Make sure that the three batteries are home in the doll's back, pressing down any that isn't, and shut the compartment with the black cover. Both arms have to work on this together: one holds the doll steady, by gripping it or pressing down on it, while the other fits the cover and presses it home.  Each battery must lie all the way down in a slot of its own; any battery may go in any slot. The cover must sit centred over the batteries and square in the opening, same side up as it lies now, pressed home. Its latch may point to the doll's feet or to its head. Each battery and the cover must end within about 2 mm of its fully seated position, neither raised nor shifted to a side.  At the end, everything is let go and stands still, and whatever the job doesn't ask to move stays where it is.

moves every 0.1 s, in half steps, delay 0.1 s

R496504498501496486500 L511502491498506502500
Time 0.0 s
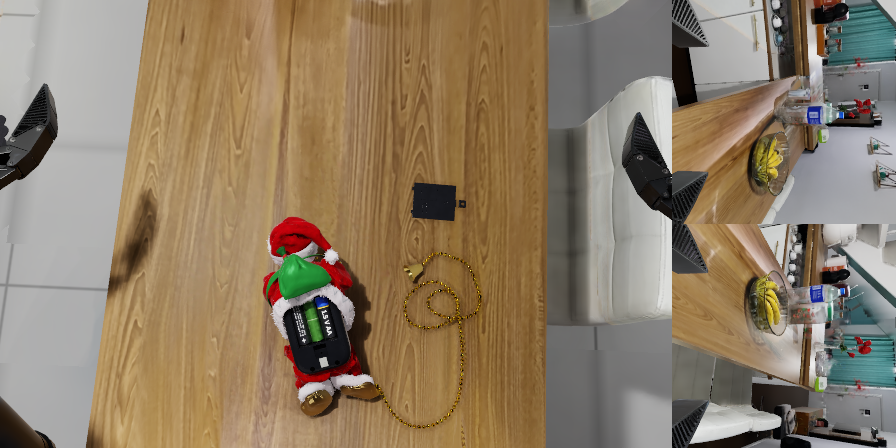C578 R587660318477525594597501524103e575688197 L423659325530526592595501469103e430690208

R492506497502492472500 L521504482498514504500
R481516493500484452500 L534508469496522506500
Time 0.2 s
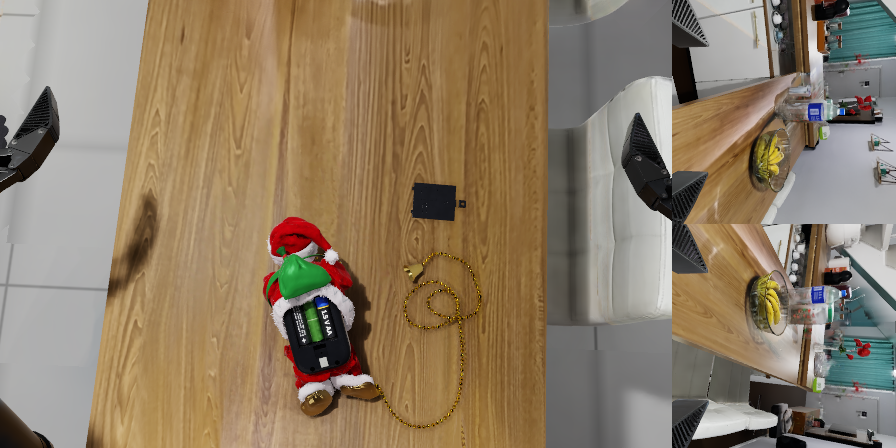C578 R586660318477526594597494525103e577688195 L424659324533526591594502466103e429690208

R475518492499478438500e593458440 L541512459495526508500
R473524490499474436500e600446446 L544512454495528510500e445486462
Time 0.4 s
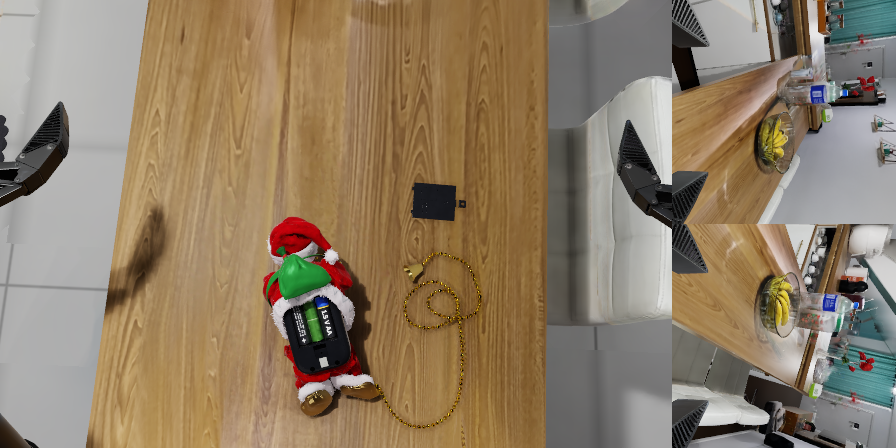C578 R585660318477529593592476530103e584685190 L429660321540528587590503457103e426690205

R475524490501474436500 L543514456495530510500e443484464
R475528490499472436494 L537516457493528511500
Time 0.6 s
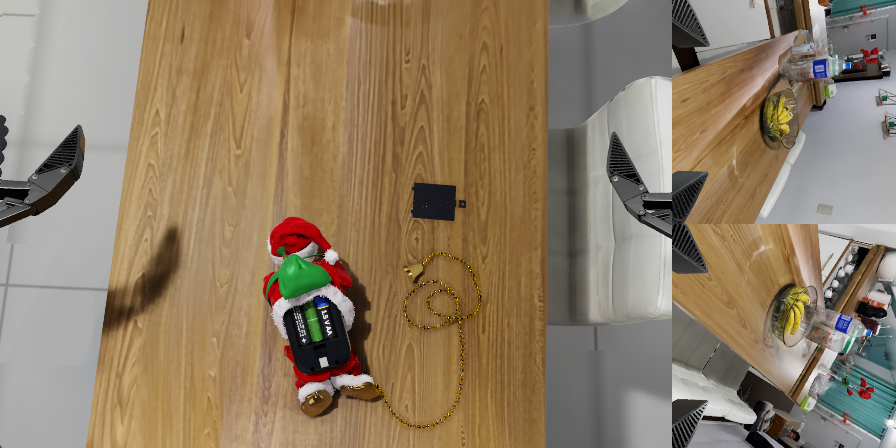C578 R582661317476534591581455538103e594680185 L434661316549530582585505448103e421688202

R471528490499470438494 L543516456493528509500
R473528490499468438493 L545512456495530510500
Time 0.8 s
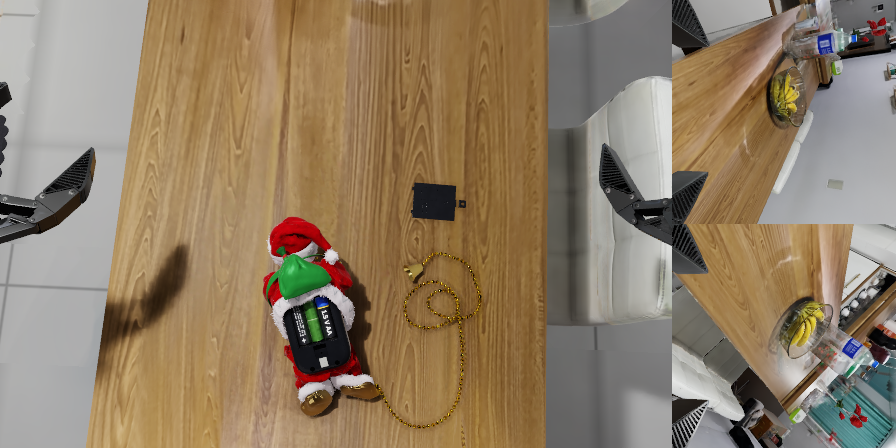C578 R580663316476539589564437545101e602673182 L438662312556534576579506439103e417687200

R473530490497468438495 L547512456495530510500
R475528490499466440496 L547514456493530511500
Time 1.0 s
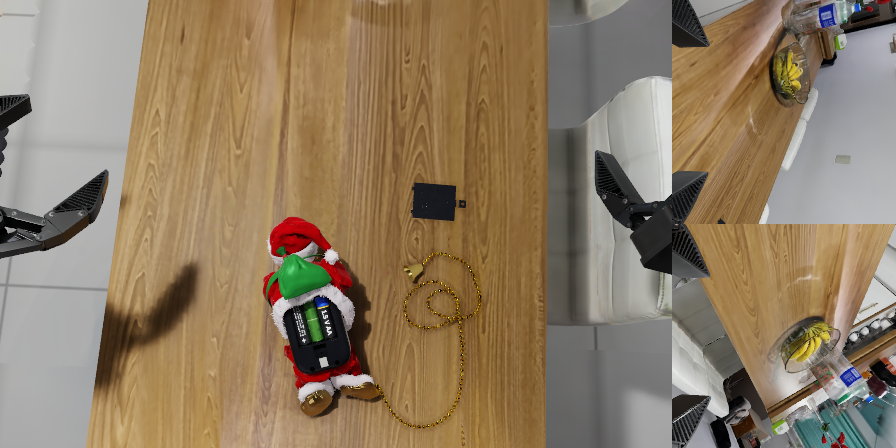C578 R577665316475543587548427549098e608668181 L442663308561536570573507432103e414686198

R473526490499462442500 L548514454493530509500
R477530490497462442500 L547512456495530508500
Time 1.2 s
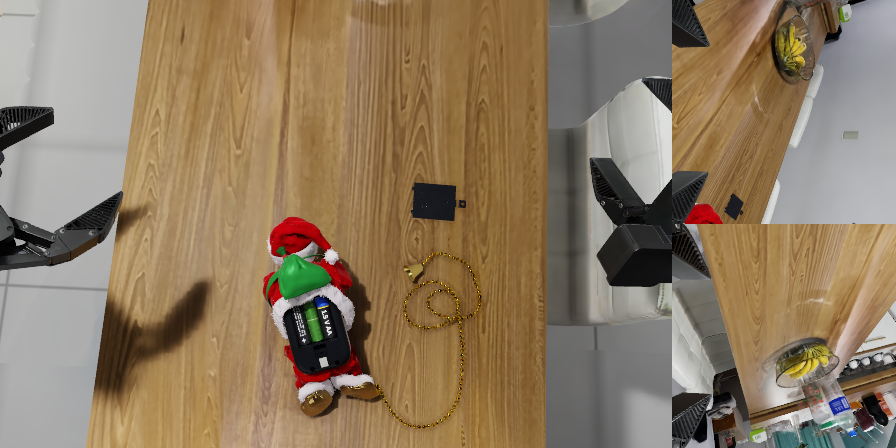C578 R574667315475548584525419553095e615661182 L447664304567540562565507425103e411684198

R477526490499462442500 L547512456495530508500
R473526490500460446495 L547514456495530510500
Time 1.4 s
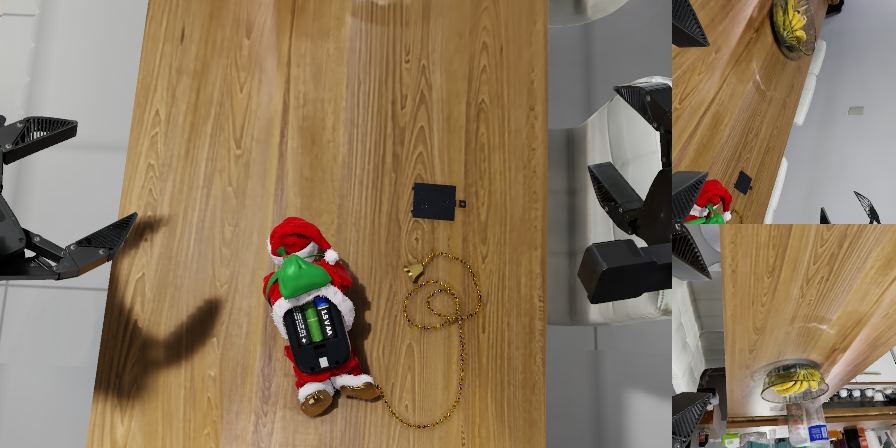C578 R571670314474554580493417555095e622651185 L453665298574543552554508416103e407682197

R473528490500458446495 L549514456495532510500
R475528492500456446494 L548512454495532508500
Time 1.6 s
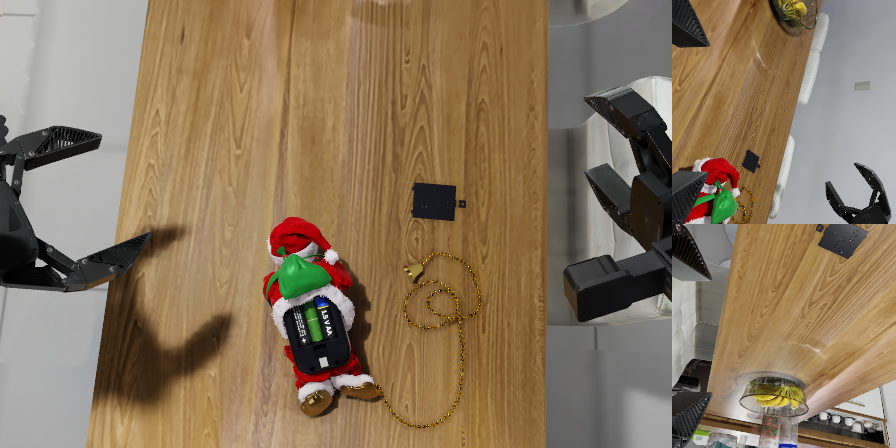C578 R568672313473559576469420551093e626643188 L458667294577547543545508411103e404681198

R473530490498454448500 L547510456495530508500
R475524494498456452500 L547510458495530508500
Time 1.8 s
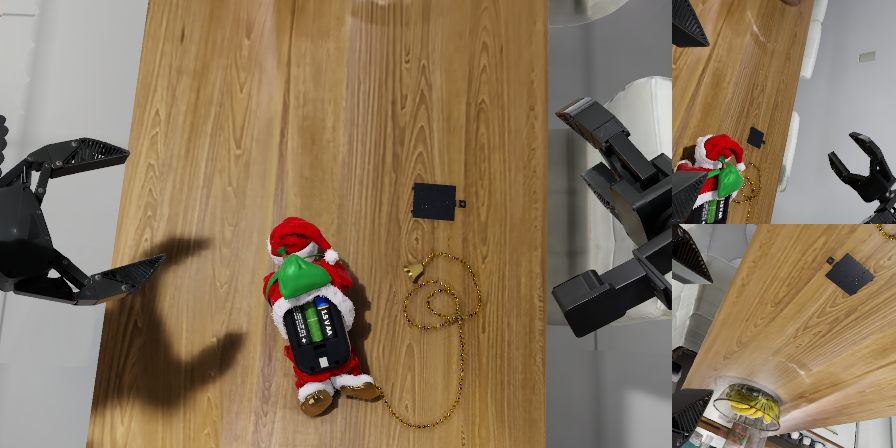C578 R565676311473565571446428545089e629634193 L463668289580550533534507406103e401679199

R477522494500456454500 L547510456495532510500
R477524492498454456495 L547510456495530510500
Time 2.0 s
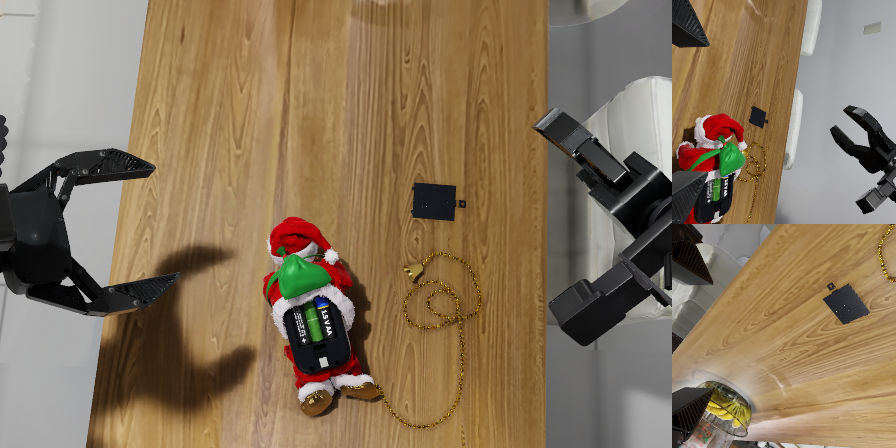C578 R562678311473568568433436538088e631625198 L467669285582552526526506404103e399678201

R475530490496452456500 L547510458497530508500
R475536490496448454495 L547508456497532508500
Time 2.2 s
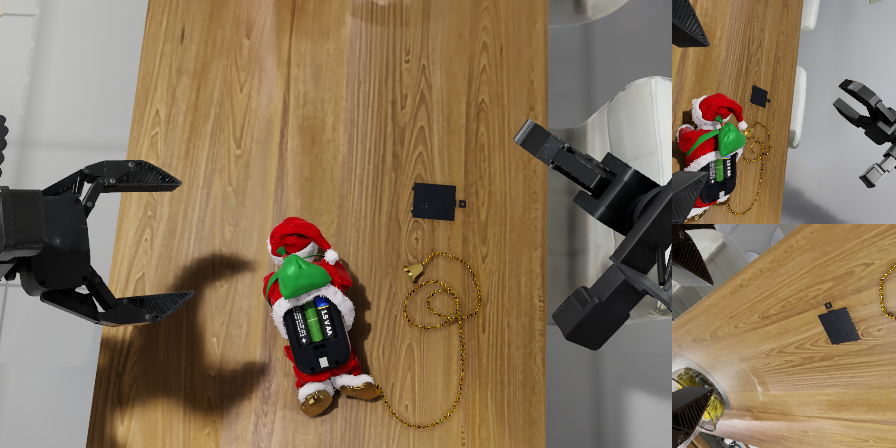C578 R559680310473573562416450521087e629606208 L473670280582555513513505401103e396675205

R473538488496446454500 L545508456495532508500e471468544
R471538490495446458500 L541508461495528508500e474468546
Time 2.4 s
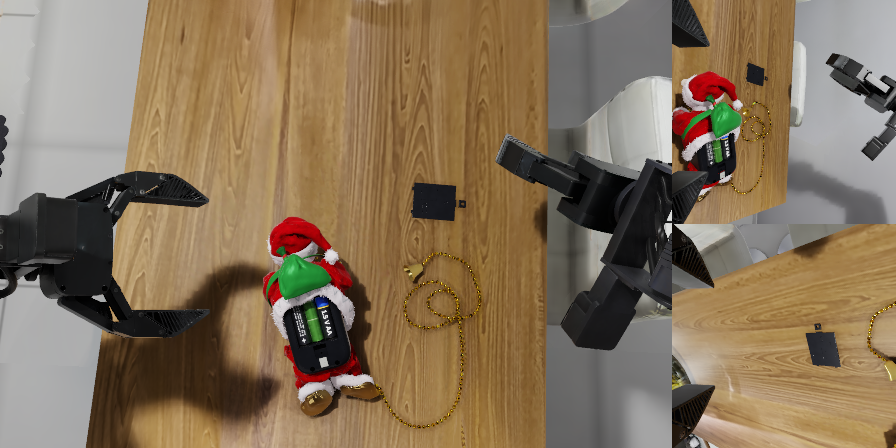C578 R556684309474578556406465504084e625594217 L478671275582557502501503400103e394673208

R467538491493444460500 L537510467497526510500
R469538492493442460495 L528506476498518506500
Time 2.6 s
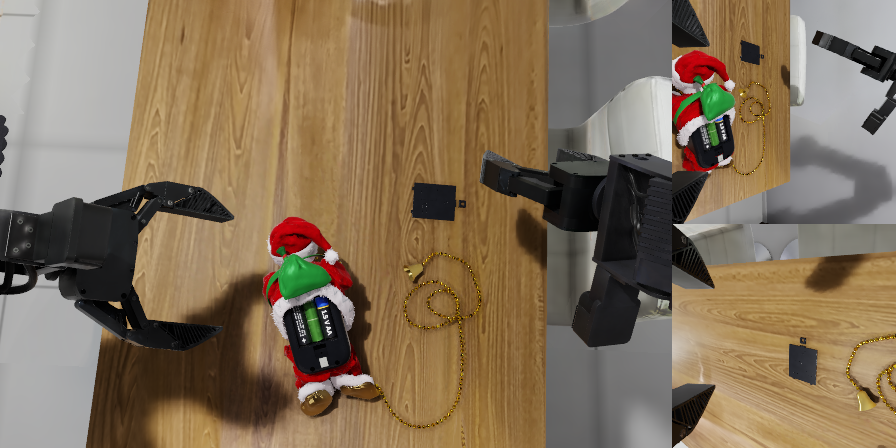C578 R553687307475583549403479486083e618586226 L482672271580560493491501400103e392670213

R467540491491442463495 L517502485498512504500
R467542491489442467494 L507502493498506502500
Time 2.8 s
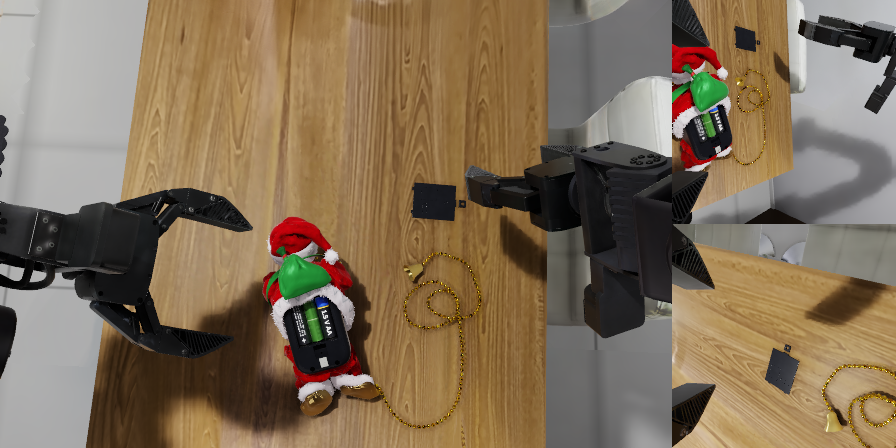C578 R550691306477588542406492466081e610580234 L485672268578561489485500401103e391669216

R467544491489440467500
R469546490487440469500 Le488488499
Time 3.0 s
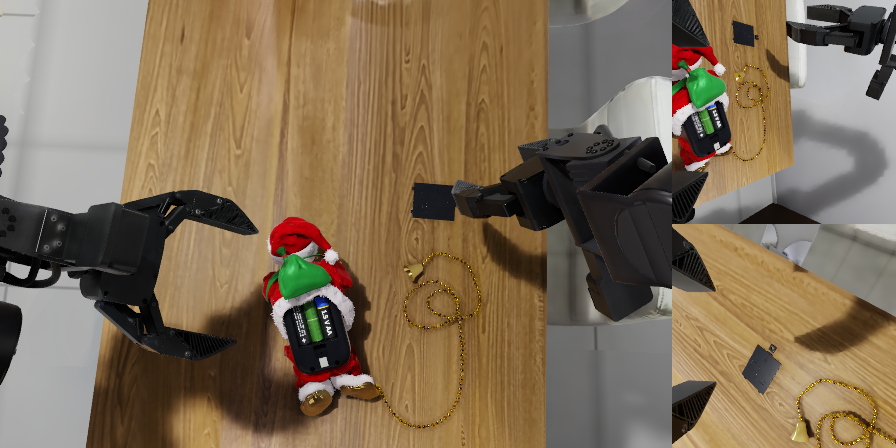C578 R548694306478591536413499451079e603577240 L485673268578562487484500401103e392669217

R467548491486440471500 Le488488499
R471550492484440471500 L496502502
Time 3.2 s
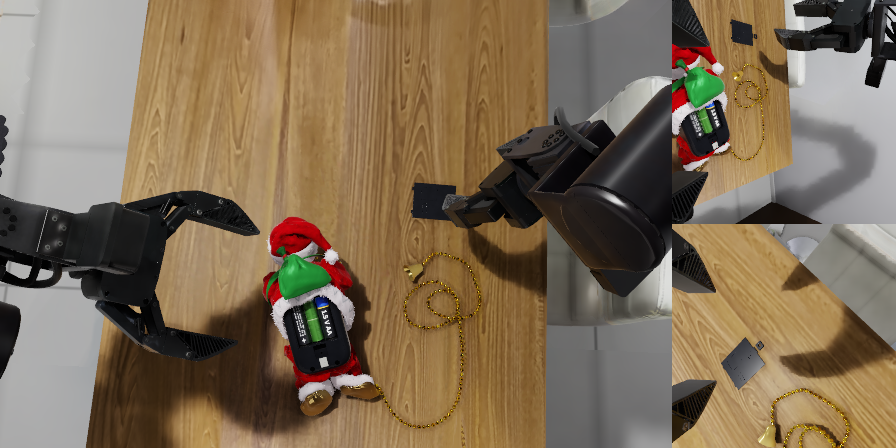C578 R544700304483595525430506429077e591576249 L485672268578561487483499401103e391668217

R471552490480440474500
R473550492480444476494
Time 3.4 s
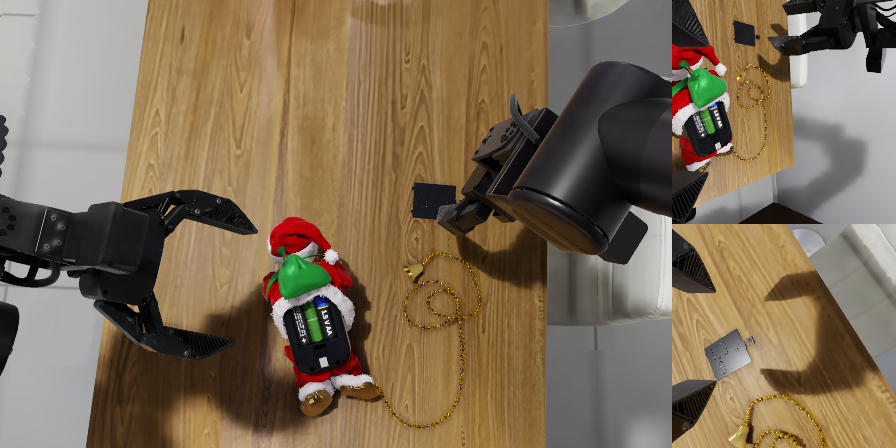C578 R542705303488598515449507414077e581577255 L485673268577562487484499401103e390668217

R477550492480448478494
R483536493485464485495e462542531
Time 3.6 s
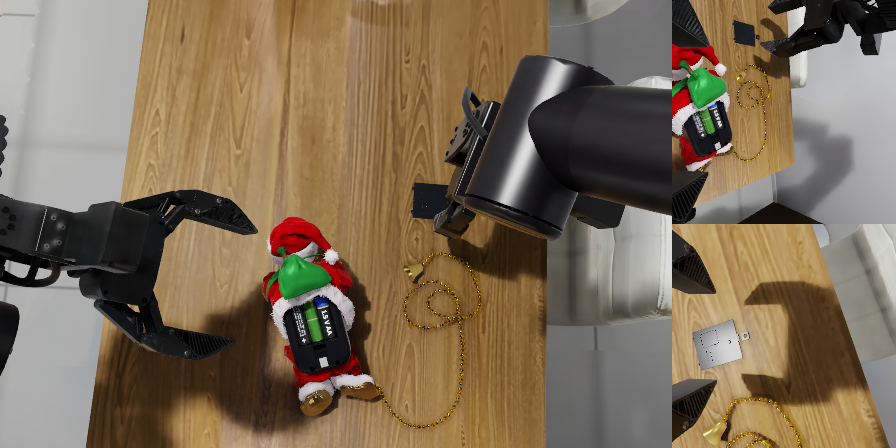C578 R539710303495600507468504405075e573579260 L485673268578562487484499401103e390668217

R490524495489478491500e494540521
R490512497494492498500
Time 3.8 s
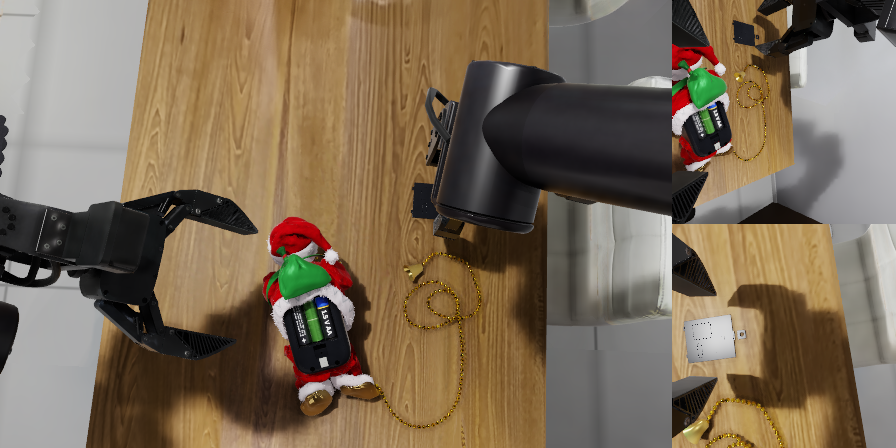C578 R539713302500600501480501402072e568583262 L485673268578562487484499401103e390667218

R492506499
hold
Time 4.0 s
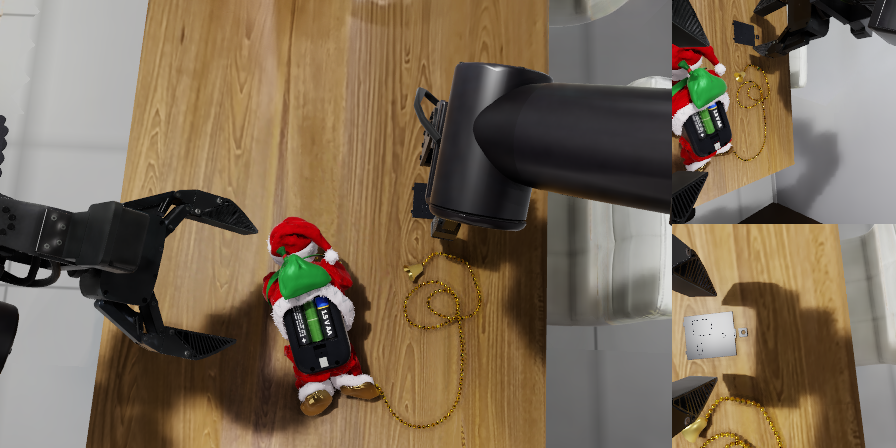C578 R538714302500600500482500402072e569585263 L485673268578562487484499401103e390667218

hold
hold
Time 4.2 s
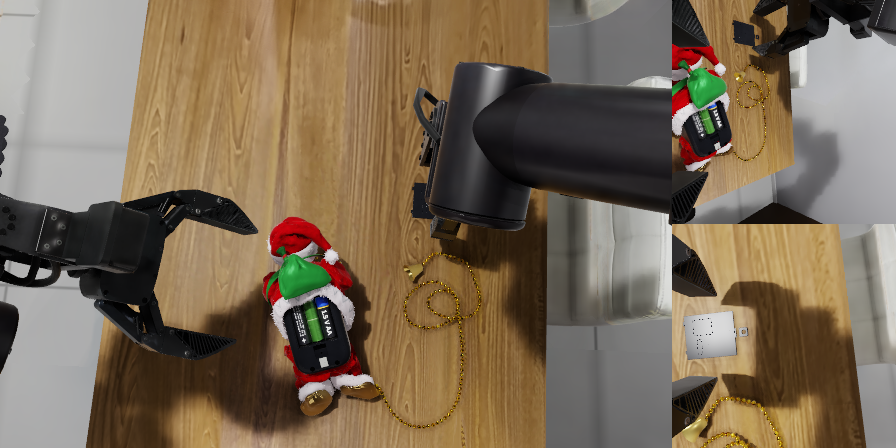C578 R538714302500600500481500402072e569585263 L485673268578562487484499401103e390667218

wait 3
R496518502500488500486
R494536504500476500486
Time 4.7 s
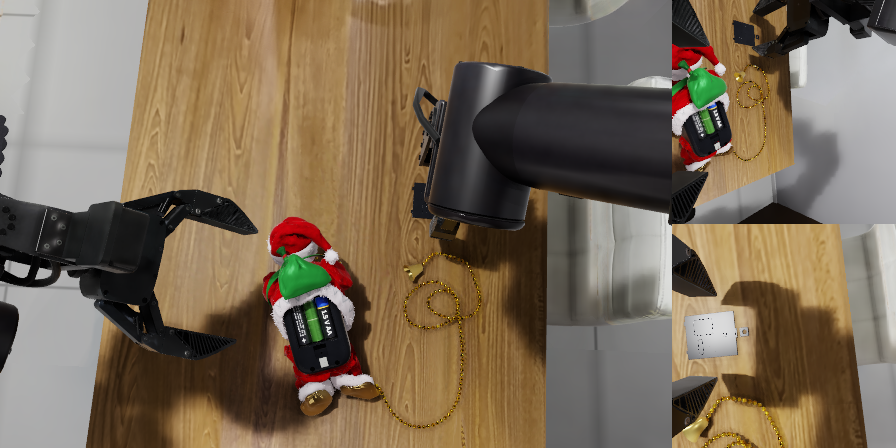C578 R537714303500600500483500401070e568586264 L485673268578562487484499401103e390667218

R498530496498484500489
R502522494498496500494e523530508
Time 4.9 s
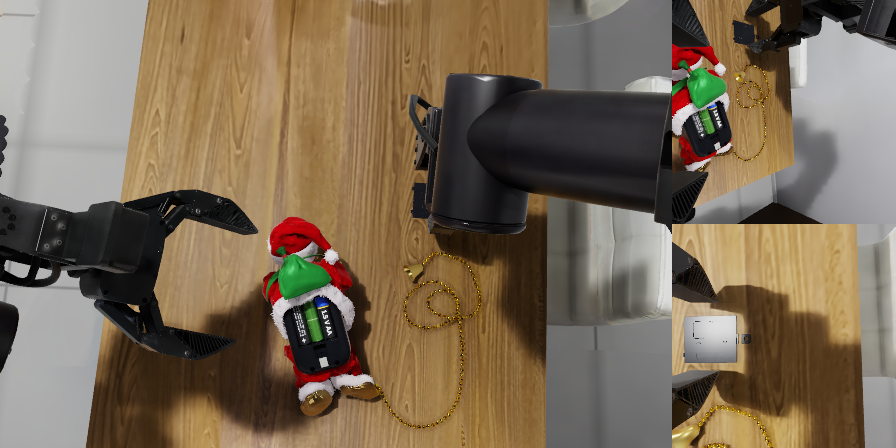C578 R536717303500600501490501400062e568587264 L485673268578562487484499401103e390667218

R502520498e527534508
R498520494
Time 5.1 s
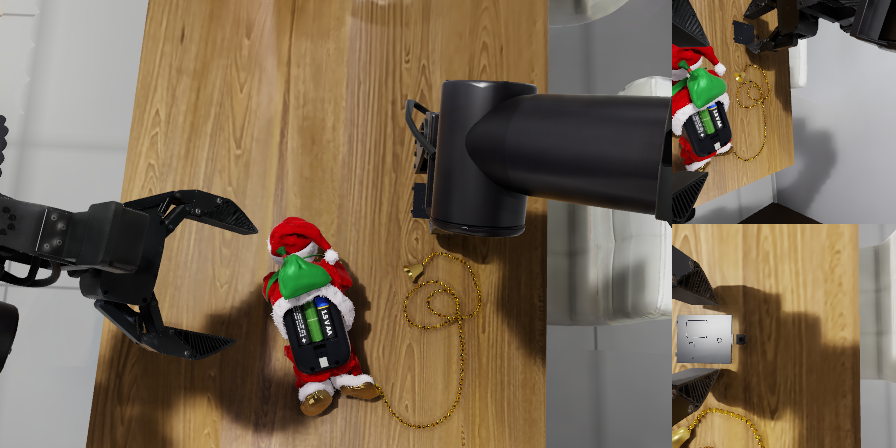C578 R537720303501600500493500400058e569590265 L485673268578562487484499401103e390667218

R498512498
R500504502500500500488
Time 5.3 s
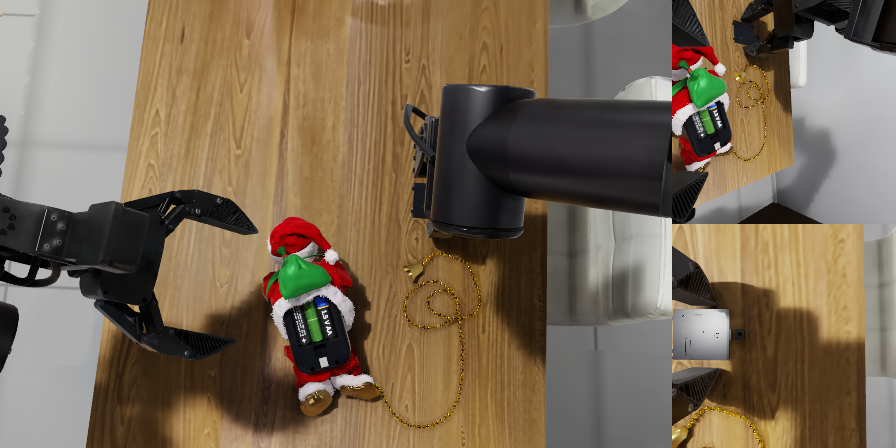C578 R537721302500600499492500400057e571592266 L485673268578562487484499401103e390667218

R502500502500500500488e518516501
R502500500500500500478e522518500
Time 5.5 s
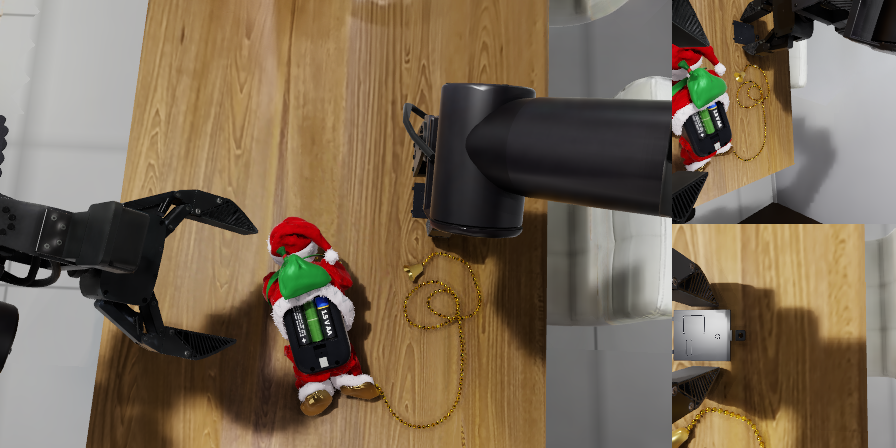C578 R536721303500600500492500400052e571593266 L485673268578562487484499401103e390667218

R502502496500502502483
R500482494500500500487
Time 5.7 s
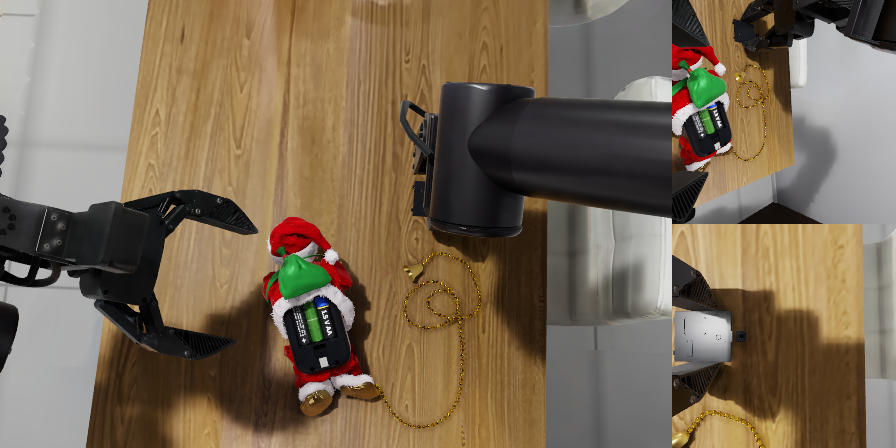C578 R537721303500600500492500400047e573594266 L485673268578562487484499401103e390667218

R502462494498500500487
R500468502500500502487
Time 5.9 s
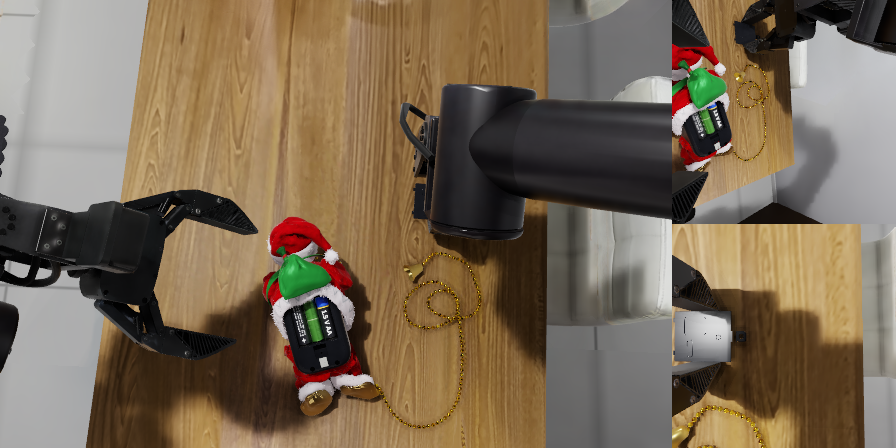C578 R537719302501600499492500400046e574593265 L485673268578562487484499401103e390667218

R502486506
hold
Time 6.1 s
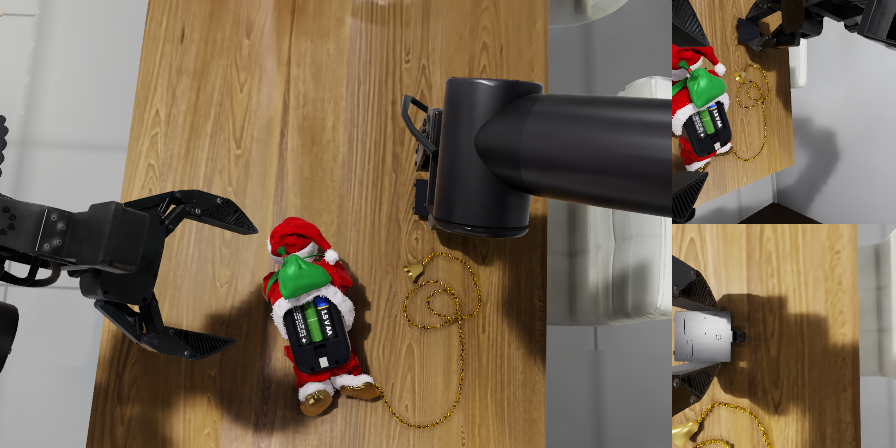C578 R537716303500600500492500400046e574591265 L485673268578562487484499401103e390667218

hold
hold
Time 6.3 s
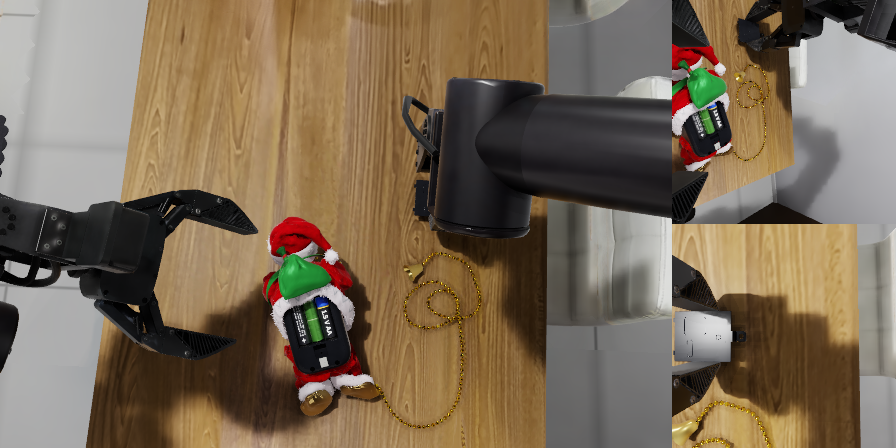C578 R537716302500600500492500400046e574591265 L485673268578562487484499401103e390667218

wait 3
R495480492504510502504 L508502505500500500488
R491462483506522504500 L519506513500500500488
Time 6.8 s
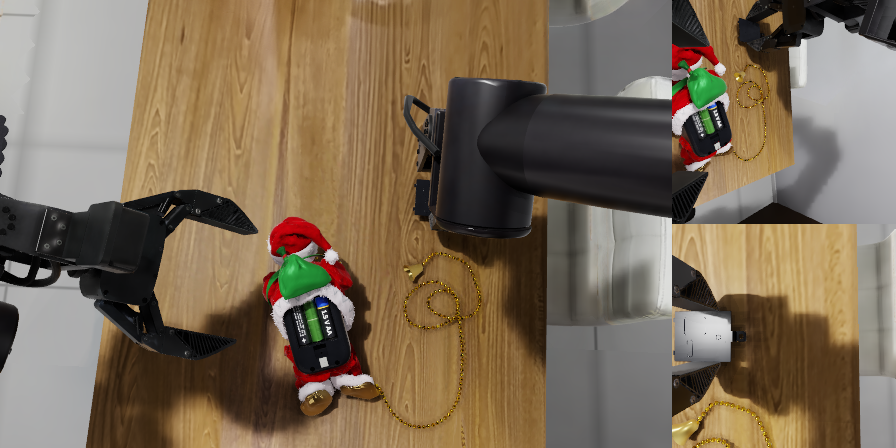C578 R537716302500600500490500400046e575591264 L485673268578562487484499401102e390667218

R481440469509534507500 L530512520502500500466
R477428460513542511500 L536514523502500500472
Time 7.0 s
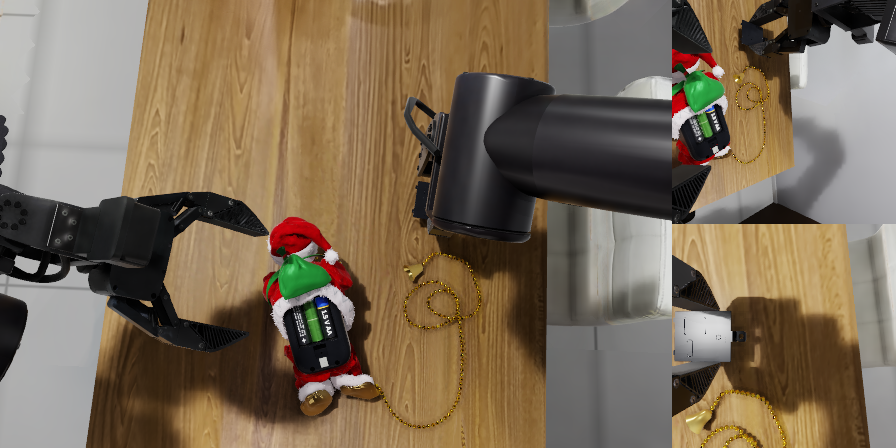C578 R536713300499600502484502401046e576589263 L487673269577562487484499401096e391667219

R472428452513542511500 L532518518500502498460
R470436448511540511500 L525518514500502498470
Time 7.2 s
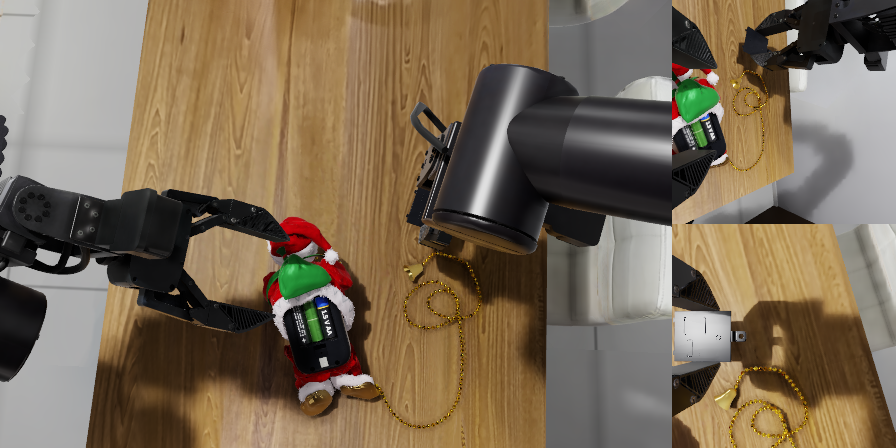C578 R533704294495600508463506407046e582585259 L491676272577562487483500401069e393668222

R467444440509542511500 L519520509500500500460
R465450435509544511500 L514520505500500500468
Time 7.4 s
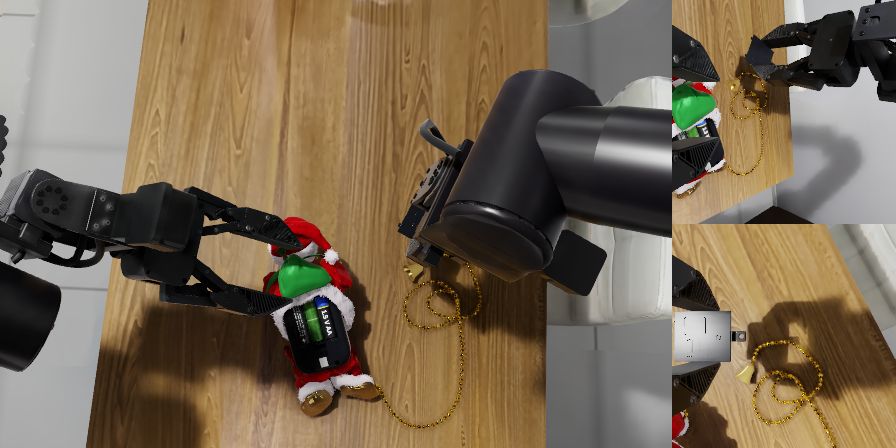C578 R530698288493599513449507414046e586582256 L493678273577562487483500401046e394669223

R458460425507548509500 L510516501500500500460
R455470417503550508500 L508514499500500500472
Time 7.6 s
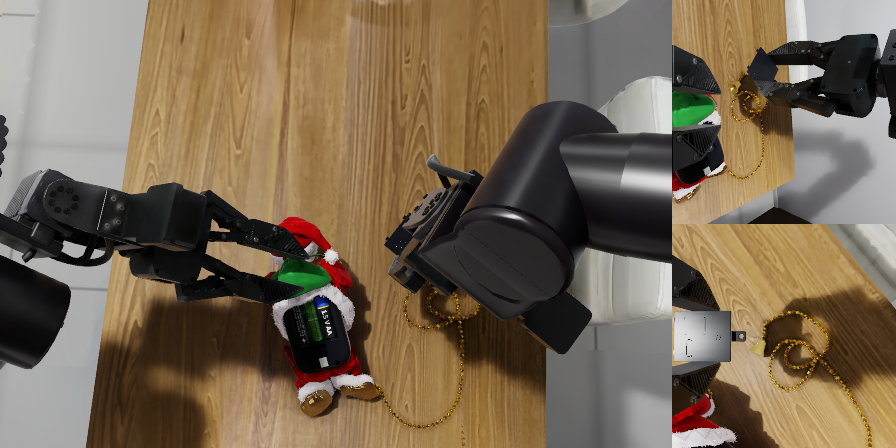C578 R525693281491598517434507425046e588579253 L494680273577562487483500401022e394669224

R451480418500550504500 L506514500500500498486
R447486420498550502500 L502512500
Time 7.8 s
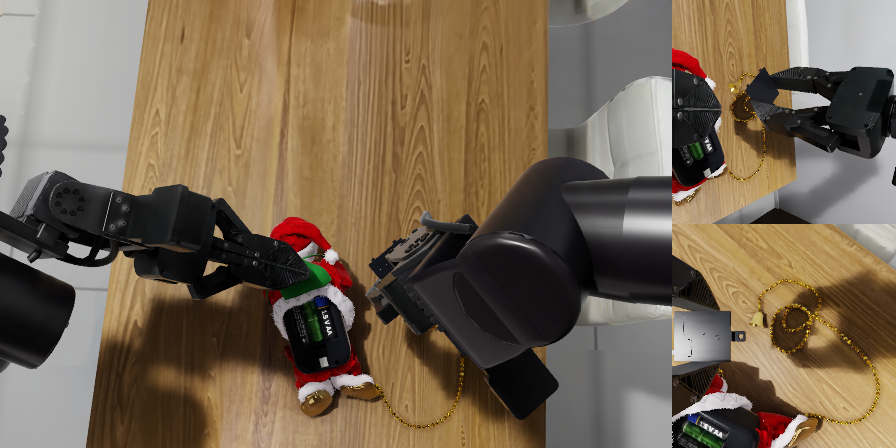C578 R521691273493598519420506440046e589577252 L495681274577562487483500401000e395670223

R438492427494550498500 L500510498
R430498433490550495500 L500508500
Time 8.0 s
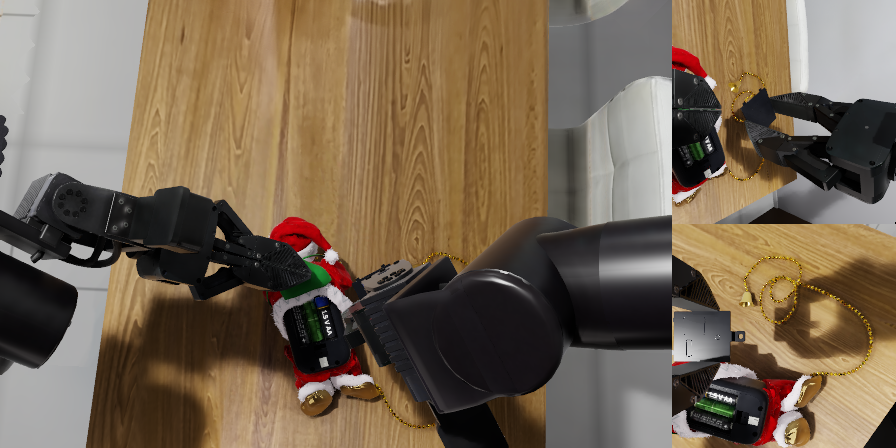C578 R515689266496598520409505458046e585576253 L495682273578562486483500402000e395670222

R426508454494526495500 L500506502
R425516468498504498500 L500506502
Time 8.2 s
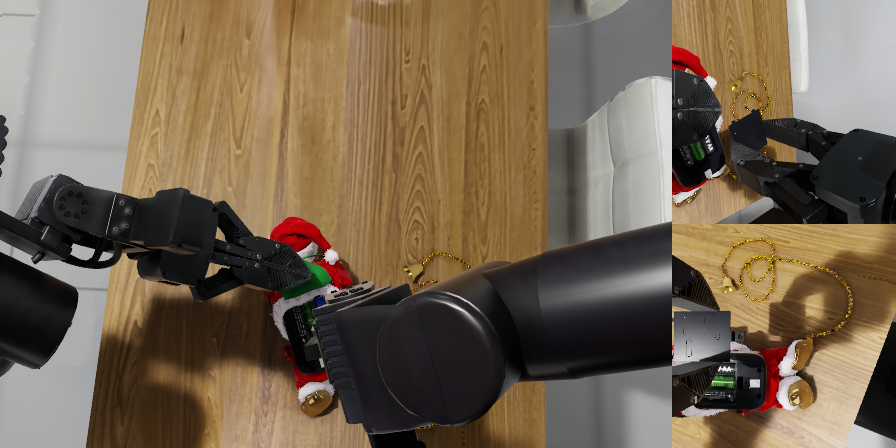C578 R508689260501599517404506474046e578576256 L495682273578561487483500402000e395670222

R445522488e449536534 L500504500
R466526499e472544530 L500504500
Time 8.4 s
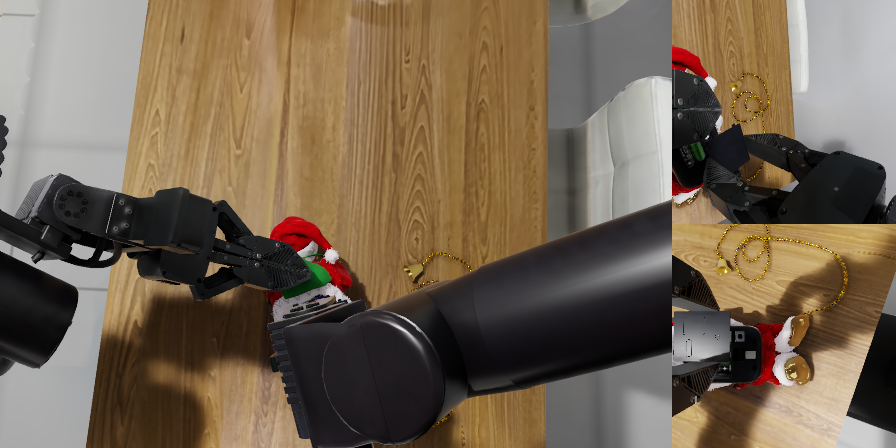C578 R501690258502599517403506475046e571578259 L495683273578561487483500402000e395670222

R480522500
R490514499
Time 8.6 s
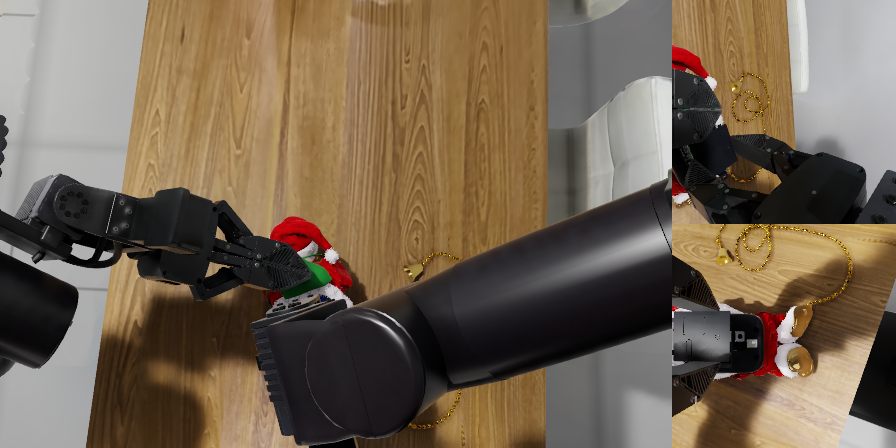C578 R499693259502599516403506475046e569582262 L495683273578561487483500401000e395670222

R494508500
R498504498e501516508
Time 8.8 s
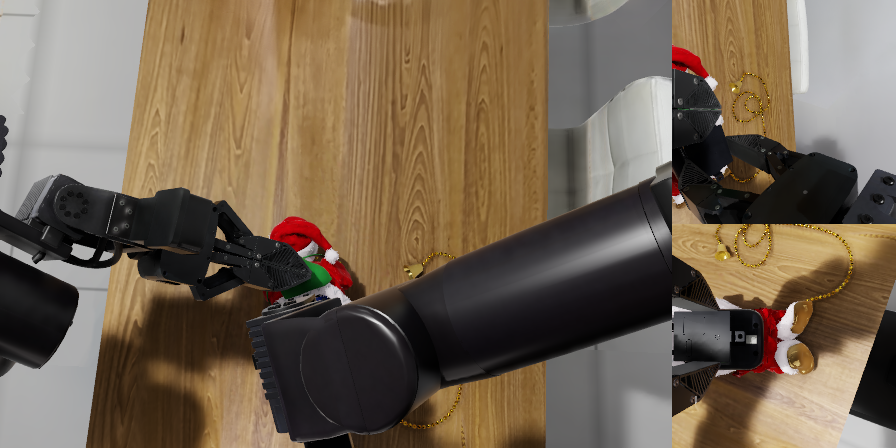C578 R498693259502599516403506475046e568583262 L495683273578561487483500401000e395670222

R498504498e502514506
R496502496
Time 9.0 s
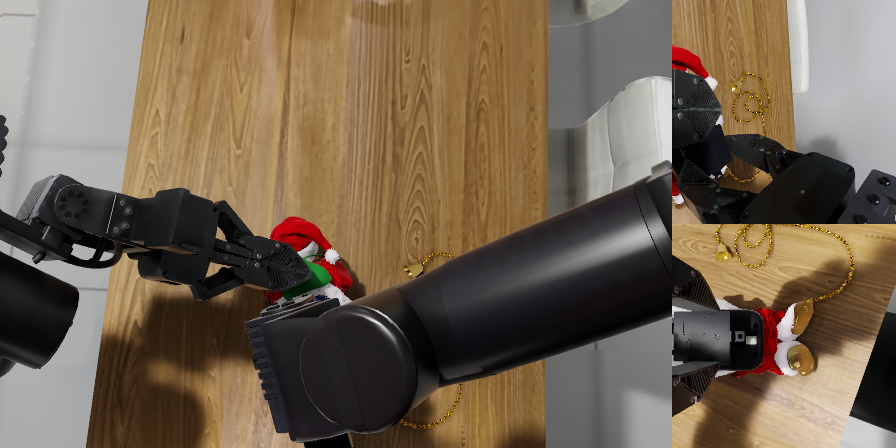C578 R498694259502599517404506474046e568583263 L495683273578561487483500401000e395670222

hold
hold
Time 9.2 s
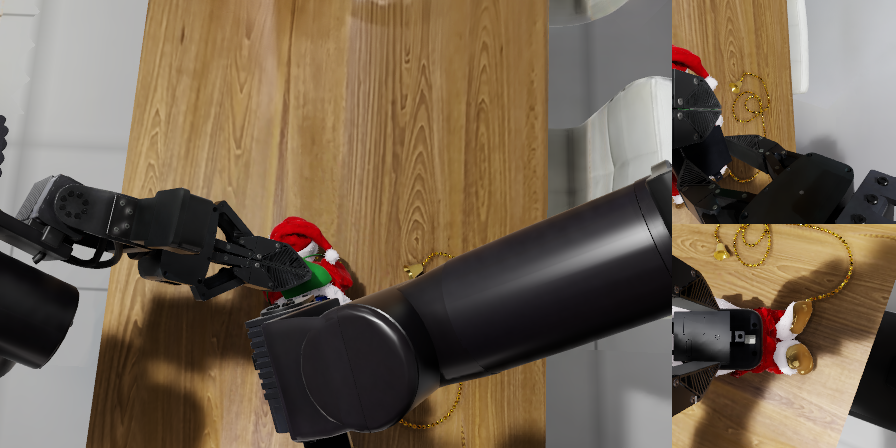C578 R498694259502599516404506474046e568584263 L495683273578561487483500401000e395670222

R495508506
R491512511
R495512508
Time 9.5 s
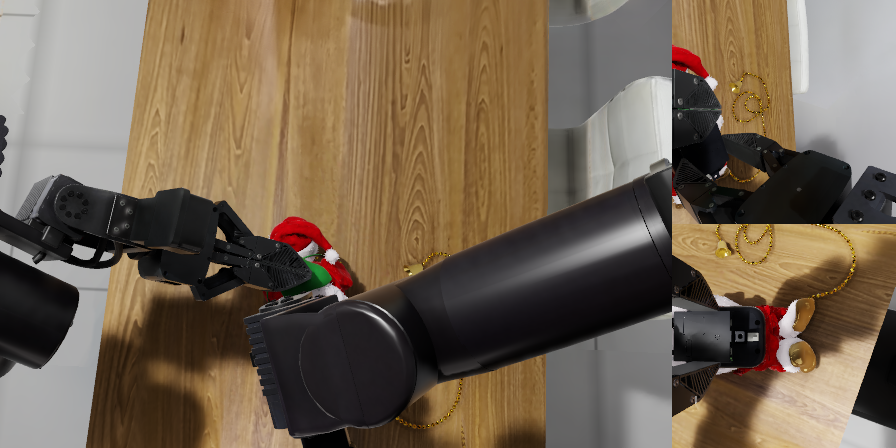C578 R497694259501599516403505475046e568585263 L495683273578561487483500401000e395670222

R496512506e505532512
R498514506e509538513
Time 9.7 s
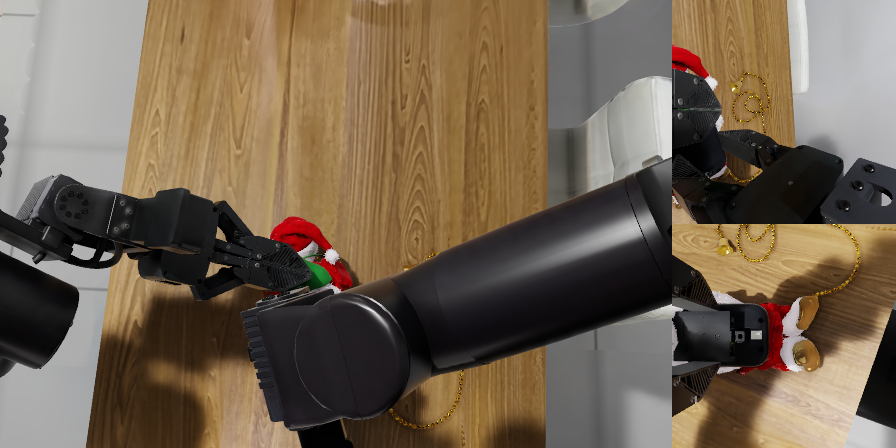C578 R497695261502599517403506475046e567586264 L495683273578561487483500401000e395670222

R498514500
R500512500
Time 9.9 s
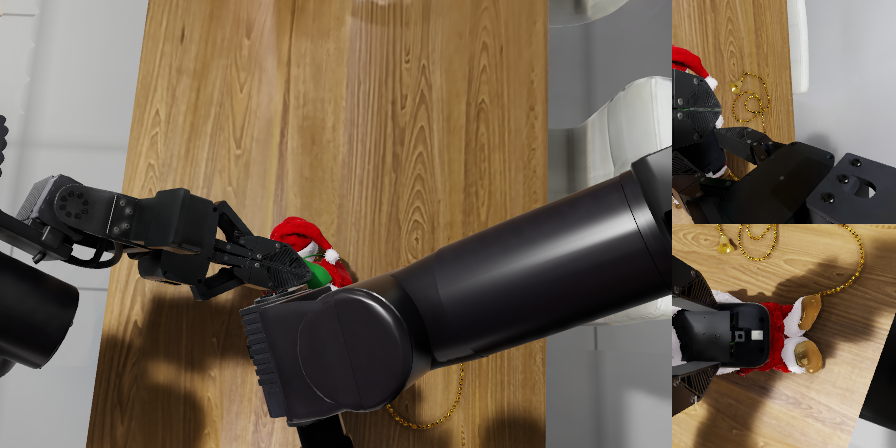C578 R497697261502599516404506474046e568589265 L495683273578561487483500401000e395670222

R498510502
R498508502e509528507
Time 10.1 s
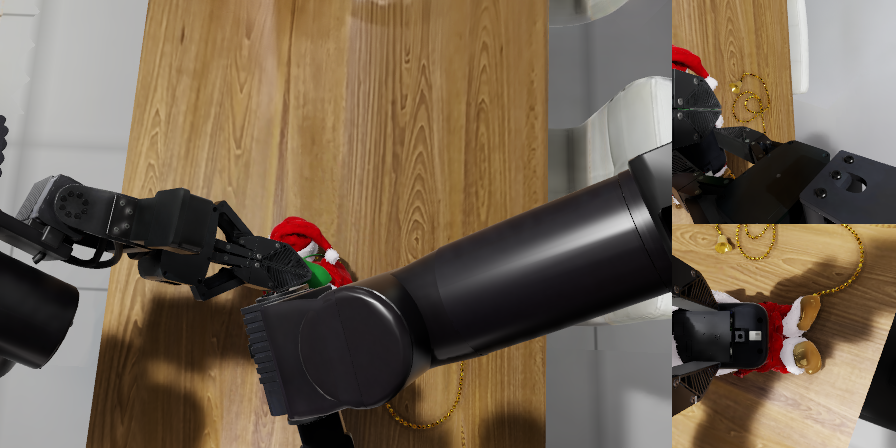C578 R497698261502599516404506474047e568590266 L495683273578561487483500401000e395670222

R498510502e511534509
R498508500
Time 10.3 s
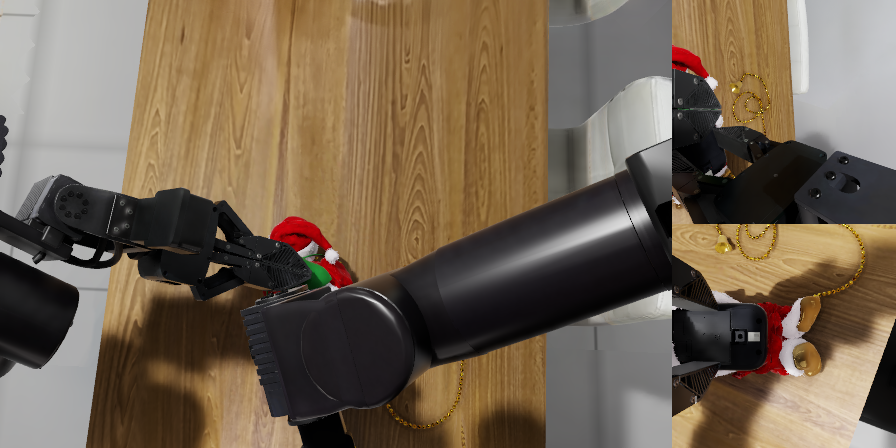C578 R497699261502599516404507474047e569593266 L495683274578561487483500401000e395670222

R498504500
hold
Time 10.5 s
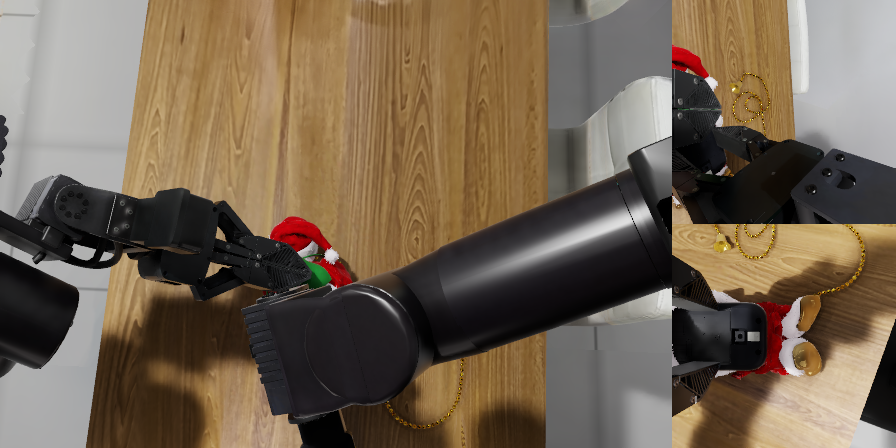C578 R497699262502599516404506474047e570594267 L495683273578561487483500401000e395670222

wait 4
R498502500500502500490
R498502500500502500504
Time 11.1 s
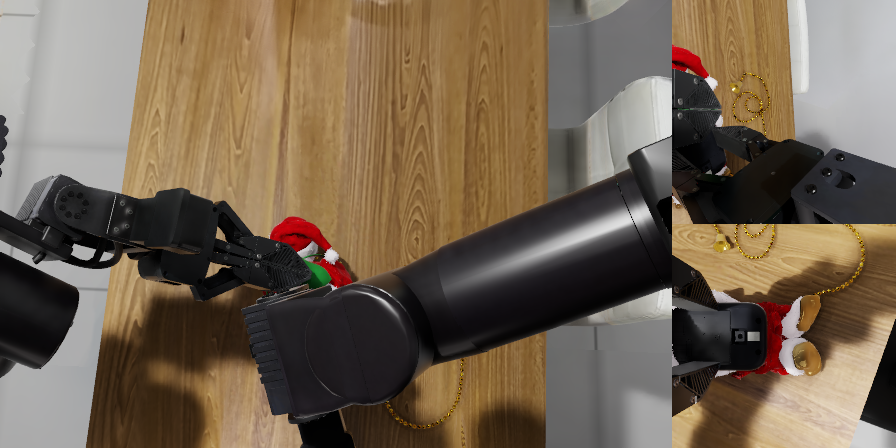C578 R497699261502599516404506474047e570594267 L495683273578561487483500401000e395670222

hold
R498502502500500500490
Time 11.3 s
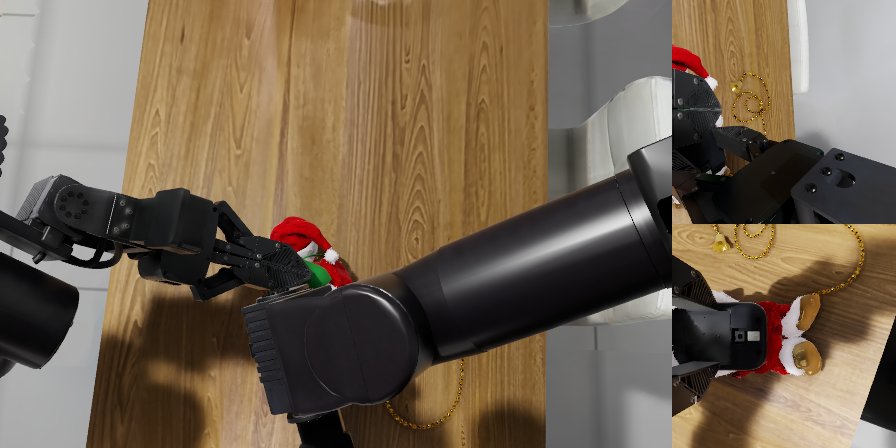C578 R497699261502599516403506475047e570594267 L495683273578561487483500401000e395670222

hold
R498502500500500500504
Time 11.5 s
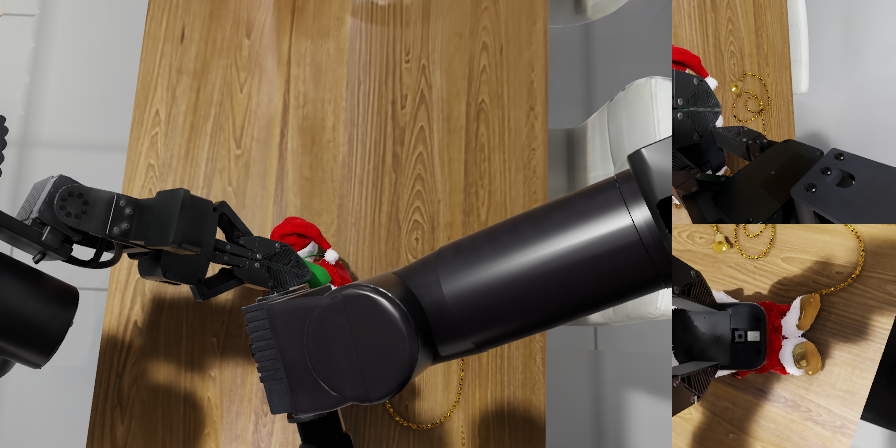C578 R497699261502599516403506475047e570594267 L495683273578561487483500401000e395670222

hold
R498500500500500500514
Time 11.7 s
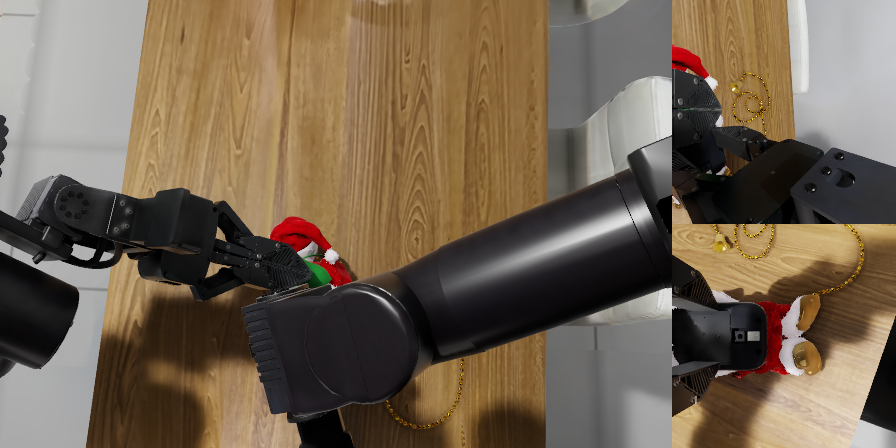C578 R497699261502599516403506475047e570594267 L495683273578561487483500401000e395670222

R498500500500500500508
R498494500500500500505
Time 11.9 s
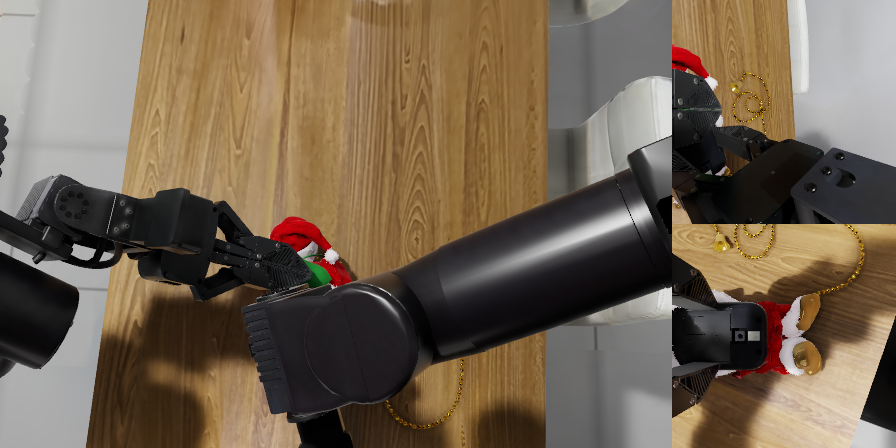C578 R497699262502599516403506475051e570594267 L495683273578561487483500401000e395670222

R500488496e512512501
R498484500500500500477e514514501
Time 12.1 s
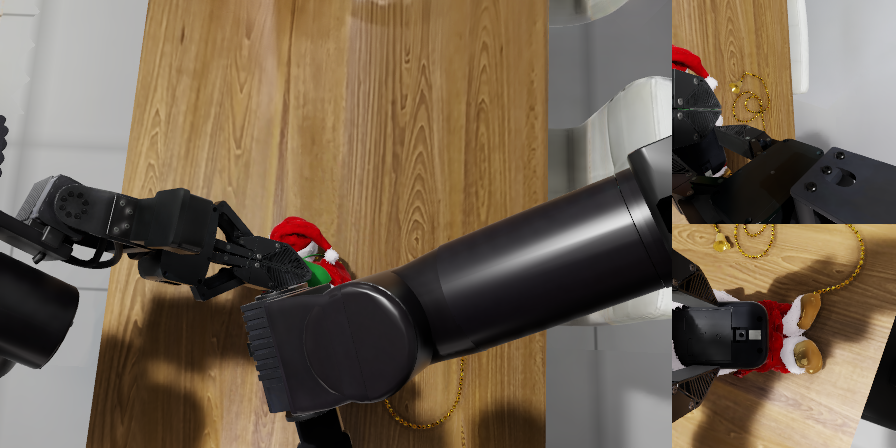C578 R497698262502599516403506475054e570595267 L495683273578561487483500401000e395670222

R496486502498500502477
R498494504500500502468
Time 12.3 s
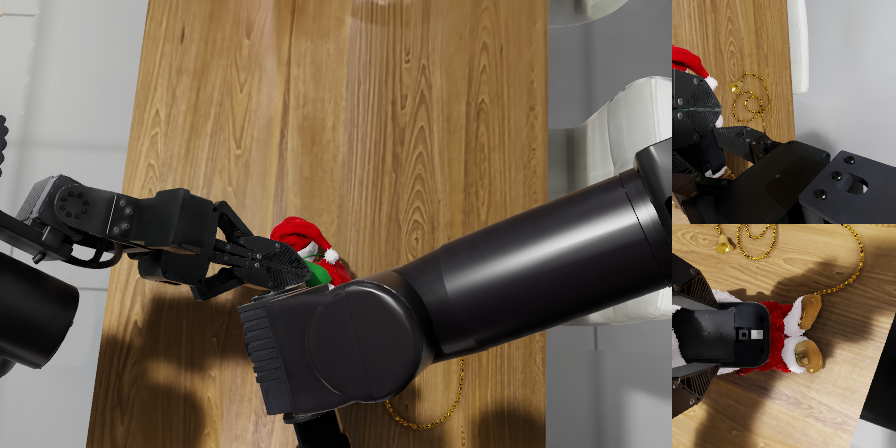C578 R496697262502599516403506475043e571596267 L495683273578561487483500401000e395671222

R500502506500502500479
R502506502500500500487
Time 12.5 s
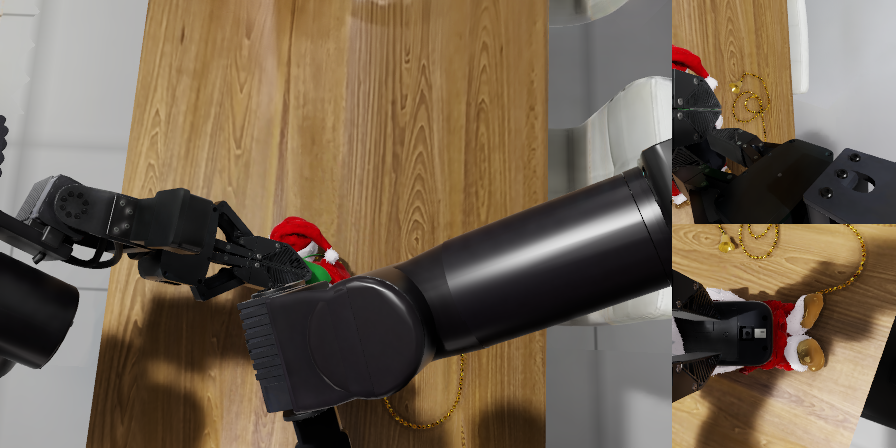C578 R496697262502599516403506475025e571596267 L495683273578561487483500401000e395671222

R502508500500500500495e506522504
R502508500e508524503
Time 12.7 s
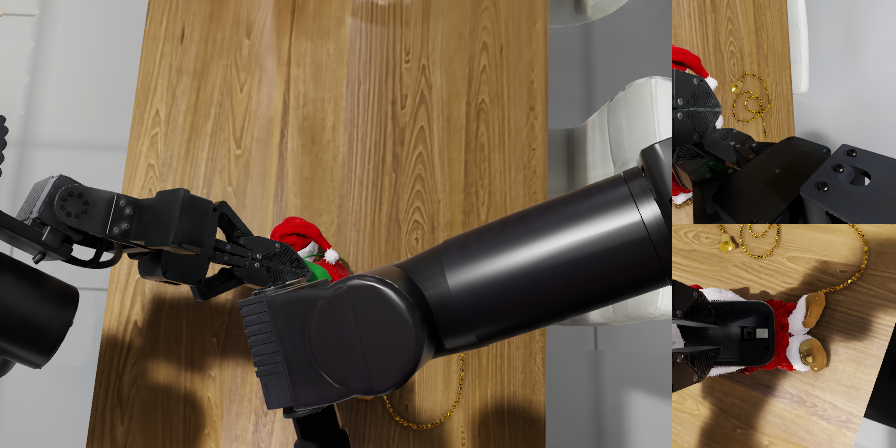C578 R496697263502599516403506475018e571597267 L495683273578561487483500401000e395671222

R502506498
R504504498
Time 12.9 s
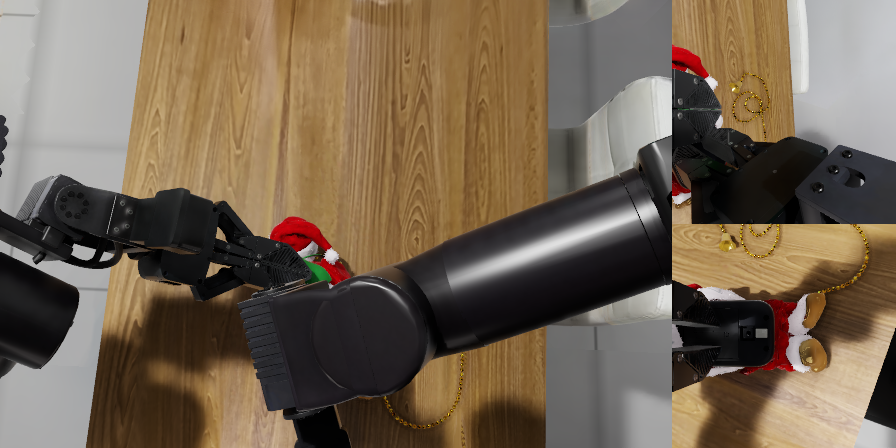C578 R496698263502599516403506475017e572599267 L495683273578561487483500401000e395671222

R504502498
R504502498
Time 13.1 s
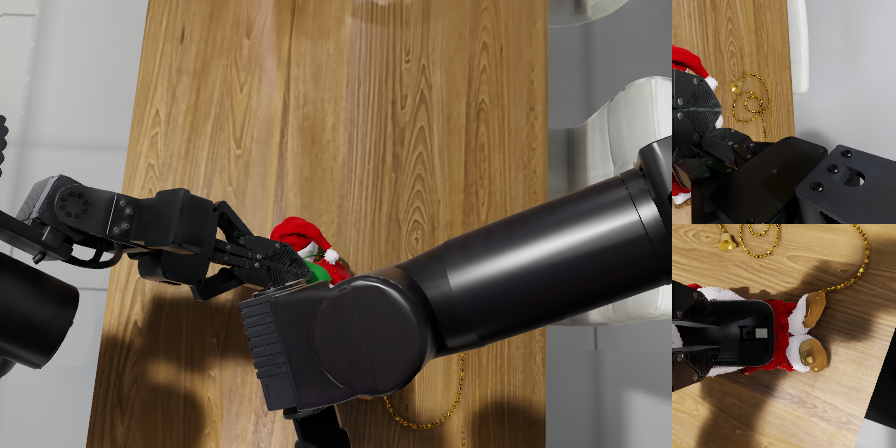C578 R496698263502599516403506475017e572599267 L495683273578561487483500401000e395671222

R504502498e504512502
R504502498e504512502
R502502498
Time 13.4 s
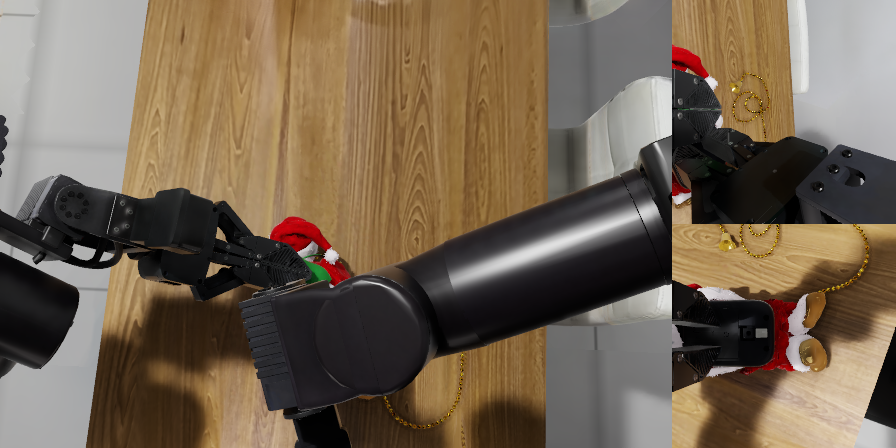C578 R496698263502599516403506475017e572600268 L495683273578561487483500401000e395671222

R504502498
R504502498
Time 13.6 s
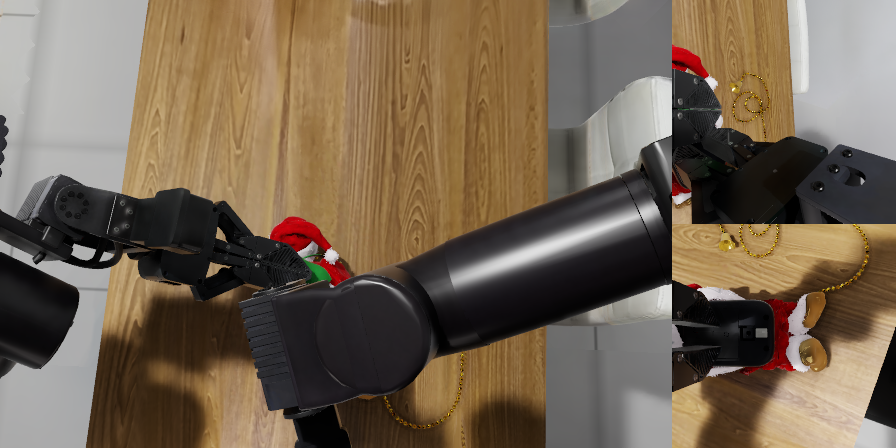C578 R496698263501599516403506475017e572600268 L495683273578561487483500401000e395671222

R504502498
R504502498
R504502498
R504502498
R504502498
R504502498
R504502498
R504484498498500498514 L490480501500500502515
R506464496498500498514 L480462504500500500515
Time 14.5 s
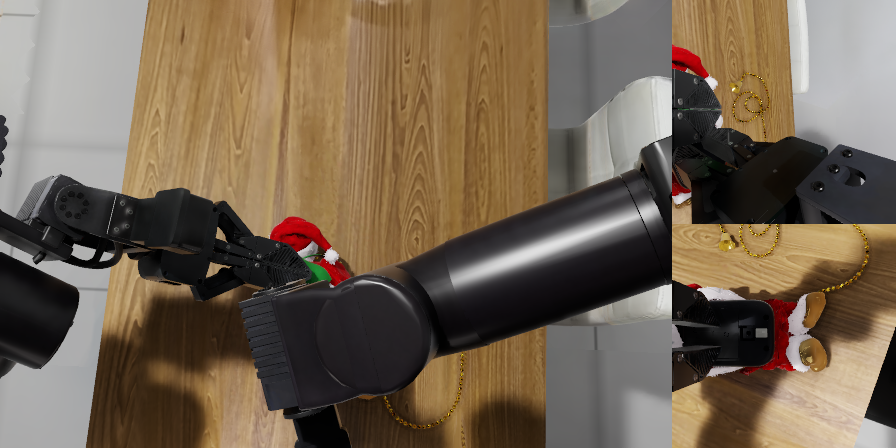C578 R496697262502599516403506475019e573600267 L495683273578561486483499401001e395670222

R515434507502500502538 L453442512502500500540
R525416512502500502531 L429434514504500500532
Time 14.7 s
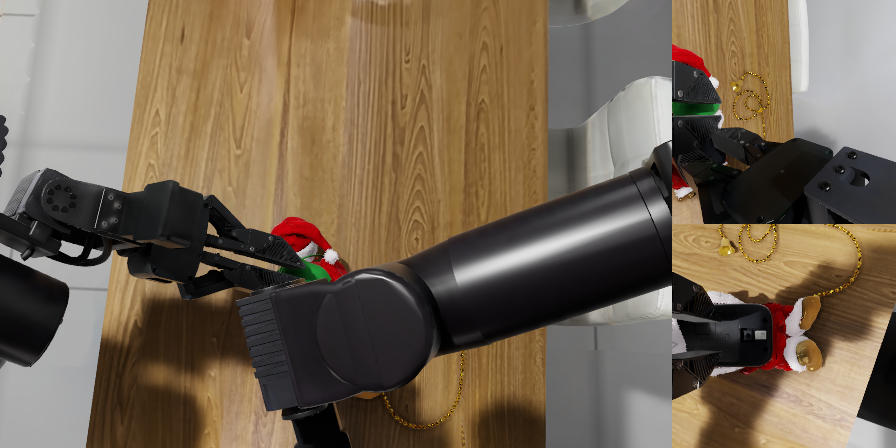C578 R496695262503599515403506475027e573599267 L493680273578561486483499401010e394670223

R534416523502500500540 L417444521506500500540
R536424529504500502532 L415460519502500500532
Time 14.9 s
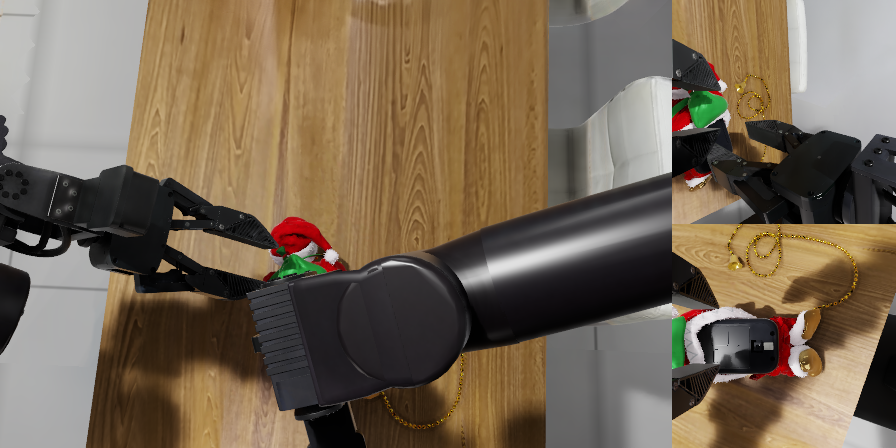C578 R499687262502599514403506475050e578595265 L486674274578561486483499401035e392667223

R530448526504502502530 L437478513500498502530
R522468518502502500518 L459486509502498502518e471470486
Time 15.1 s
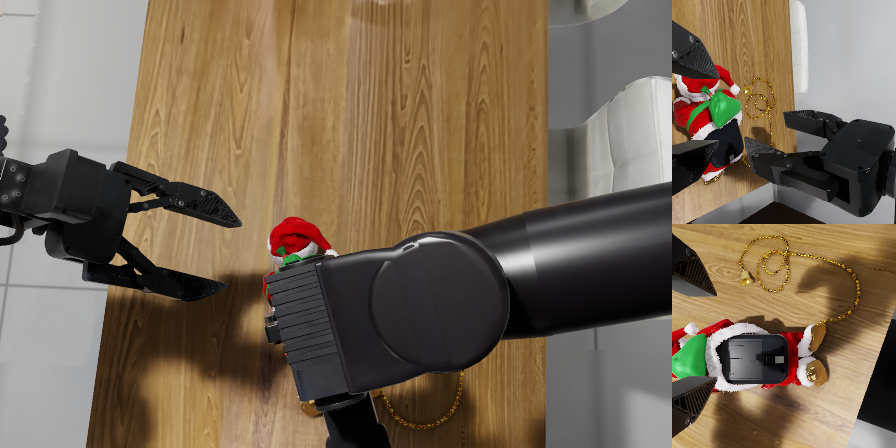C578 R503679265502599515403506475076e583592262 L476670277578561486483499401062e388664220

R511484509500500500510 L482492499502502500509e479478492
R504492506 L490498501
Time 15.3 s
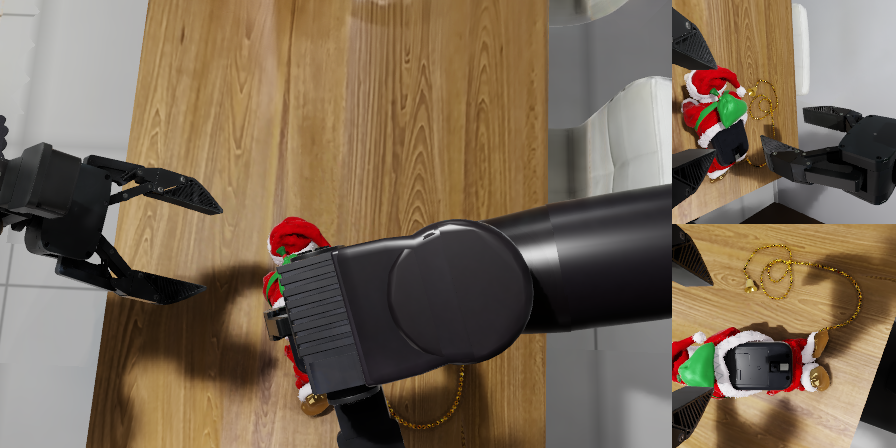C578 R505676266502599515403506475088e585591260 L473669277578561487483499401073e386662219

R502496502 L500496498
L500496498
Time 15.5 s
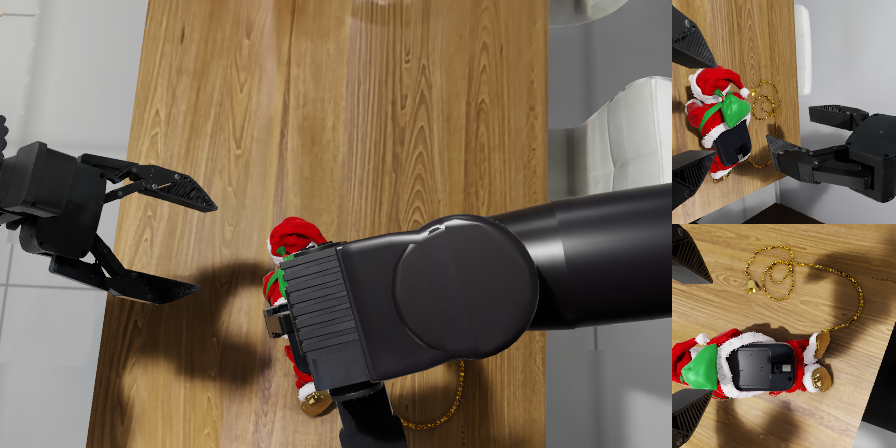C578 R505676266502599516403506475090e586591260 L473669277578562487484499401075e385661219

L500496498
L500496498
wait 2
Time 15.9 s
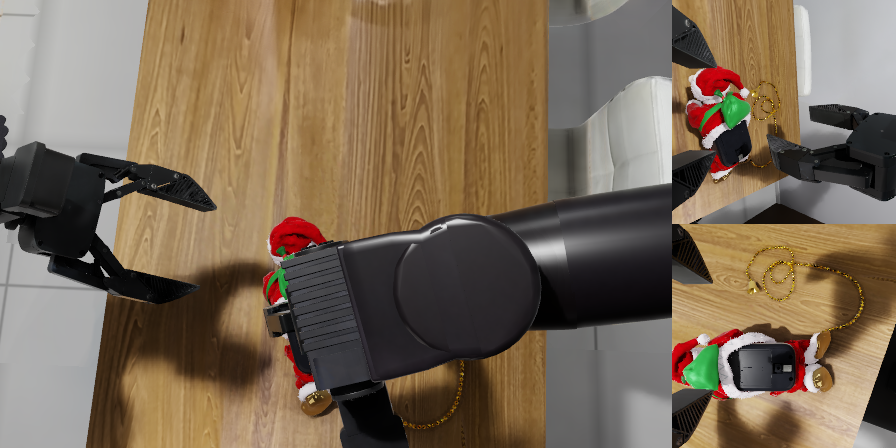C578 R505676267502599516403506475090e586591260 L473668277578562487483500401075e385661219

hold
hold
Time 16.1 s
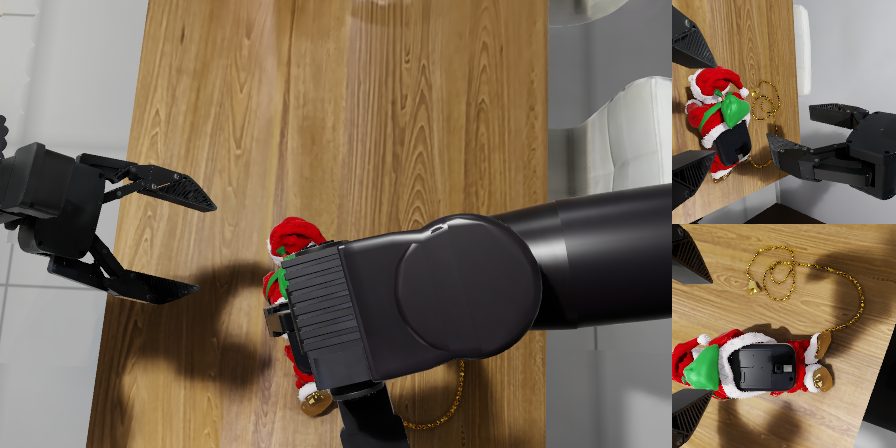C578 R505676267502599516403506475090e586591260 L473668277578562487483500401075e385661219

hold
hold
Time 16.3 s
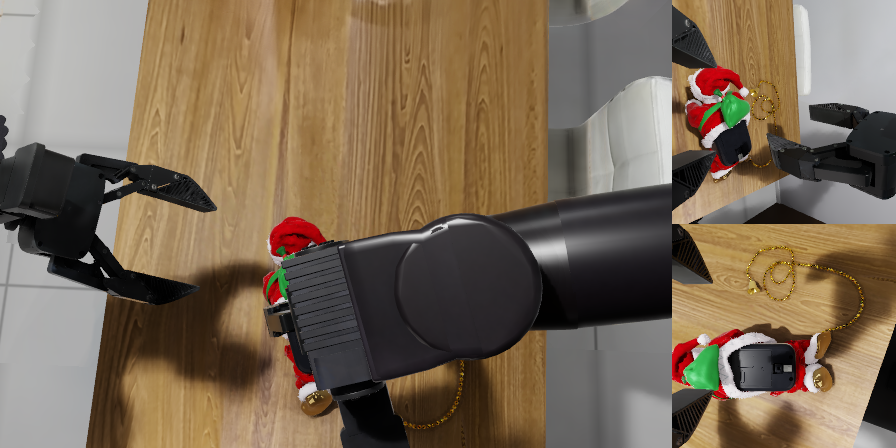C578 R505676267502599516403506475090e586591260 L473668277578562487483500401075e385661219

hold
hold
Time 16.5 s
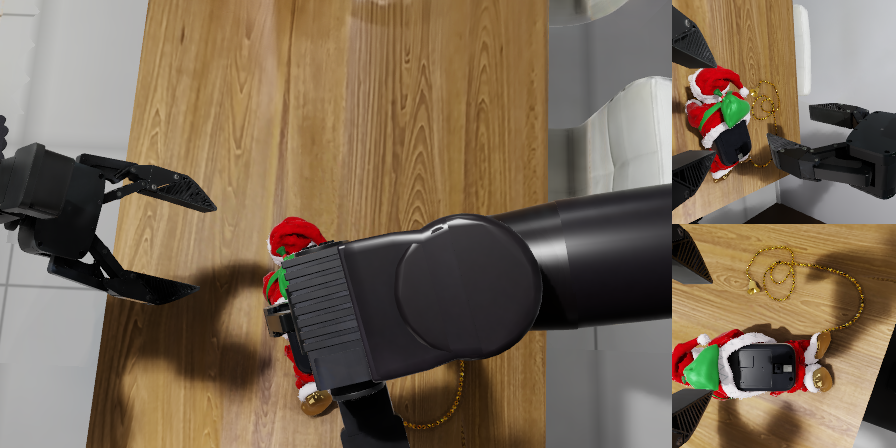C578 R505676267502599516403506475090e586591260 L473668277578562487483500401075e385661219

hold
hold
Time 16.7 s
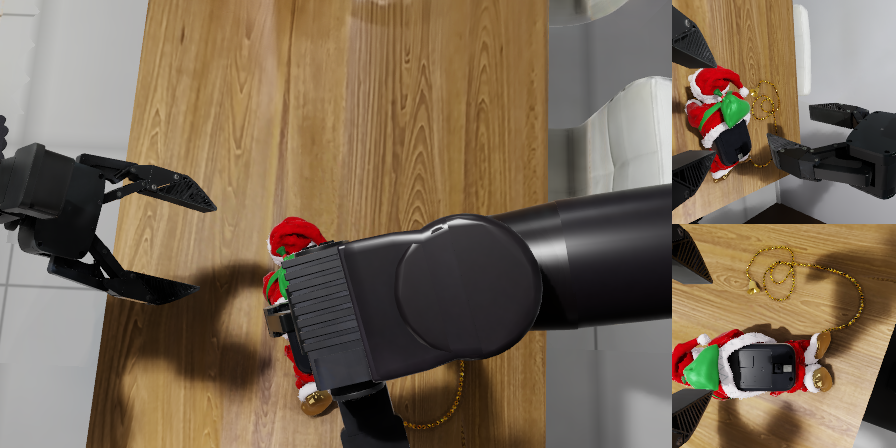C578 R505676267502599516403506475090e586591260 L473668277578562487483500401075e385661219

hold
hold
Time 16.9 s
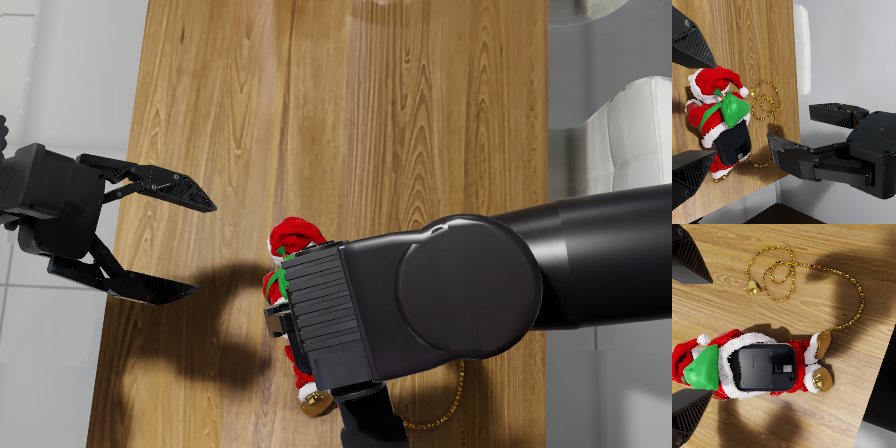C578 R505676267502599516403506475090e586591260 L473668277578562487483500401075e385661219

done
